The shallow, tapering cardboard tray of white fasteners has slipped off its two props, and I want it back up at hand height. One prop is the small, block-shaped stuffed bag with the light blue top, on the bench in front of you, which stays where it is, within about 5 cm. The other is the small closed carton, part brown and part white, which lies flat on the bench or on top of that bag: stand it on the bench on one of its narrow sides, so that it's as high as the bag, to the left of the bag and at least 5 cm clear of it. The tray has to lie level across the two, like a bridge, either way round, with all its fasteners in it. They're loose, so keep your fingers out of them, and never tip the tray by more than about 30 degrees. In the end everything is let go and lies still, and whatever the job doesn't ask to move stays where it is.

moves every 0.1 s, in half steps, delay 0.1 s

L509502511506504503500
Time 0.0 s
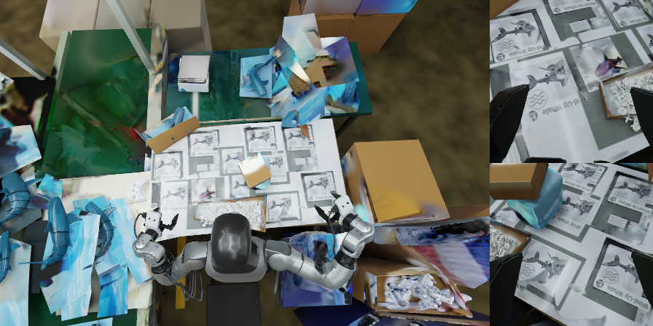C572 R574720281455559567586507551082e570707216 L419743274527559576595496469082e424741214

L518504520511510507500
L540506544527520515500
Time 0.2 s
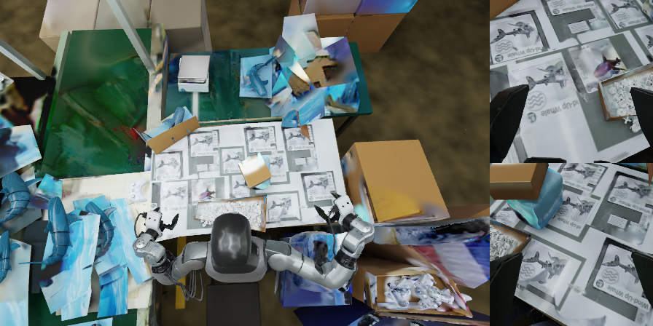C572 R574720281455559567586507551082e570707216 L420743275529556577594496467082e425743214

L557508562536528521500
L575512581548538529500e547540508
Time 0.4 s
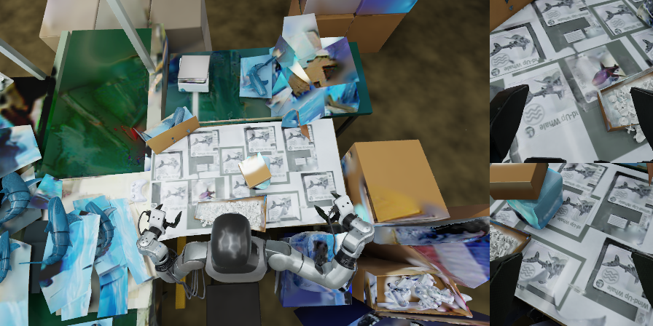C572 R574720281455559567586507551082e570707216 L423744279532551580593501463082e428745216

L582512590551542535500e543532508
L592512593555546533500
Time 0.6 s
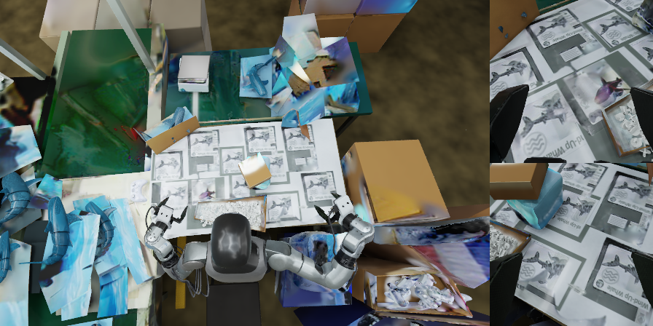C572 R574720281455559567586507551082e570707216 L431746287537541583586518453082e433750217

L596510595557546531500
L592512587557546533500
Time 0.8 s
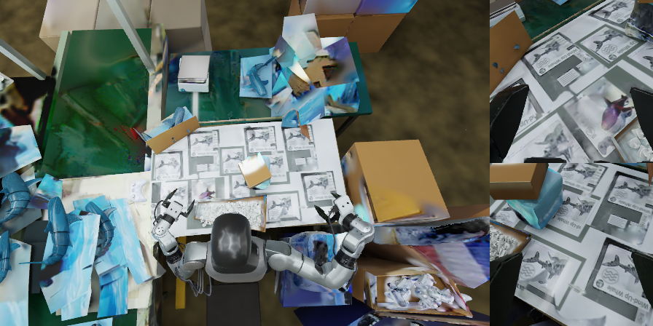C572 R574720281455559567586507551082e570707216 L438747296545530584578533447082e436752220

L595514581557546533500
L595514563557546533500
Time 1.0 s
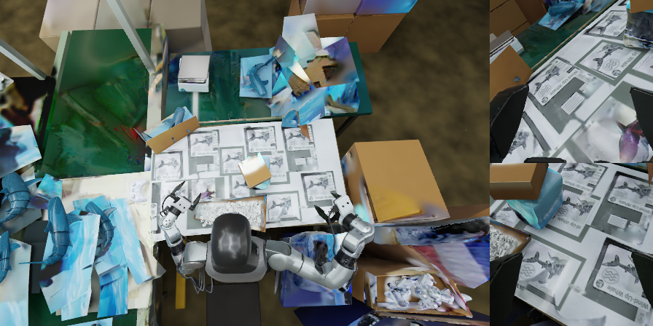C572 R574720281455559567586507551082e570707216 L445748304553520582567549444082e438754225

L596514549557546531500
L596512531557546531500
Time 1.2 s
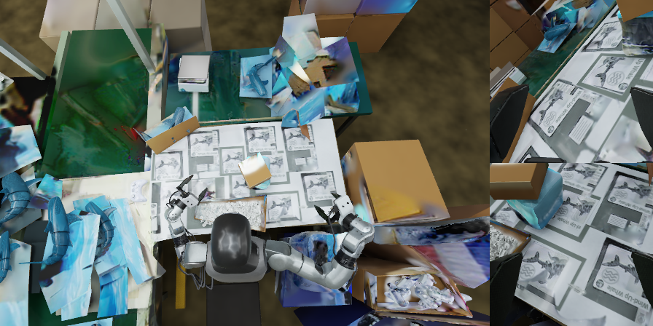C572 R574720281455559567586507551082e570707216 L450749308560514579558561445082e439755229

L596510523557546531500
L595510517557548531500
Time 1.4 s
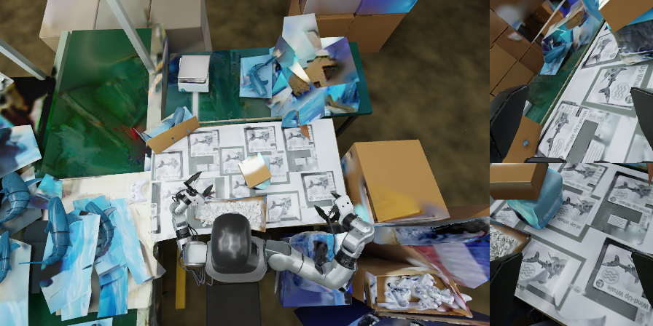C572 R574720281455559567586507551082e570707216 L460750312570506571542577452082e439756236

L593510517557548531500
L593512513557548531500
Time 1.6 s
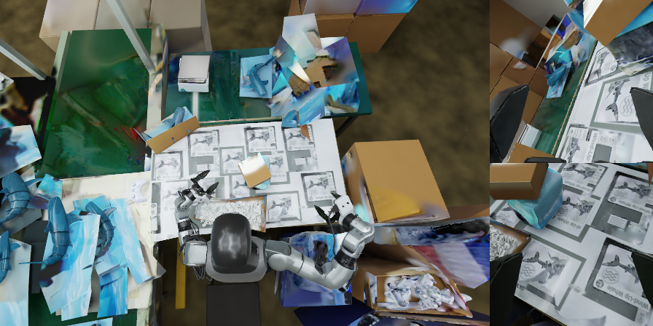C572 R574720281455559567586507551082e570707216 L467750314579501562529588462082e439755244

L593516511556548529500
L586518508552544529500
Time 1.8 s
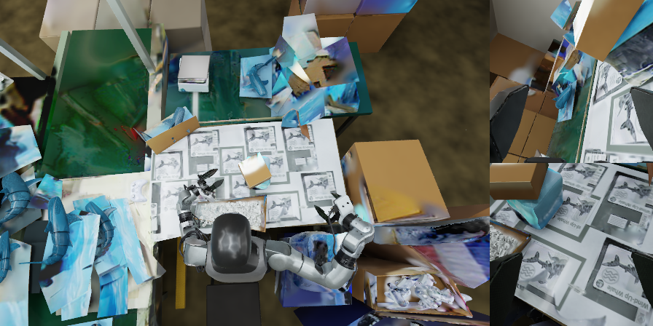C572 R574720281455559567586507551082e570707216 L473750316584499554519594472082e440753251

L578522503546542526500
L558522499532532523500
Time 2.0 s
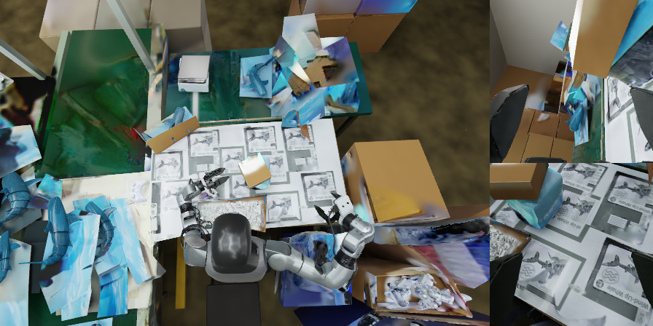C572 R574720281455559567586507551082e570707216 L482751318591496541509599490082e441748261

L540522500522524520500
L524508500513514511500e488478519
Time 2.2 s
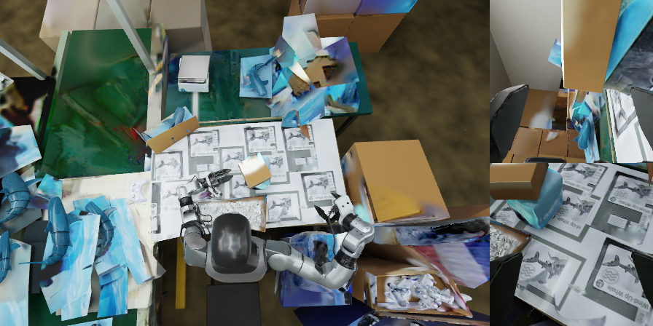C572 R574720281455559567586507551082e570707216 L484753318594500535503600494082e441746265

L514498503508508505500e489486509
L508488503506504501500
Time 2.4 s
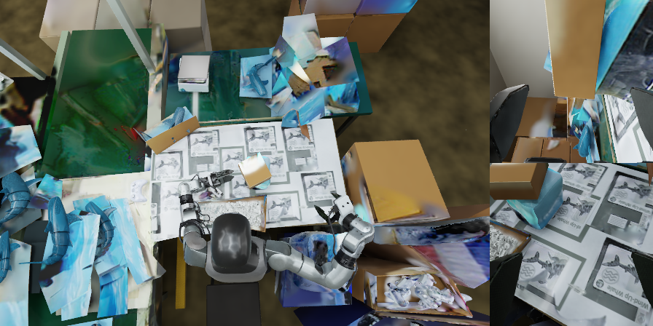C572 R574720281455559567586507551082e570707216 L486755318595503532498600496082e440744266

L510480503506502497500
L506478505506500497500
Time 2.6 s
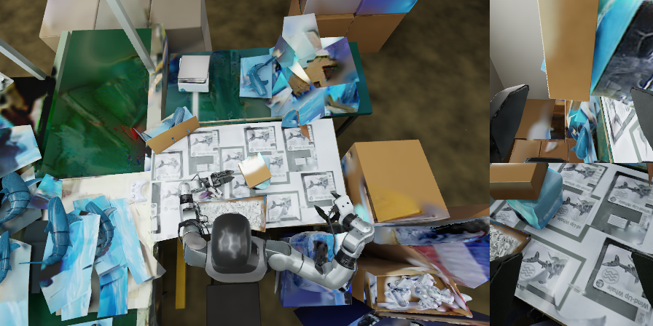C572 R574720281455559567586507551082e570707216 L486756317595504531498600496082e440744266

L504480504506500497500
L504484504
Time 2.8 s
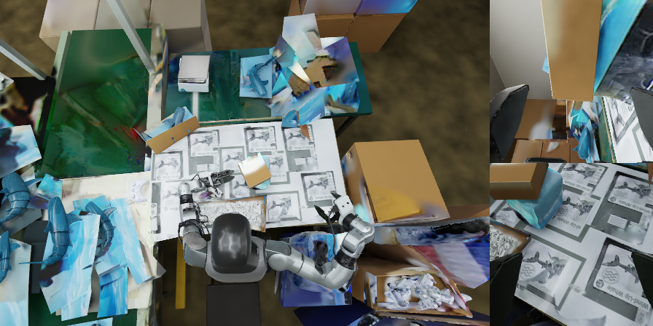C572 R574720281455559567586507551082e570707216 L486755318595503531498600497082e440744266

L502490502
L502492502
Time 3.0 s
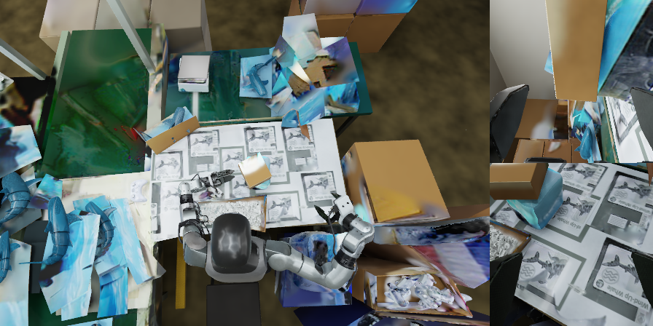C572 R574720281455559567586507551082e570707216 L486754318595502531499600498082e440744266

L502496500
hold
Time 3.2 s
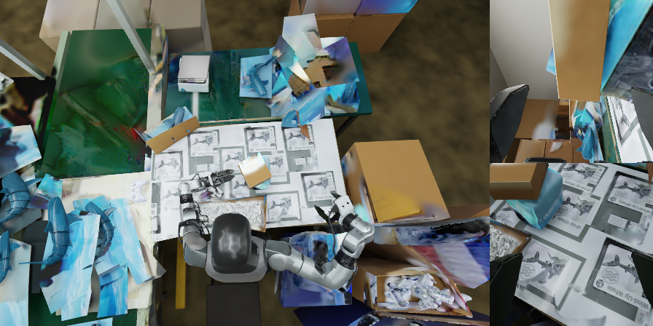C572 R574720281455559567586507551082e570707216 L487754318595502531499600498082e440744266

hold
hold
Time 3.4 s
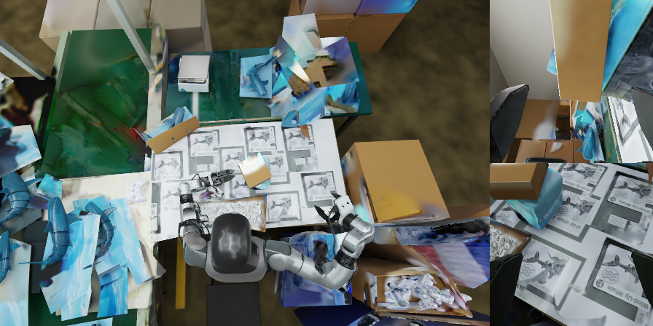C572 R574720281455559567586507551082e570707216 L487753318595501531499600499082e440744266

hold
L514498505
L529494513
L545492518
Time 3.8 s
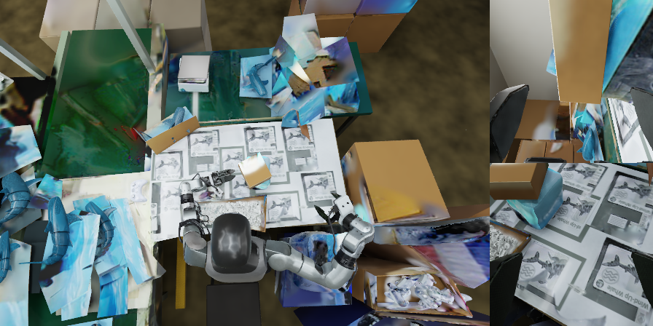C572 R574720281455559567586507551082e570707216 L488753318595501530499600499082e441744267

L550494523
L548498523
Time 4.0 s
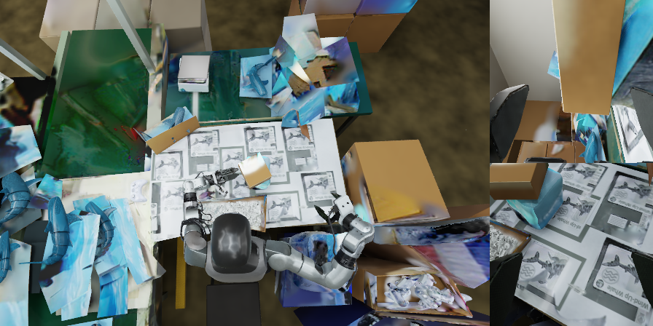C572 R574720281455559567586507551082e570707216 L494752320595500530500600499082e444743269

L544502520e516486518
L531512511e507488513
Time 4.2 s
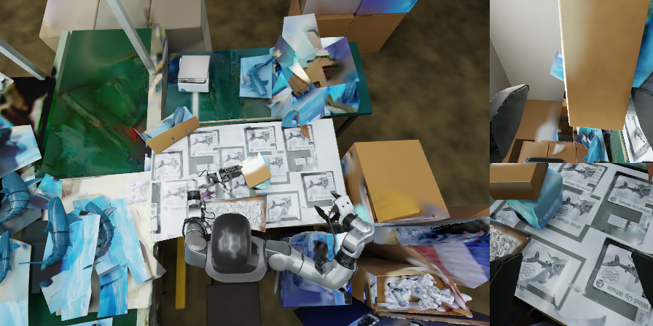C572 R574720281455559567586507551082e570707216 L497751322595500531500600500082e446743270

L522508504
L516504499498502500460
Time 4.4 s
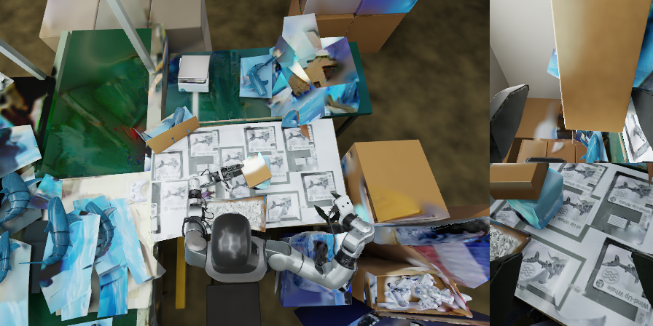C572 R574720281455559567586507551082e570707216 L498751324595501533499600499082e446742271

L510504497498504500460
L511496495500504498460
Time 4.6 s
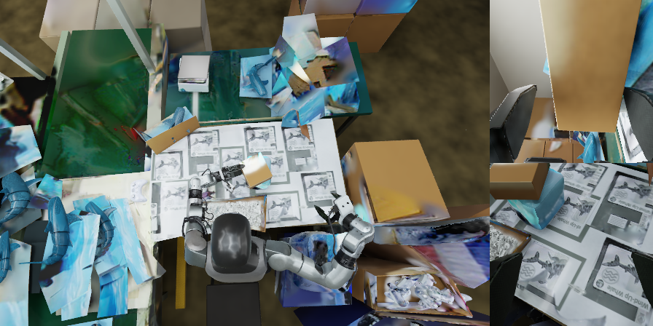C572 R574720281455559567586507551082e570707216 L498753324594503533497600498050e446741271

L511492495502504498460
L509492495502504498460
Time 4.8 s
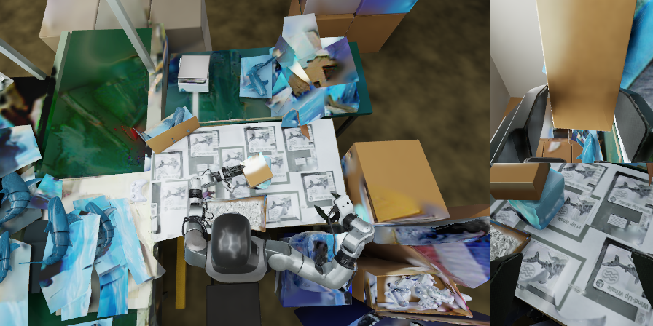C572 R574720281455559567586507551082e570707216 L499753324595504532497600498049e446741271

L507494495500504496460
L505494494500502496460
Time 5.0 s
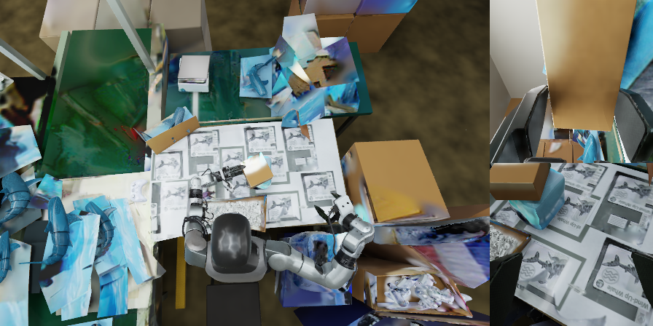C572 R574720281455559567586507551082e570707216 L499753324595503532497600498049e446741271

L504492496
L502490500
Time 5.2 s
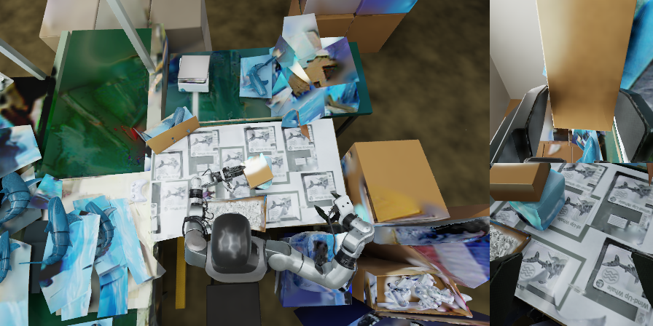C572 R574720281455559567586507551082e570707216 L500753323595503531497600498049e446741271

L496480504
L494472503
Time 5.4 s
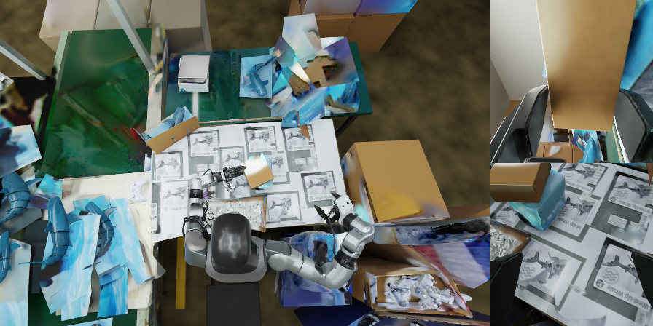C572 R574720281455559567586507551082e570707216 L500753323595504531497600498049e447742271

L492466503
L487470505
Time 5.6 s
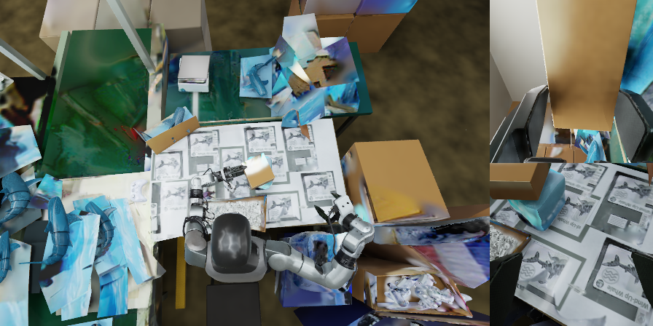C572 R574720281455559567586507551082e570707216 L501749323596502529498600499049e447742271

L487480505
L492490503
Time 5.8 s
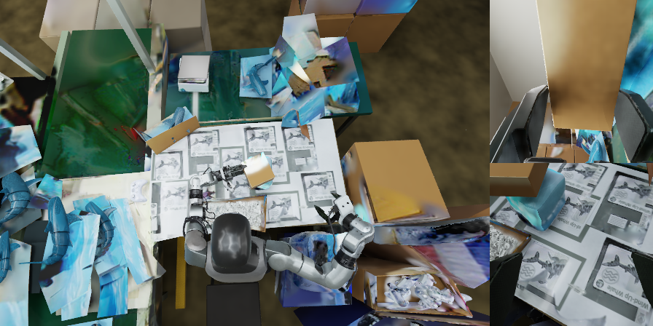C572 R574720281455559567586507551082e570707216 L500747323596502530499600499049e447742271

L491500505
L491502505
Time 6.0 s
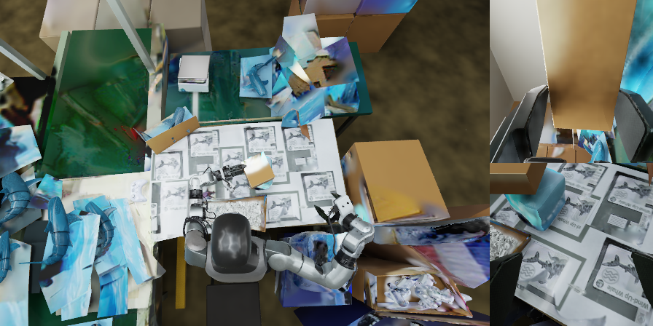C572 R574720281455559567586507551082e570707216 L500746323596501530499600499049e447742271

L491502505
L491502505
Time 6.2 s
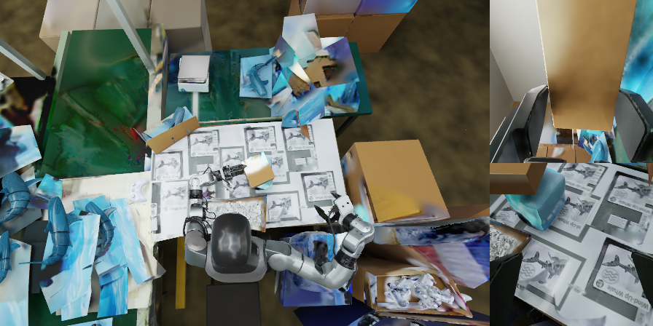C572 R574720281455559567586507551082e570707216 L500746323595501530499600499049e447742270

L493502505
L496502504
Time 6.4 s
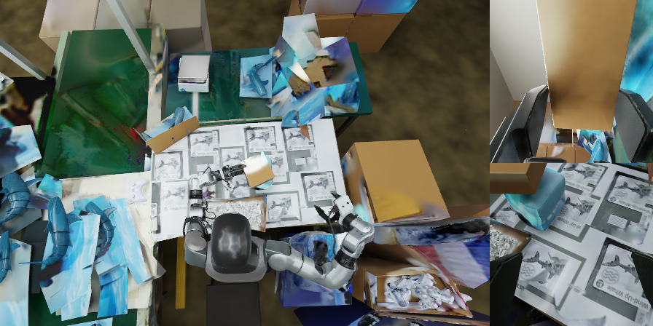C572 R574720281455559567586507551082e570707216 L500747323595502530499600499049e447742270

L496502504
hold
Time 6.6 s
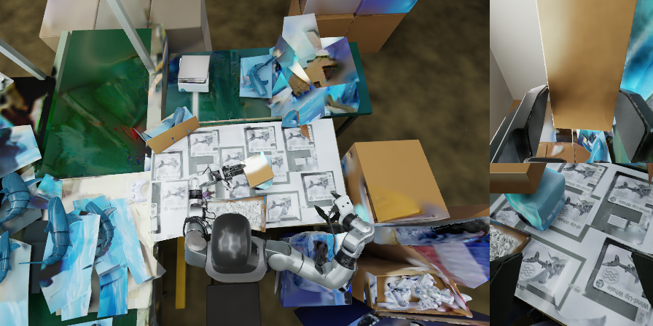C572 R574720281455559567586507551082e570707216 L499747323595502531499600498049e447742270

hold
hold
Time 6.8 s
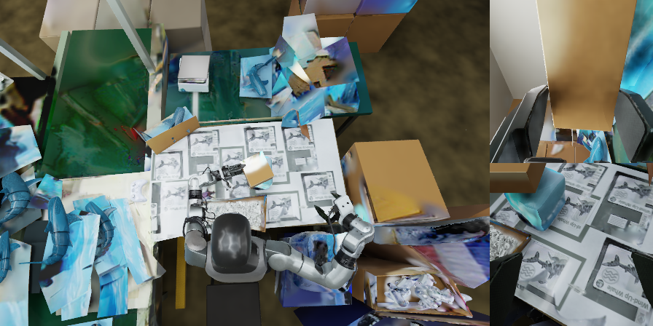C572 R574720281455559567586507551082e570707216 L499747323595501531499600498049e446742270

hold
L478494496493490507490
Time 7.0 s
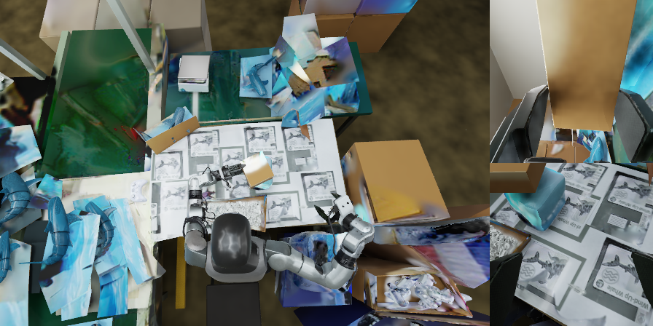C572 R574720281455559567586507551082e570707216 L499747323595501531499600498049e446743270

L456486494487480515490
L434466492483466514490
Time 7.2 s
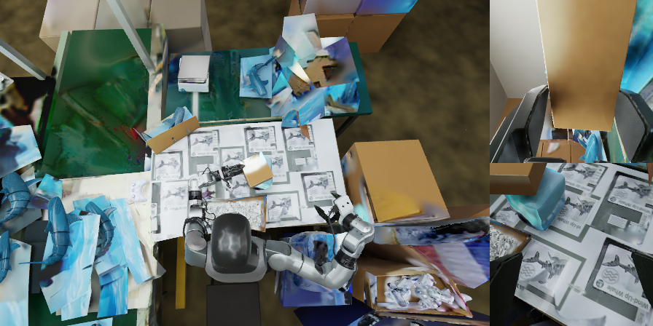C572 R574720281455559567586507551082e570707216 L496749322593510535492599493049e447746267

L426454493480460516490
L421458487474456520490
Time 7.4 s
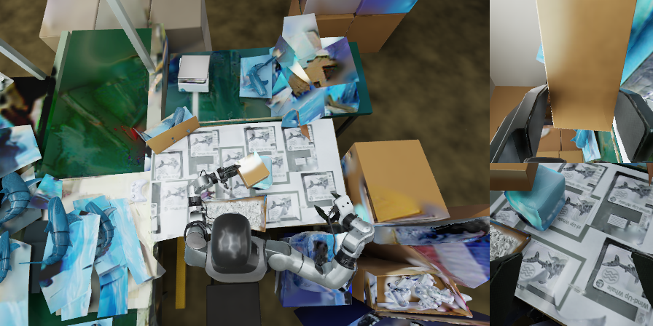C572 R574720281455559567586507551082e570707216 L490746322587517546488598486049e447750262

L419464484468454521490
L419474482462450519490
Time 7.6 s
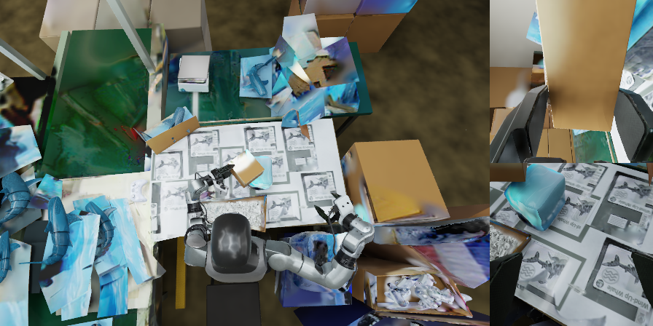C572 R574720281455559567586507551082e570707216 L482743321579527555484596476049e447752258

L419484482456446518490
L419502484452444518490e481500492
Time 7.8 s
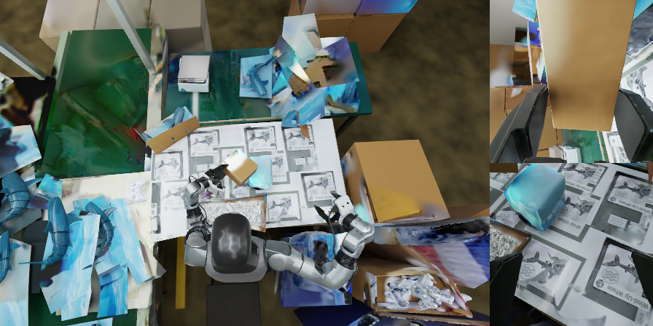C572 R574720281455559567586507551082e570707216 L477741320571535561483592466049e447753256

L417518486448440519490e472492501
L419534486444440517490
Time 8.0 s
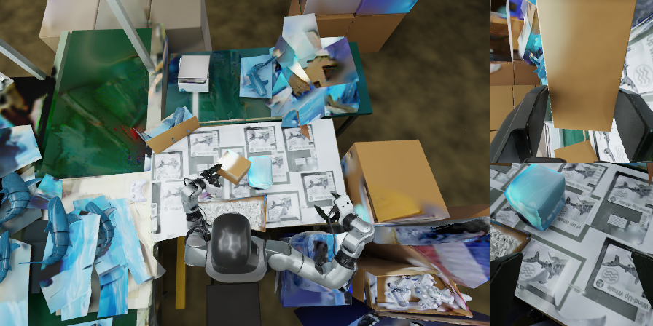C572 R574720281455559567586507551082e570707216 L470740319558547566486586451049e446753256

L427542487443440513490
L427546491443438513490
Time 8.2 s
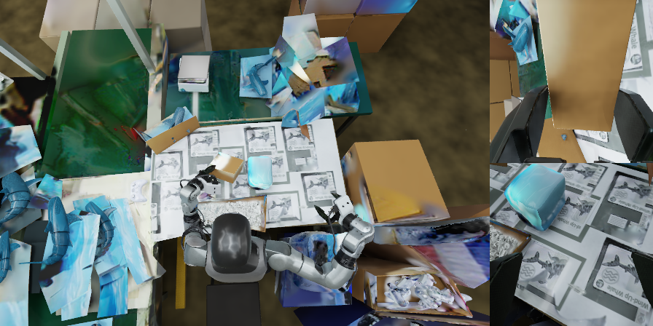C572 R574720281455559567586507551082e570707216 L463743318544561566491576436049e440751256

L434550492443438507490
L442552493442436501490
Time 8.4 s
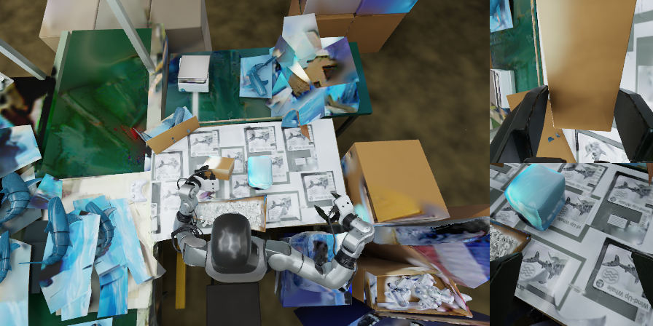C572 R574720281455559567586507551082e570707216 L457745318528573562500565424049e431744258

L444556493440436498490
L444558495440436496490
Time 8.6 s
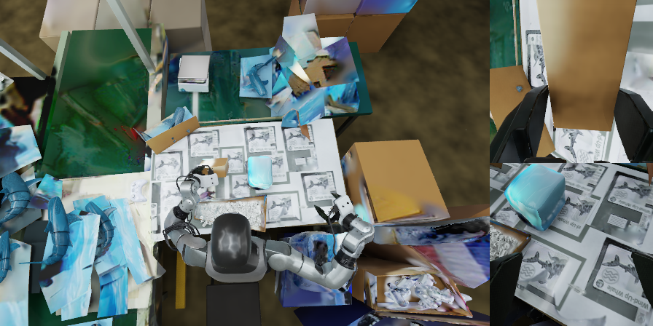C572 R574720281455559567586507551082e570707216 L451749318515584552517549415049e425734263

L446560493440436494490
L452554496444440493490
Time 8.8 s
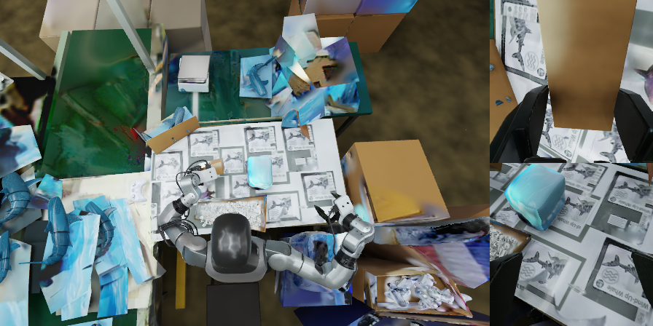C572 R574720281455559567586507551082e570707216 L449752318510590542529538412049e424729266

L454548498448442493490
L466544499455446490490
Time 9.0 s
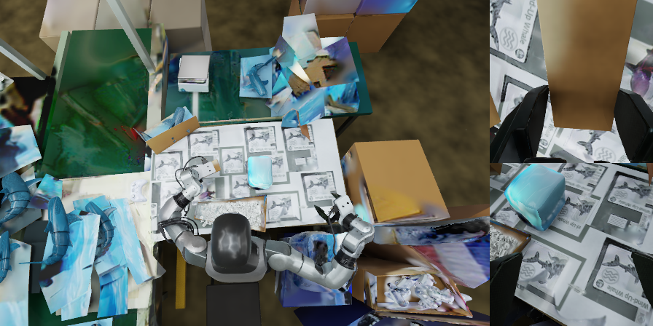C572 R574720281455559567586507551082e570707216 L445756318506596529544524413049e426725270

L476538498459450490490
L484528499465454489490
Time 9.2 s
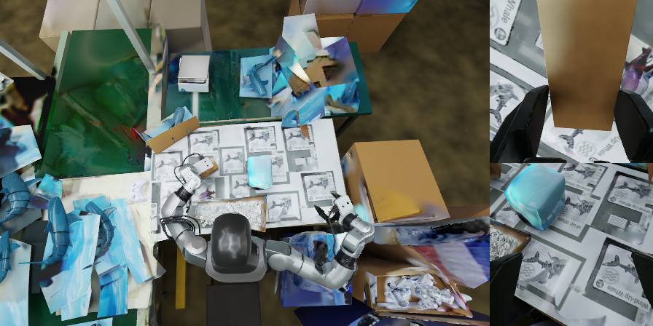C572 R574720281455559567586507551082e570707216 L443761318506599514559508420049e429722274

L486520501471460489490
L488520499483474492490
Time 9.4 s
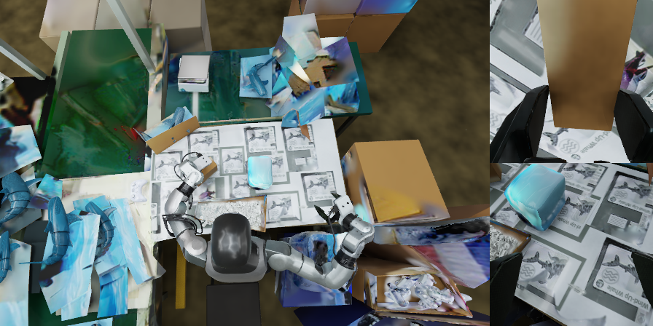C572 R574720281455559567586507551082e570707216 L443763318508600506569499427049e432721276

L490520499492486497490
L492514501
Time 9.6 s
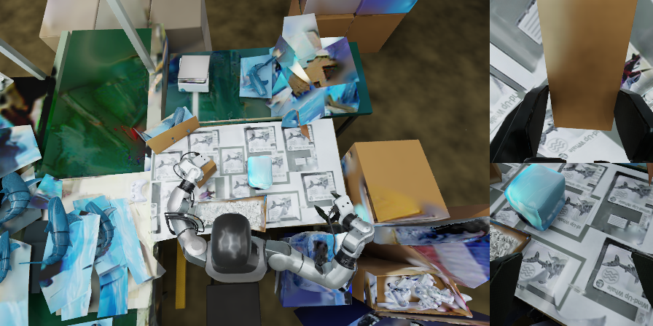C572 R574720281455559567586507551082e570707216 L442764318509600503572495431049e434721277

L494516501e498494500
L494516499e498494500
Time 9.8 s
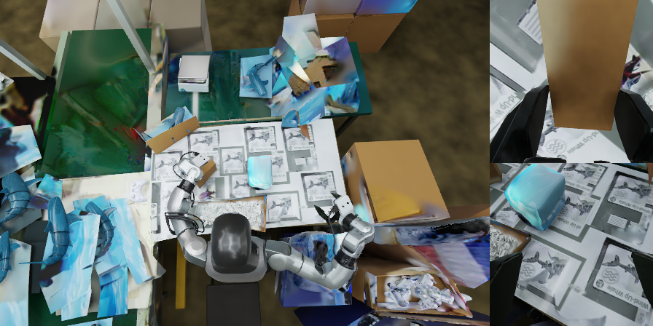C572 R574720281455559567586507551082e570707216 L442764318510599504573495432049e433720277

L494516497
L494514495
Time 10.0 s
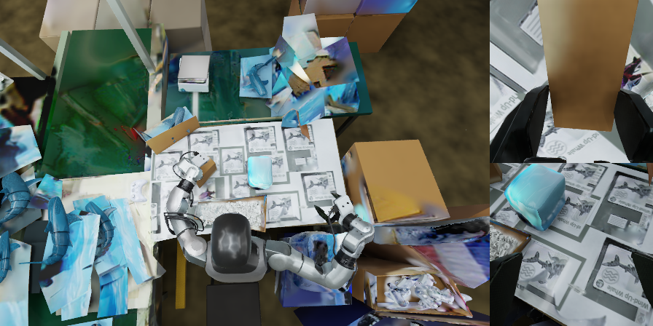C572 R574720281455559567586507551082e570707216 L442764318510599504573495432048e433719277

L494514495
L494514495
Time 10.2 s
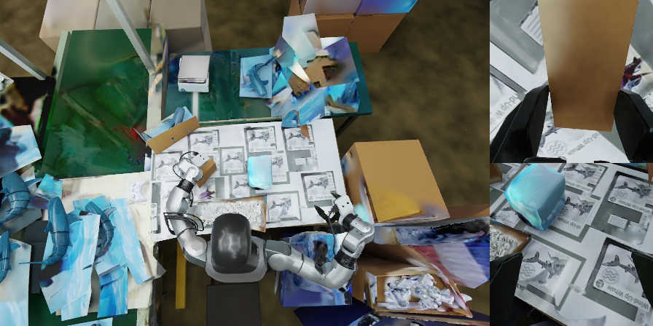C572 R574720281455559567586507551082e570707216 L442764318510599504573496432048e433719277

L494514495
L494514495
L494514495
R492510503500504500491 L496508498498500502490
R484522504502506500491 L500504500500500500490
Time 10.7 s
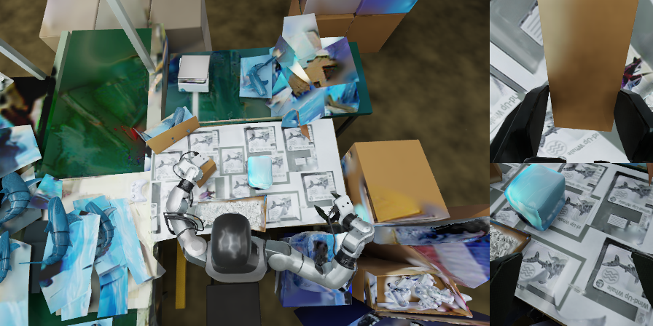C572 R575720282457559568586506550079e570708216 L442764318510599505573496432048e433719277

R463548509502512504486 L500502500500500500527
R449566513504518504490 L500502500500500500527
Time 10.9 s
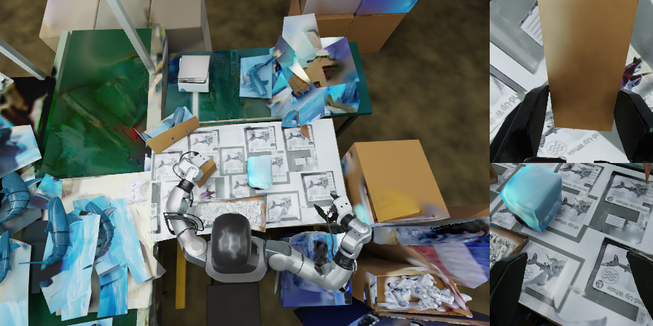C572 R573723282459558571588506547071e569711214 L442764319510599505573496432051e433719277

R434582516502522504485 L498498498500500500523
R428588517502522504490e472562475 L494494495500498498505e486484495
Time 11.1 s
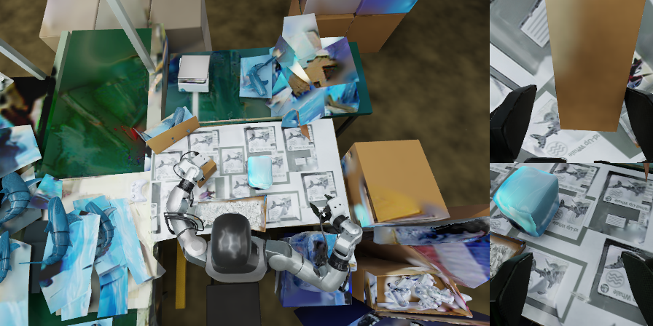C572 R569728283462556574591506541064e567715212 L443764319510599505572496431071e433719277

R426592517500522504486e468564481 L483486484509500493500e462486478
R424592517502522504490 L474480474513500489500
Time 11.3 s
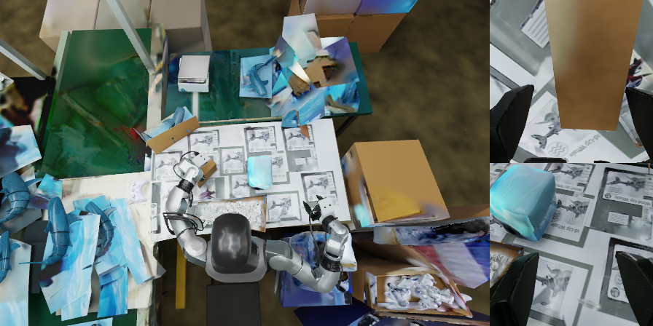C572 R564736285468555577594507534056e565721210 L442763318510599506572497431073e431719276

R422588513502520504487 L470480455522506480500
R421586505502520504492 L469478447531510473500
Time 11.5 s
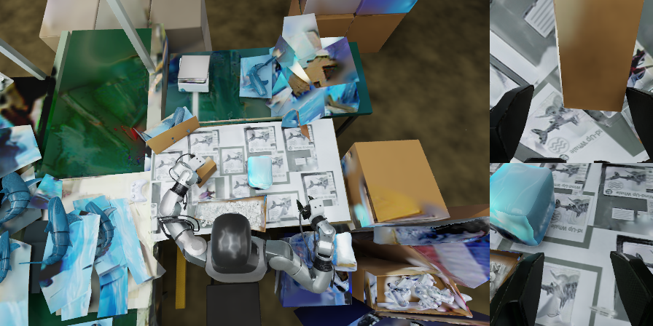C572 R558743287473553581596508526047e561727209 L439763315513599510572497431073e426718271

R420580495502520502488 L460484430542516462464
R419574490504520500492 L463482424551524452464
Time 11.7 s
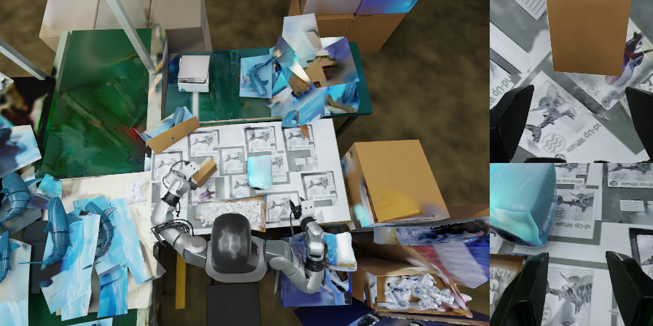C572 R551752287480552583598511517039e553734206 L433766305524596515570493429061e416723257

R415566490504518498488e440504456 L465482424557526449460
R412562492506516501492 L466474439565526450470
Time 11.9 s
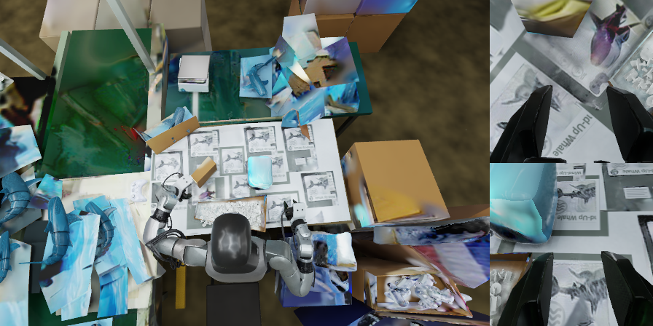C572 R547758285486552584599510510034e549736204 L431769296537591519566488426037e413726245

R406552495510514503493 L475492443563524454469
R410550496512516505500 L478520432552524459481
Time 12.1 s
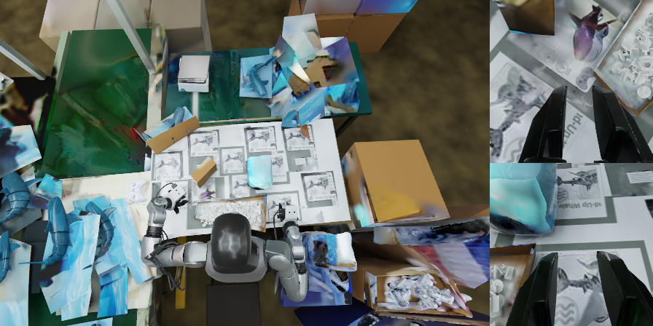C572 R539765285493551586599510502027e542736200 L430769288559574534558491419005e414732229

R424546495508510503500 L487548422539524469500
R432536498506506503500 L494566413526524474500e531534469
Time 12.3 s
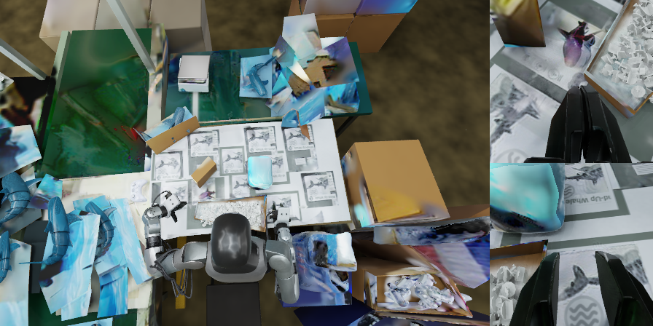C572 R535769284497550587599510498026e538737199 L430771285567563539554495416000e417736223

R444526501506502503500 L501566428513518485500e517518488
R452520502506500505500 L509560443505514490500
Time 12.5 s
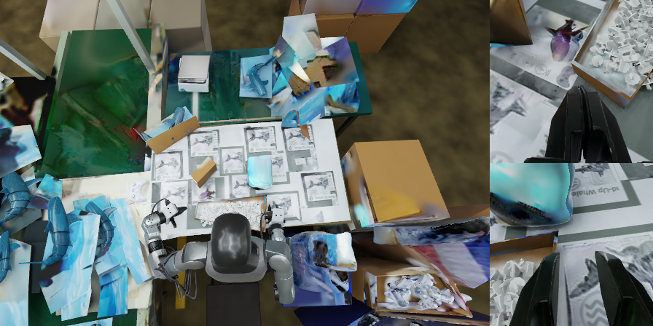C572 R531774284500549587599510494026e535738199 L430778278575553541548500412000e420740221

R460510502506498505500 L512546461498508496500
R468504503 L509534471494506499500
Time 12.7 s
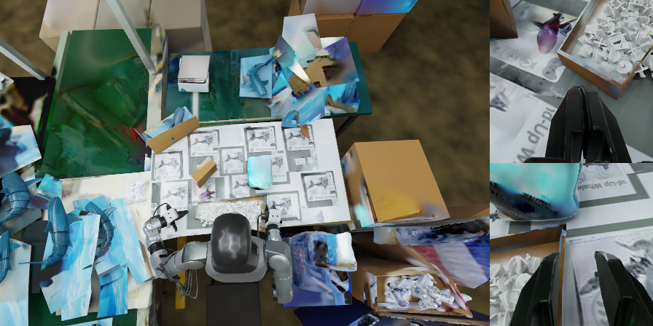C572 R529776284501548587599510494026e533739199 L431781277577549541547501412000e421741222

R474496504 L501524472492504503500e492490495
R480492504 L498518474492504503500e491486493
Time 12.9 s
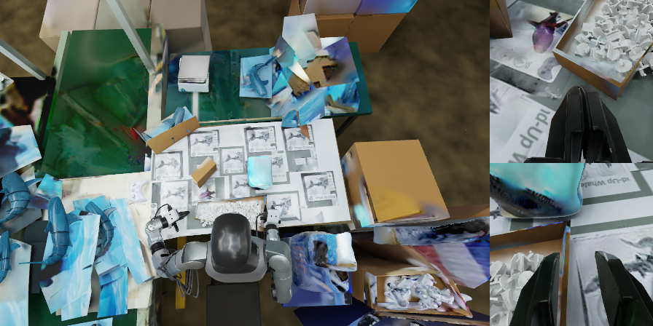C572 R528777284500548588599509494026e533739199 L432782276577549540546501411000e421741222

R482488504 L496510478492504501500
R482490504 L498510480492502501500
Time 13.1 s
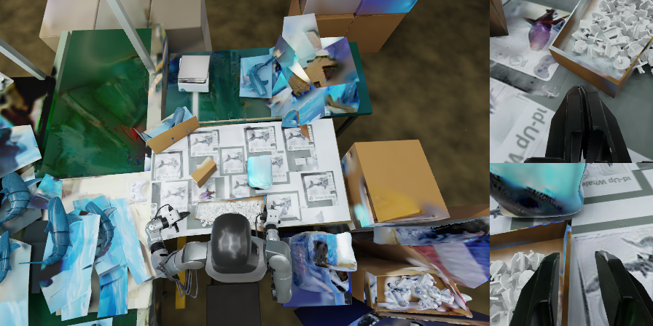C572 R528777284500548588599509494026e533739200 L432783276577549540545501411000e420741222

R482490502 L496508480492502503500
R482490502 L496508480494502503500
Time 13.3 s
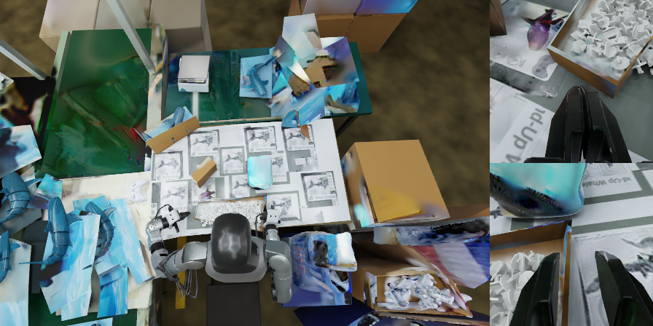C572 R527777284500548588599510494026e533739200 L432783276577550540545501411000e420741222

R486490503 L495506486494502501500
R492492501 L497504490
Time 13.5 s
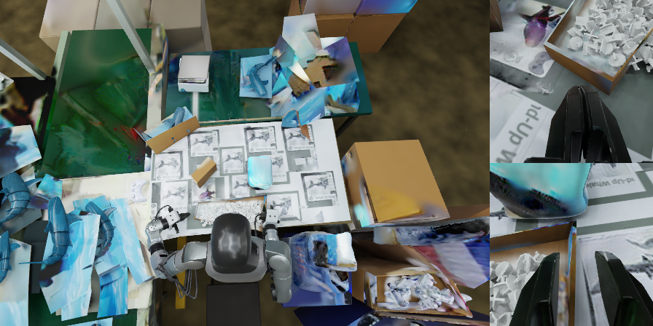C572 R526776284499547588599511495026e533739200 L432783275577550539545500411000e420740221

R496496500 L497504494
L498502498
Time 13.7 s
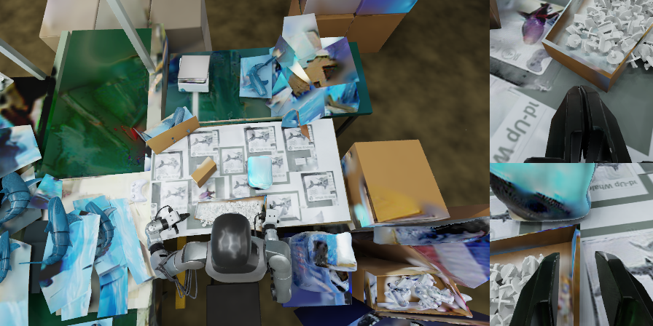C572 R526776284499547588599511496026e532739200 L432783274577551538545499411000e420740221

hold
hold
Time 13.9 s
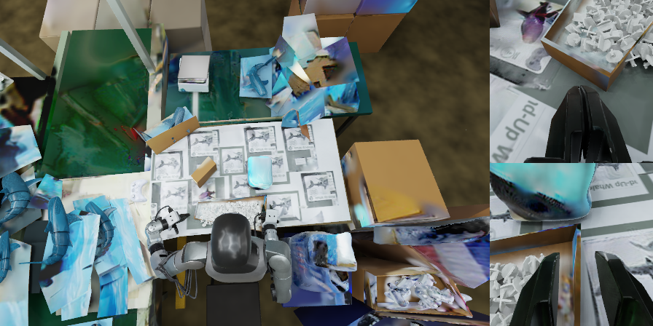C572 R526776284499547588599511496026e532739200 L432784274577551538545499411000e420740221

hold
R500518502494502499500 L508506499
R500534504488502499500 L516514498
R500550500476500500500 L524518498
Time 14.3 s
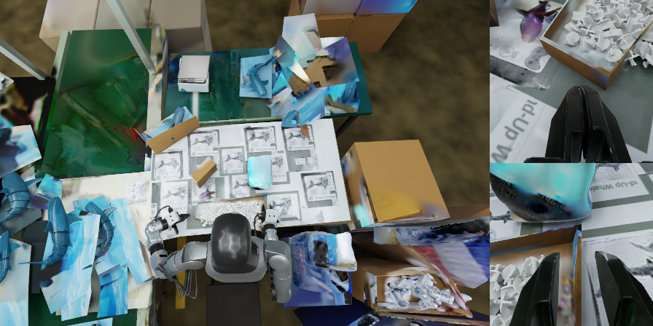C572 R525776285499547588599512495026e532740200 L432784274577551538545499411000e420740221

R500552496466498499500 L528518497
R501542494470498501500 L526512496
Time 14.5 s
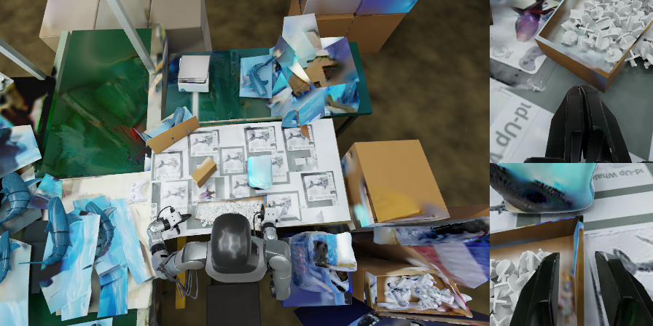C572 R525781285499555583599510495026e532742203 L434786273577552538545499410000e421741221

R498528496478498502500 L522508496e497492494
R496516496488500503475 L518504498e494490495
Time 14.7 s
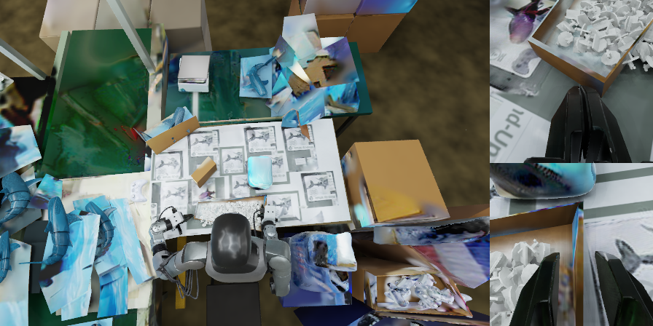C572 R525784284498561579599510495026e532744205 L436787273577552537544499410000e421741220

R492508499494500501475 L516500499
R484504501498500502487 L520498502
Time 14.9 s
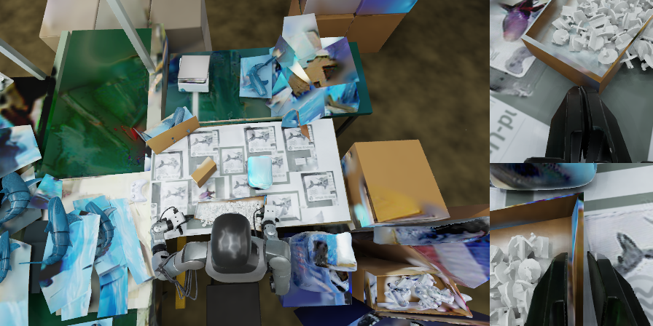C572 R525784284498562578599510494011e532744205 L436787273576553537544499410000e421740220

R478502502498498500493 L526498500
R478500502498498502492 L526494498
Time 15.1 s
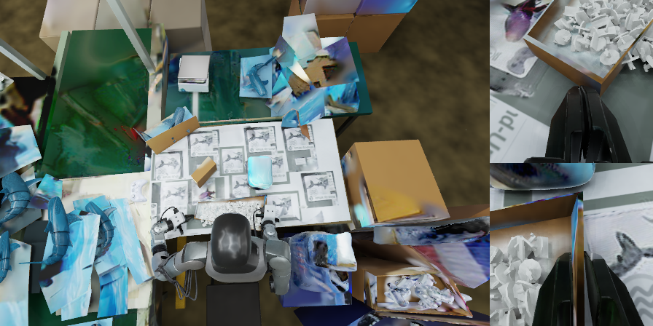C572 R525784284501563578599508492009e532744205 L436787273575553539547499411000e420740219

R476498500498496504492 L528490499502504496500
R480488500499494508492 L530480499502506496500
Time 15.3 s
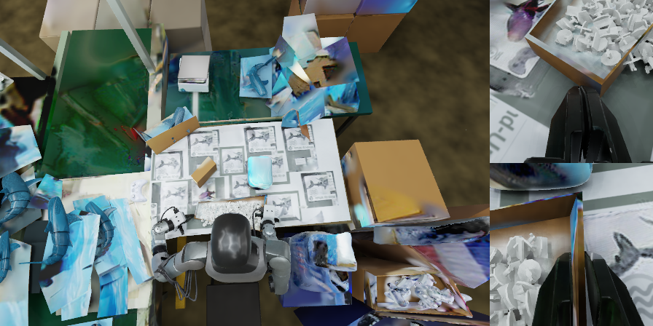C572 R526784284503563577599506491009e531745206 L437787273574554540548499412000e420739218

R482476502499492508492 L532468499503508494500
R487464507501492510492 L538456502505508492500
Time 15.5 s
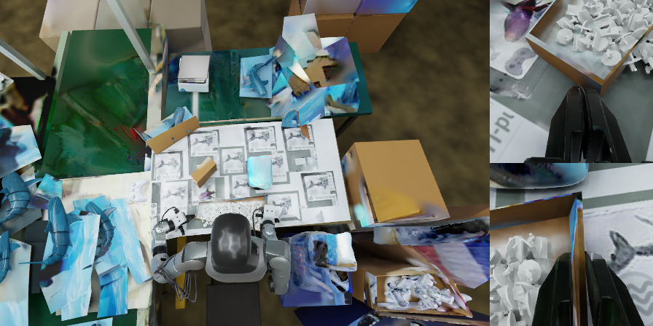C572 R527784284505564576599504490009e531745206 L438786272574556538547498412000e420738217

R491456509503492512492 L542448506507506491500
R495458512503490512492 L544448506507506491500
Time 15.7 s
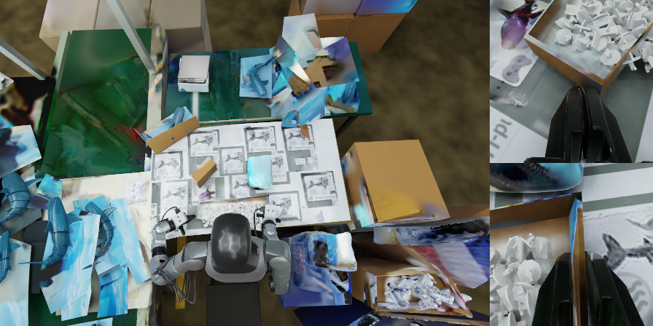C572 R528781284505565576599504490009e532745206 L439783272574556538547498412000e419736216

R495460512503490512492 L544450506507508493500
R485474509503490512492 L536462505507506493500
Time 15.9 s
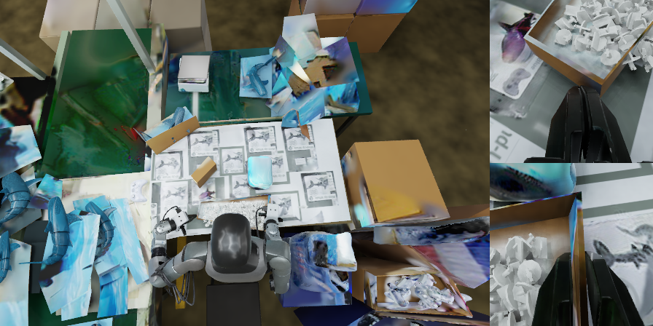C572 R530778285504565576599504490009e533745207 L442780273574555537546498411000e418734215

R477484506503492512492 L528474505507506493500
R471492505503490512492 L520482502505504490500
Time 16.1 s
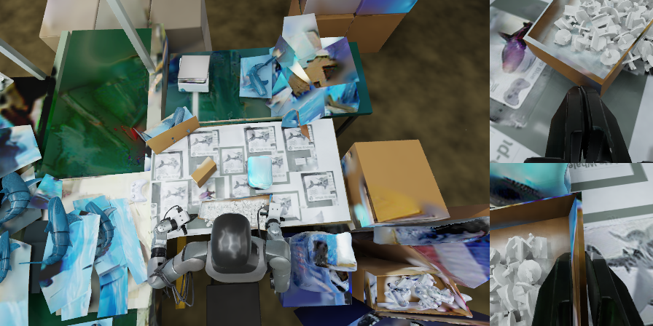C572 R531777285505565576599505490009e533746207 L442779273574556538546499411000e418733214

R471492505503490512492 L520484502505506490500
R469492505503490512492 L520486500505506490500
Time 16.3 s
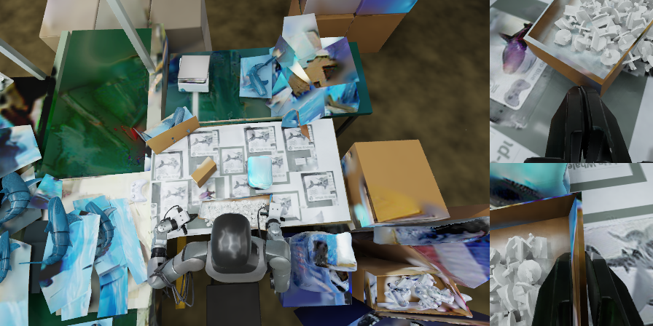C572 R531777285505565576599505490009e533746207 L442779273574555538546499411000e418733214

R469492505503490512492 L518486500505506492500
R469492507505490513492 L518486500505504492500
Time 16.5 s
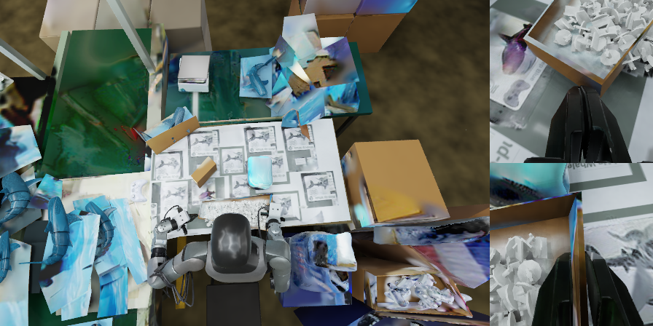C572 R531777284505565576599505490009e533746207 L443779273574555537546498411000e418733214

R469494507505490513492 L518486500505504492500
R469492507505490513492 L518486502505504492500
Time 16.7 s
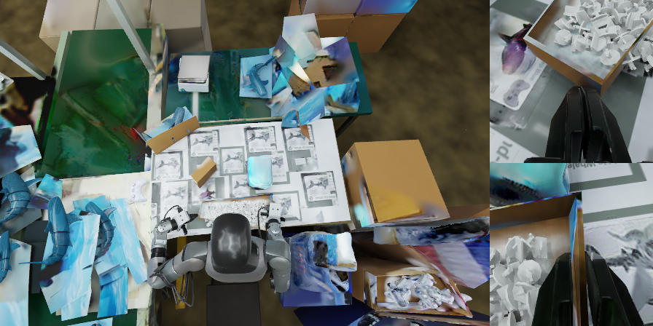C572 R531776284505565576599505490009e533745207 L443779273574555538546499411000e418733214

R469494507503490512492 L518486502505504492500
R469492507503490512492 L518488500505506492500
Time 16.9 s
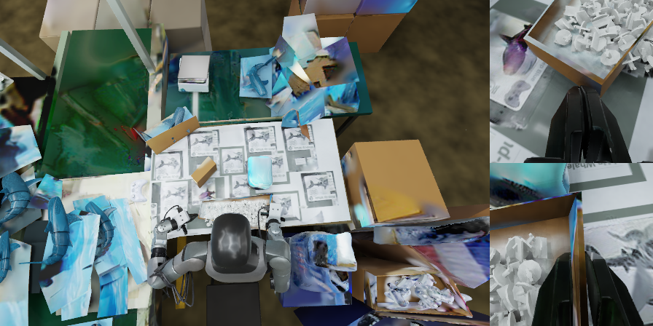C572 R531777284505565576599505490009e533745207 L443779273574555538546499411000e418733214

R469492507503490512492 L518486500505506490500
R469492505503490512492 L518488500505506492500
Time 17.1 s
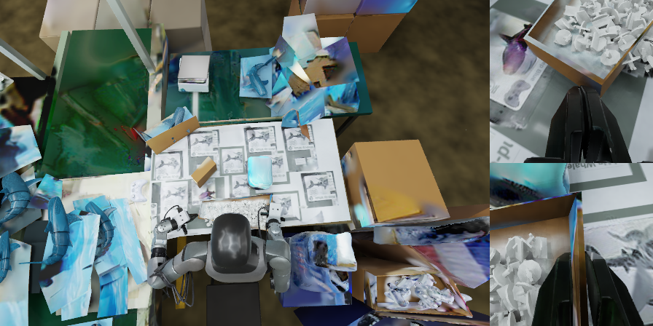C572 R531777284504565576599505490009e533746207 L443779273574555538546499411000e418733214

R469492507505490513492 L518488500505504492500
R469492507505490513492 L518488502505504492500
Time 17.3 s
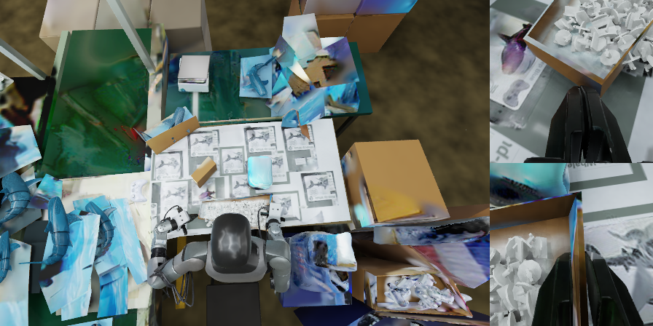C572 R531777284504565576599505490009e533745207 L443779273575555537546498411000e418733214

R469492507505490513492 L518486502505504492500
R469492507505490513492 L518488500505504492500
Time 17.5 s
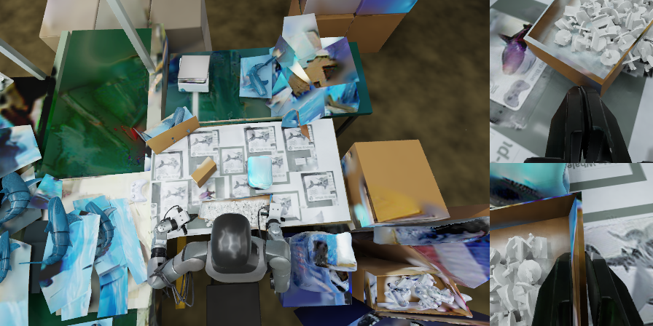C572 R531777284504565576599505490009e533745207 L443779273574555537546499411000e418733214

R469492507503490512492 L518488500505504492500
R479484510503490512492 L532476501505506490500
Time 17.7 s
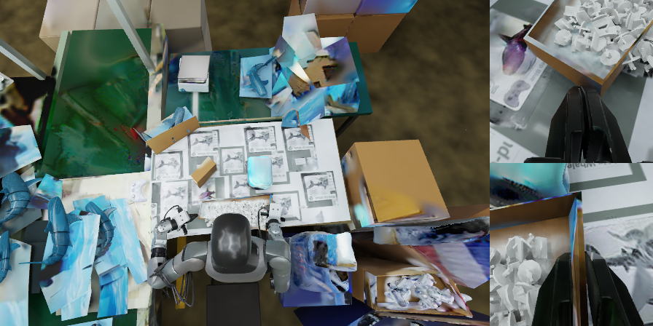C572 R531777284504565576599505490009e533746207 L443779273574555538546499411000e418733214

R491474511503488512492 L544464502505506490500
R509454515505488513492 L564444502505508490500
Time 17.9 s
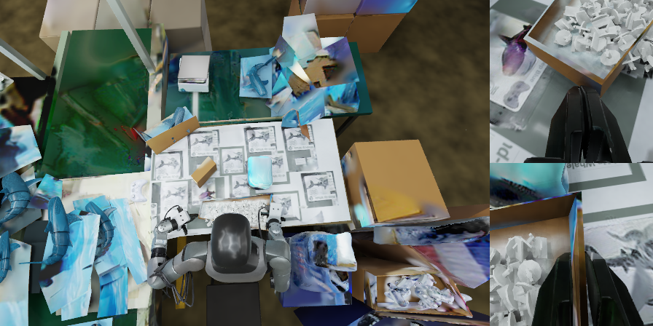C572 R533777284504566575599505490009e536745208 L444778273574556537546498411000e418732214

R518432520509486513492 L578430503507510489500
R524412524510488517492 L584416506507512489500
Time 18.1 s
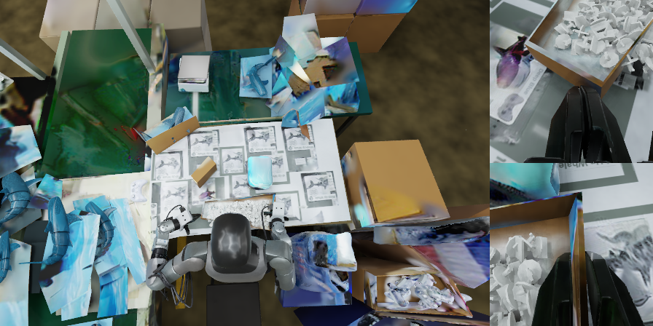C572 R536775285503567574600504492009e541744209 L448775273575555536544498410000e417730213

R525402528512488519492 L584408506507512489500
R519400530510486519492e562476544 L580404503505514488500
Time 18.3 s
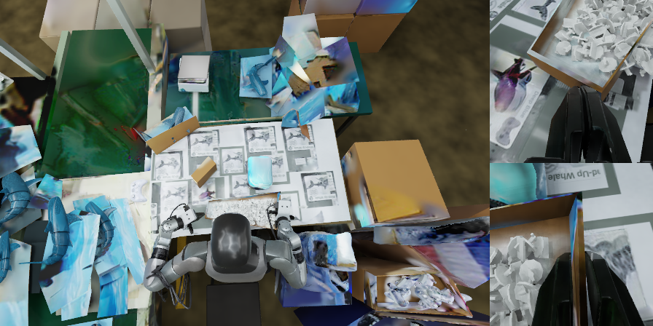C572 R542767287502566575600506493009e552741213 L454767274577554535542499409000e416727213

R516406528508486517492e558470544 L576404501505514486500
R503422528504486516492 L560412508505512486500
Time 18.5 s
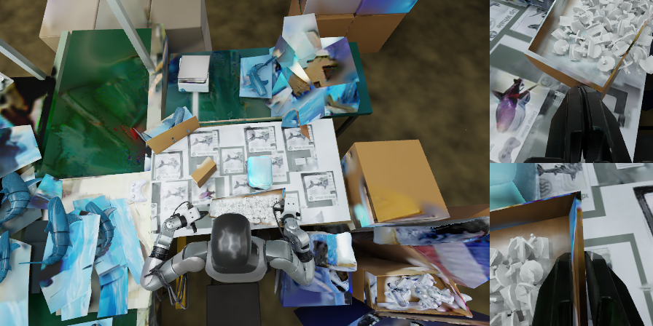C572 R547760290501564577600506494009e557738216 L459761275577554533540499408000e414724215

R491432531502486516492 L547420512503510486500
R476448546502488516492 L531436531505508488500
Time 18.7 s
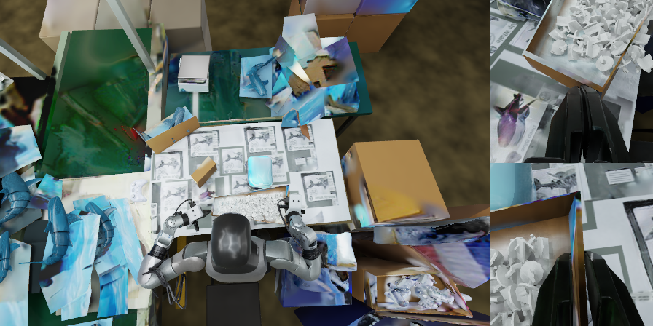C572 R549754292500564577600506495009e562734220 L461755276578554532539499408000e413722218

R467462555502488516492 L522448542505506488500
R451476572501488516492e531470581 L505464559503502488500
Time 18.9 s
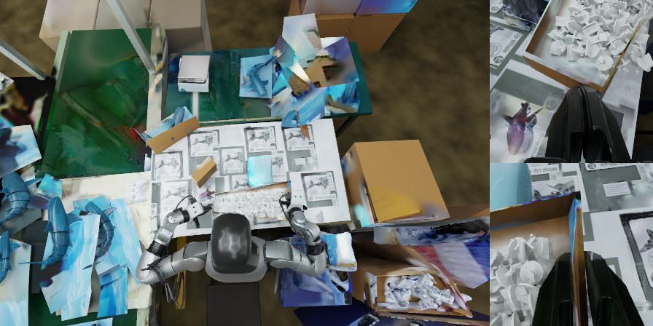C572 R549751297500563578600506495009e566732226 L462752281578554533539501408000e411721222

R438486583499486516492e521470594 L492476568499500488500
R421492593499486514492 L475484578499498488500
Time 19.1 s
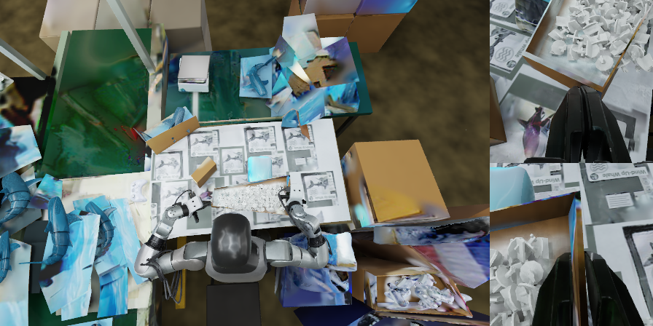C572 R547749304500563578600506496009e567730234 L460751288577554534541500409000e410720228

R411500596497486516492 L464490581501496488500
R396504599497484514492 L454494580501494490500
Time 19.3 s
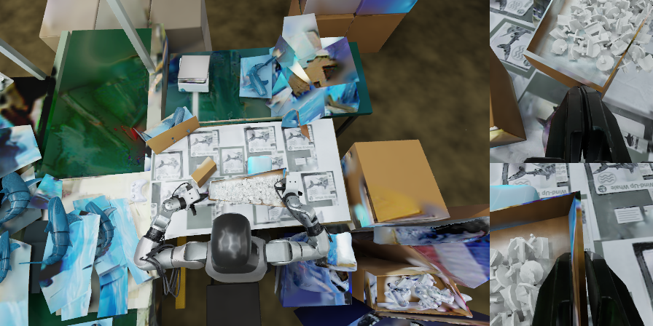C572 R542749313499563578600506497009e567729244 L455751296575554537544500410000e409720234

R390506600497482512492 L449498578499494494500
R395506587497484510492 L451502568498496496500
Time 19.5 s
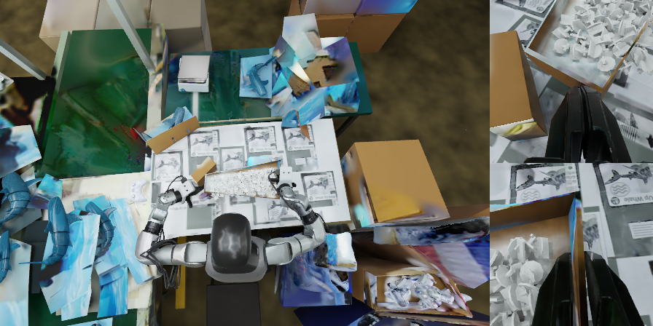C572 R535750322498563577600506498009e563729255 L448752304573555541549499413000e410721239

R407504574497484510492 L460502559501498494500e515532550
R420502557499486510492 L476504544501500494500
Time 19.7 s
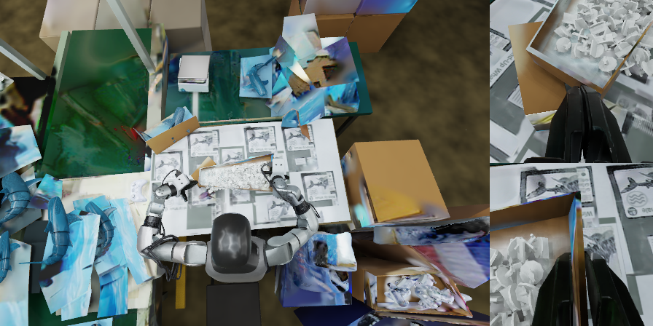C572 R530752329497565576600505499009e558730262 L443754309571556542552498415000e411723243

R429498550503486512492e447508547 L484502541505502494500
R441494535505488513492e461510531 L498500526505506494500
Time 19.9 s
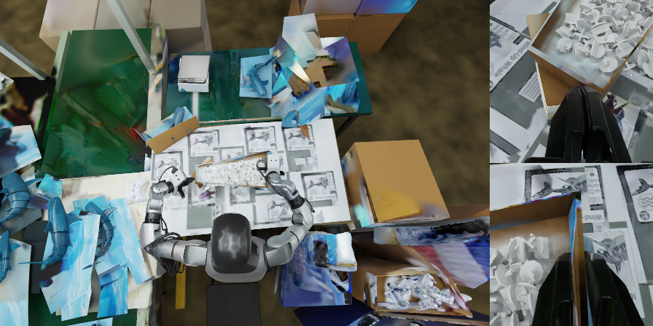C572 R526755333497566575600504500009e555730266 L439755313570557543554497416000e412725246

R451488526505488513492 L508502517507506495500
R459496514503488512492 L514516505503506494500
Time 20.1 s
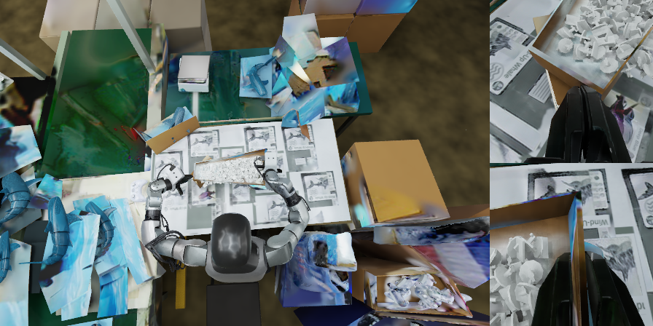C572 R525755335497565576600504500009e553731267 L438754315570556544554499416000e412725248

R463504509503488512492 L516522501503506494500
R465506507503490512492 L516522499501506494500
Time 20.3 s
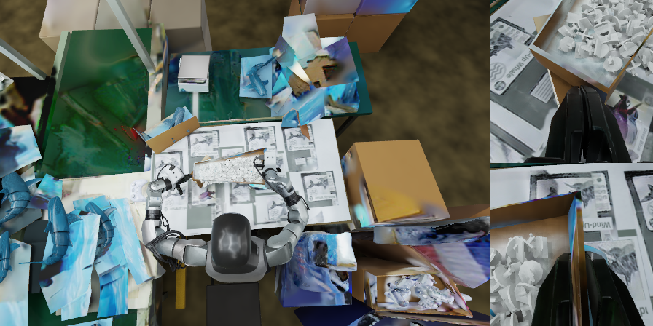C572 R525755336496564577600504501009e552731267 L438755315570555545554500416000e413726248

R467510505501490512492 L518522498500508496500
R480508502499492512492 L510518497498508496500
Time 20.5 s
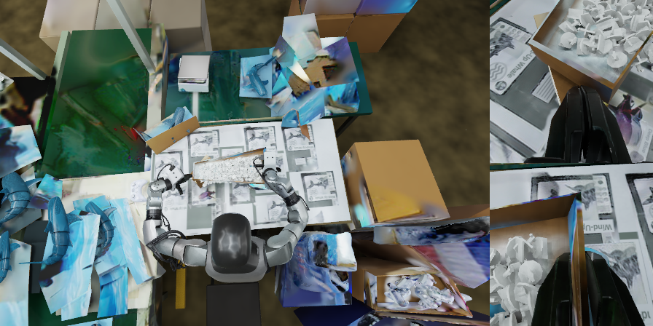C572 R524756336496562578600505502009e552732267 L437757316570554546554501416000e413727248

R492506499497492512492 L502510496498508496500
R494504497495492510492 L500498498500506496500
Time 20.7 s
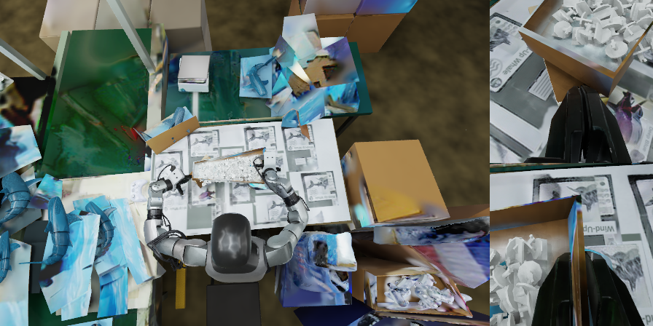C572 R524756337494562578600506502009e552732267 L438759315571555544553500415000e414728249

R490504497495494508492
R490504497495494506492 L504496504
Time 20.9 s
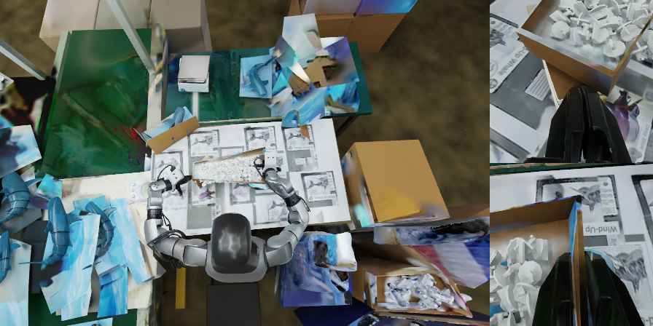C572 R524756337492561579600508504009e553732266 L438759314573554542551498414000e414728249

R490502497495496506493 L504496504
R490504497495494506493 L504496504
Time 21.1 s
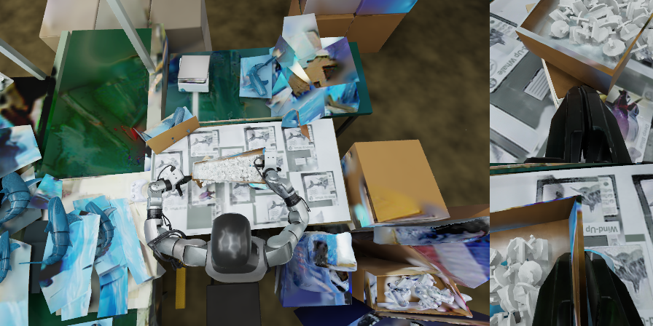C572 R524756337492561579600508504008e553732266 L438759314573554542551498414000e414728249

R490504497495496506493 L504496504
R490504497495496506493 L502494504
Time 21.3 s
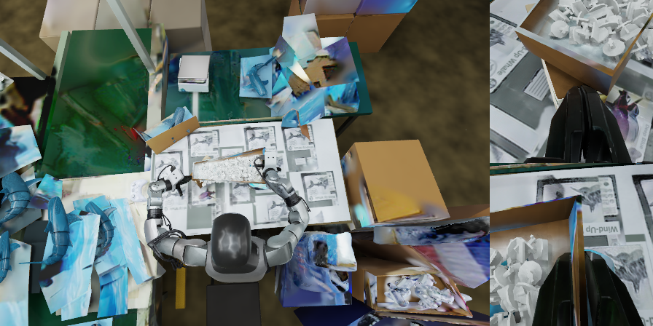C572 R524756337492561579600508504008e553732266 L438759314573554542551498414000e414728249

R490502497495496506493 L504496504
R490504497495496506493 L502496502
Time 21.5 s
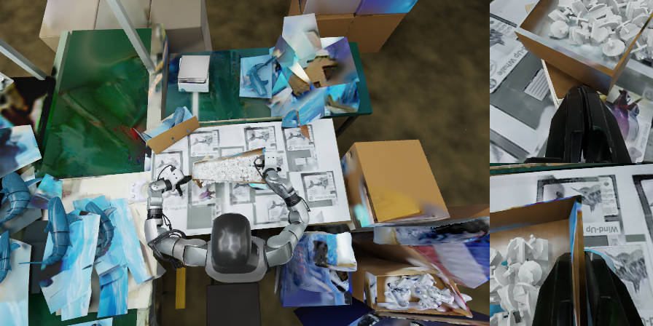C572 R524756337492561579600509504008e553732266 L438759314573554542551498414000e414728249

R490504497495496506493 L502496502
R490504497495496506493 L502496502
R490502497496496504493 L502496502
R490504497496496504493
R490504497496496504493
R490504497496496504493
R490502497496496504493
R492502497496496504517 L500498500
R494502497496494504517 L500498500
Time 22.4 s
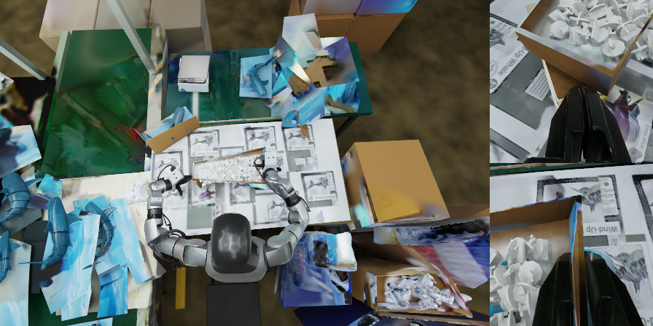C572 R524756337492562578600509504010e553732266 L438759315573554542551498414000e414728249

R500494500497496506514 L492496499
R504484502 L484494501
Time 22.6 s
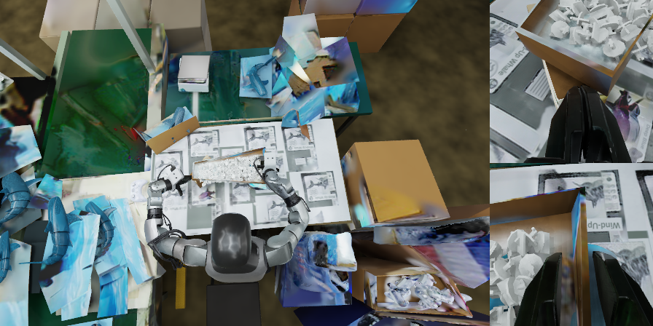C572 R523757336490563577599509506024e553732266 L437759315573554542551499414000e414728249

R506468503508502505500 L474494498500500500514
R508454505518502504500 L467494493498498500509
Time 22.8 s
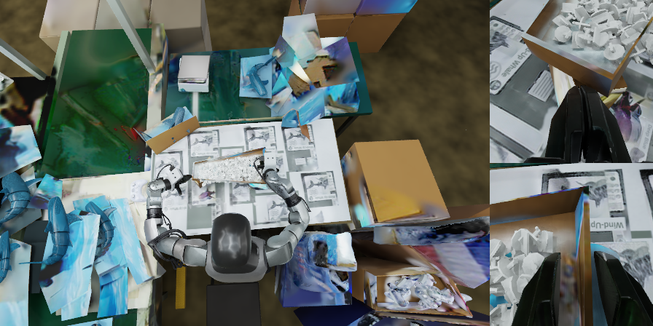C572 R523757335488563577599510507024e554732265 L437757315574552543550500413003e414728250

R514438505528502503508 L454498476496488502524
R519424512534502503508 L447496463496482502517
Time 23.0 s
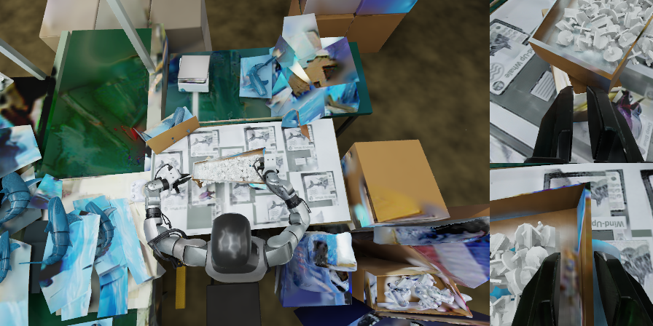C572 R523756334487560579599510508027e555733264 L433757314573553543551499414016e413727248

R542424506532492501519 L446490451498476502528
R558434497526480498516 L450480451502474500519
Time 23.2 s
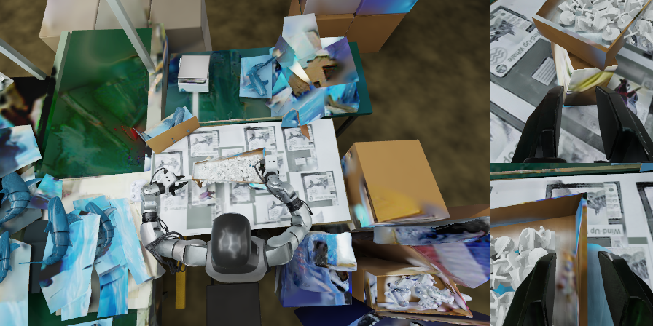C572 R524752333485554583599510511037e558732260 L429758309570554547557497418033e411725243

R579446489521468492520 L452474451504474500524
R580448487519462492513 L454468456506474499515
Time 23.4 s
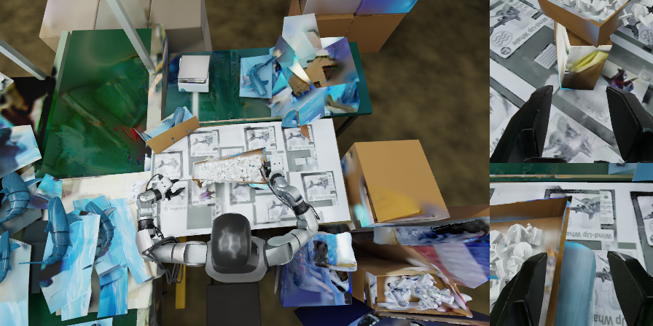C572 R529752331481553583598507518047e562730257 L425758305567555550562497422046e410723238

R569450492517468494507 L463470468506480501508
R554450501516476496500 L470472481506484501500
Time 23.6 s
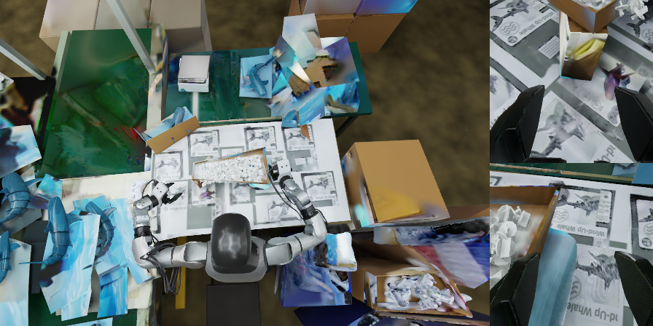C572 R537751328471553580595504532057e567724251 L421756299562554557569496428057e409720231

R531452511516488499500 L482480494506492503500
R525456516514498499500 L486494495
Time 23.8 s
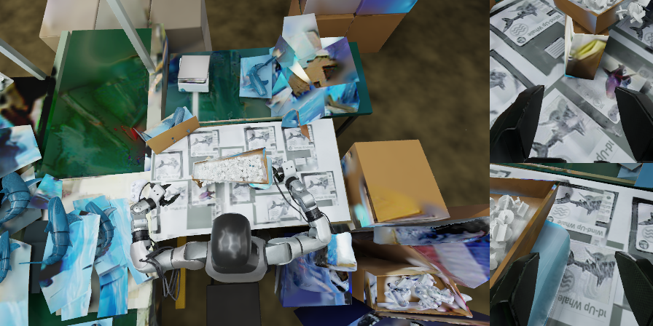C572 R539750327466551579592503538057e569722248 L420753299561552560571499429057e409719229

R516460520512504501500 L490502495
R516464518510506499500 L491508493494498501500
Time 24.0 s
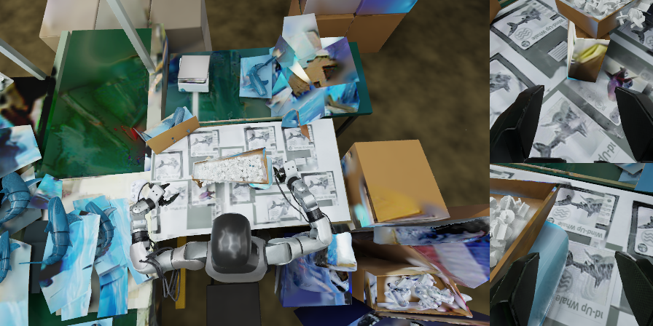C572 R539750327465551579592504539057e569722248 L420753299561552560571500429057e409719229

R516464518510506499500 L493510493494498501500
R514464517510504499500 L491510493494496501500
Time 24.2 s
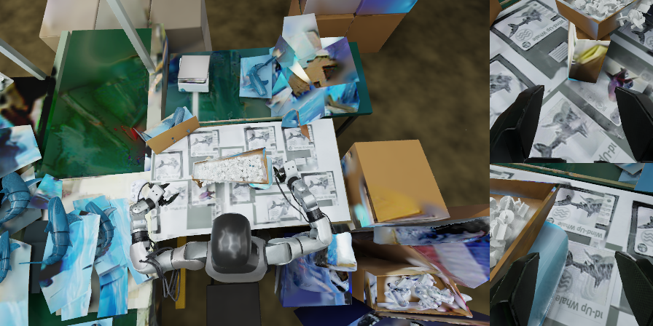C572 R540748327465550580592503538057e569722248 L419752299560552561571500430057e409719228

R513474513508504501500 L495510493494498501500
R507484507 L496506496
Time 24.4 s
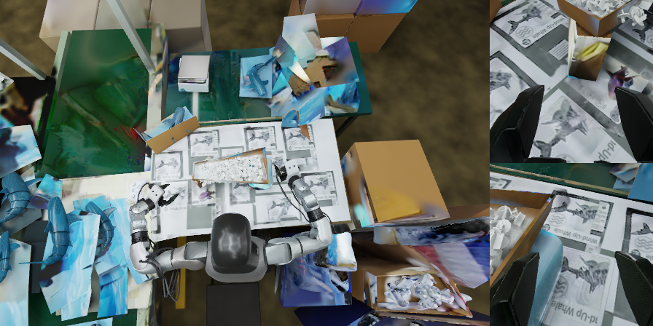C572 R541746329466548581593502537057e569721248 L419754299560553560571499430057e409719228

R504490504
R502496502
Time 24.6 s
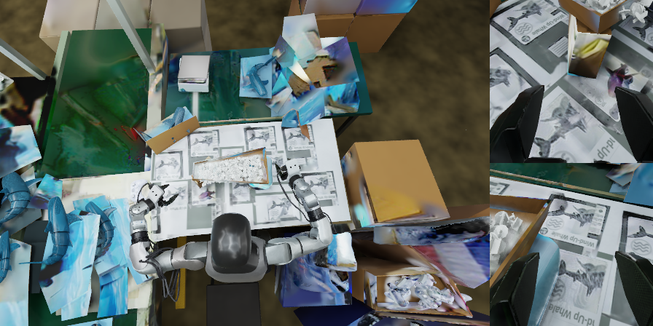C572 R541745329467547582593502537057e569721248 L419754299560553560572499430057e409719228

hold
hold
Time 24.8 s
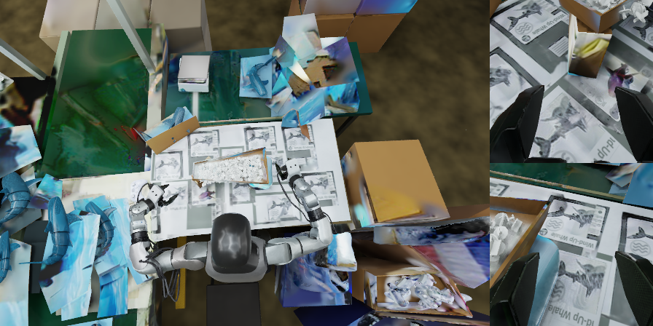C572 R541745329467547582593502537057e569721248 L419754299559553560572499430057e409718228

hold
hold
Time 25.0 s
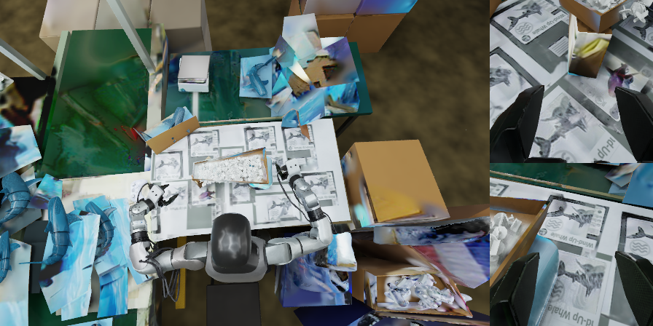C572 R541745329467547582593502536057e569721248 L419754299559554560572499430057e409718228

hold
hold
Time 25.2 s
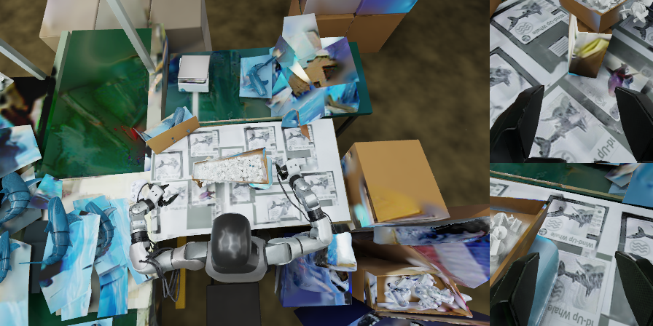C572 R541745329467547582593502536057e569721248 L419754299559554560572499430057e409718228

hold
hold
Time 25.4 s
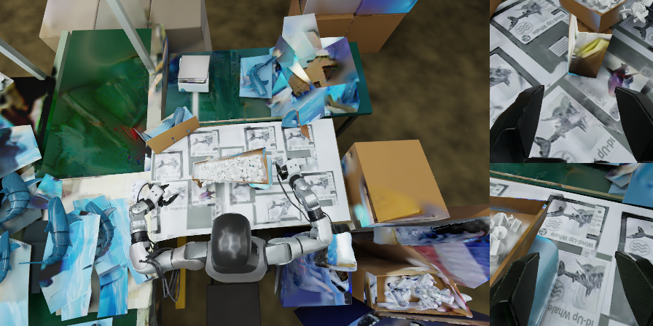C572 R541745329467547582593502536057e569721248 L419754299559554560572499430057e409718228

hold
hold
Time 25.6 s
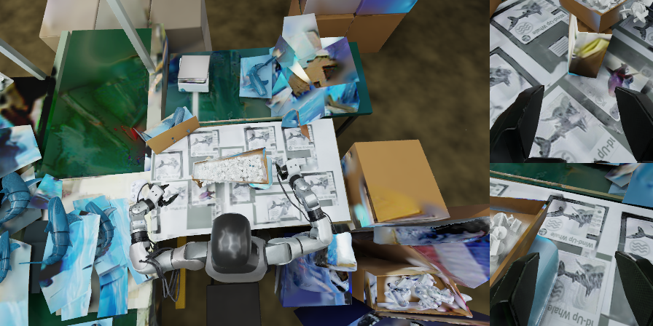C572 R541745329467547582593502536057e569721248 L419754299559554560572499430057e409718228

hold
hold
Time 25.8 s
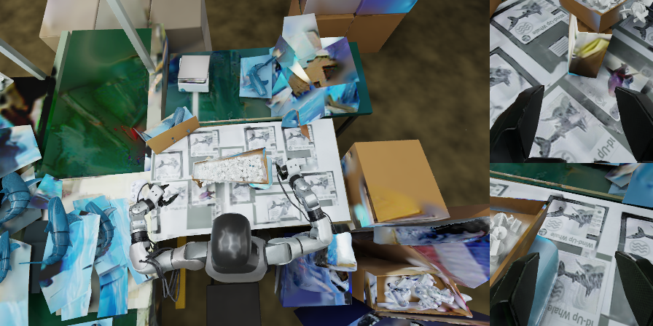C572 R541745329467547582593502536057e569721248 L419754299559554560572499430057e409718228

done
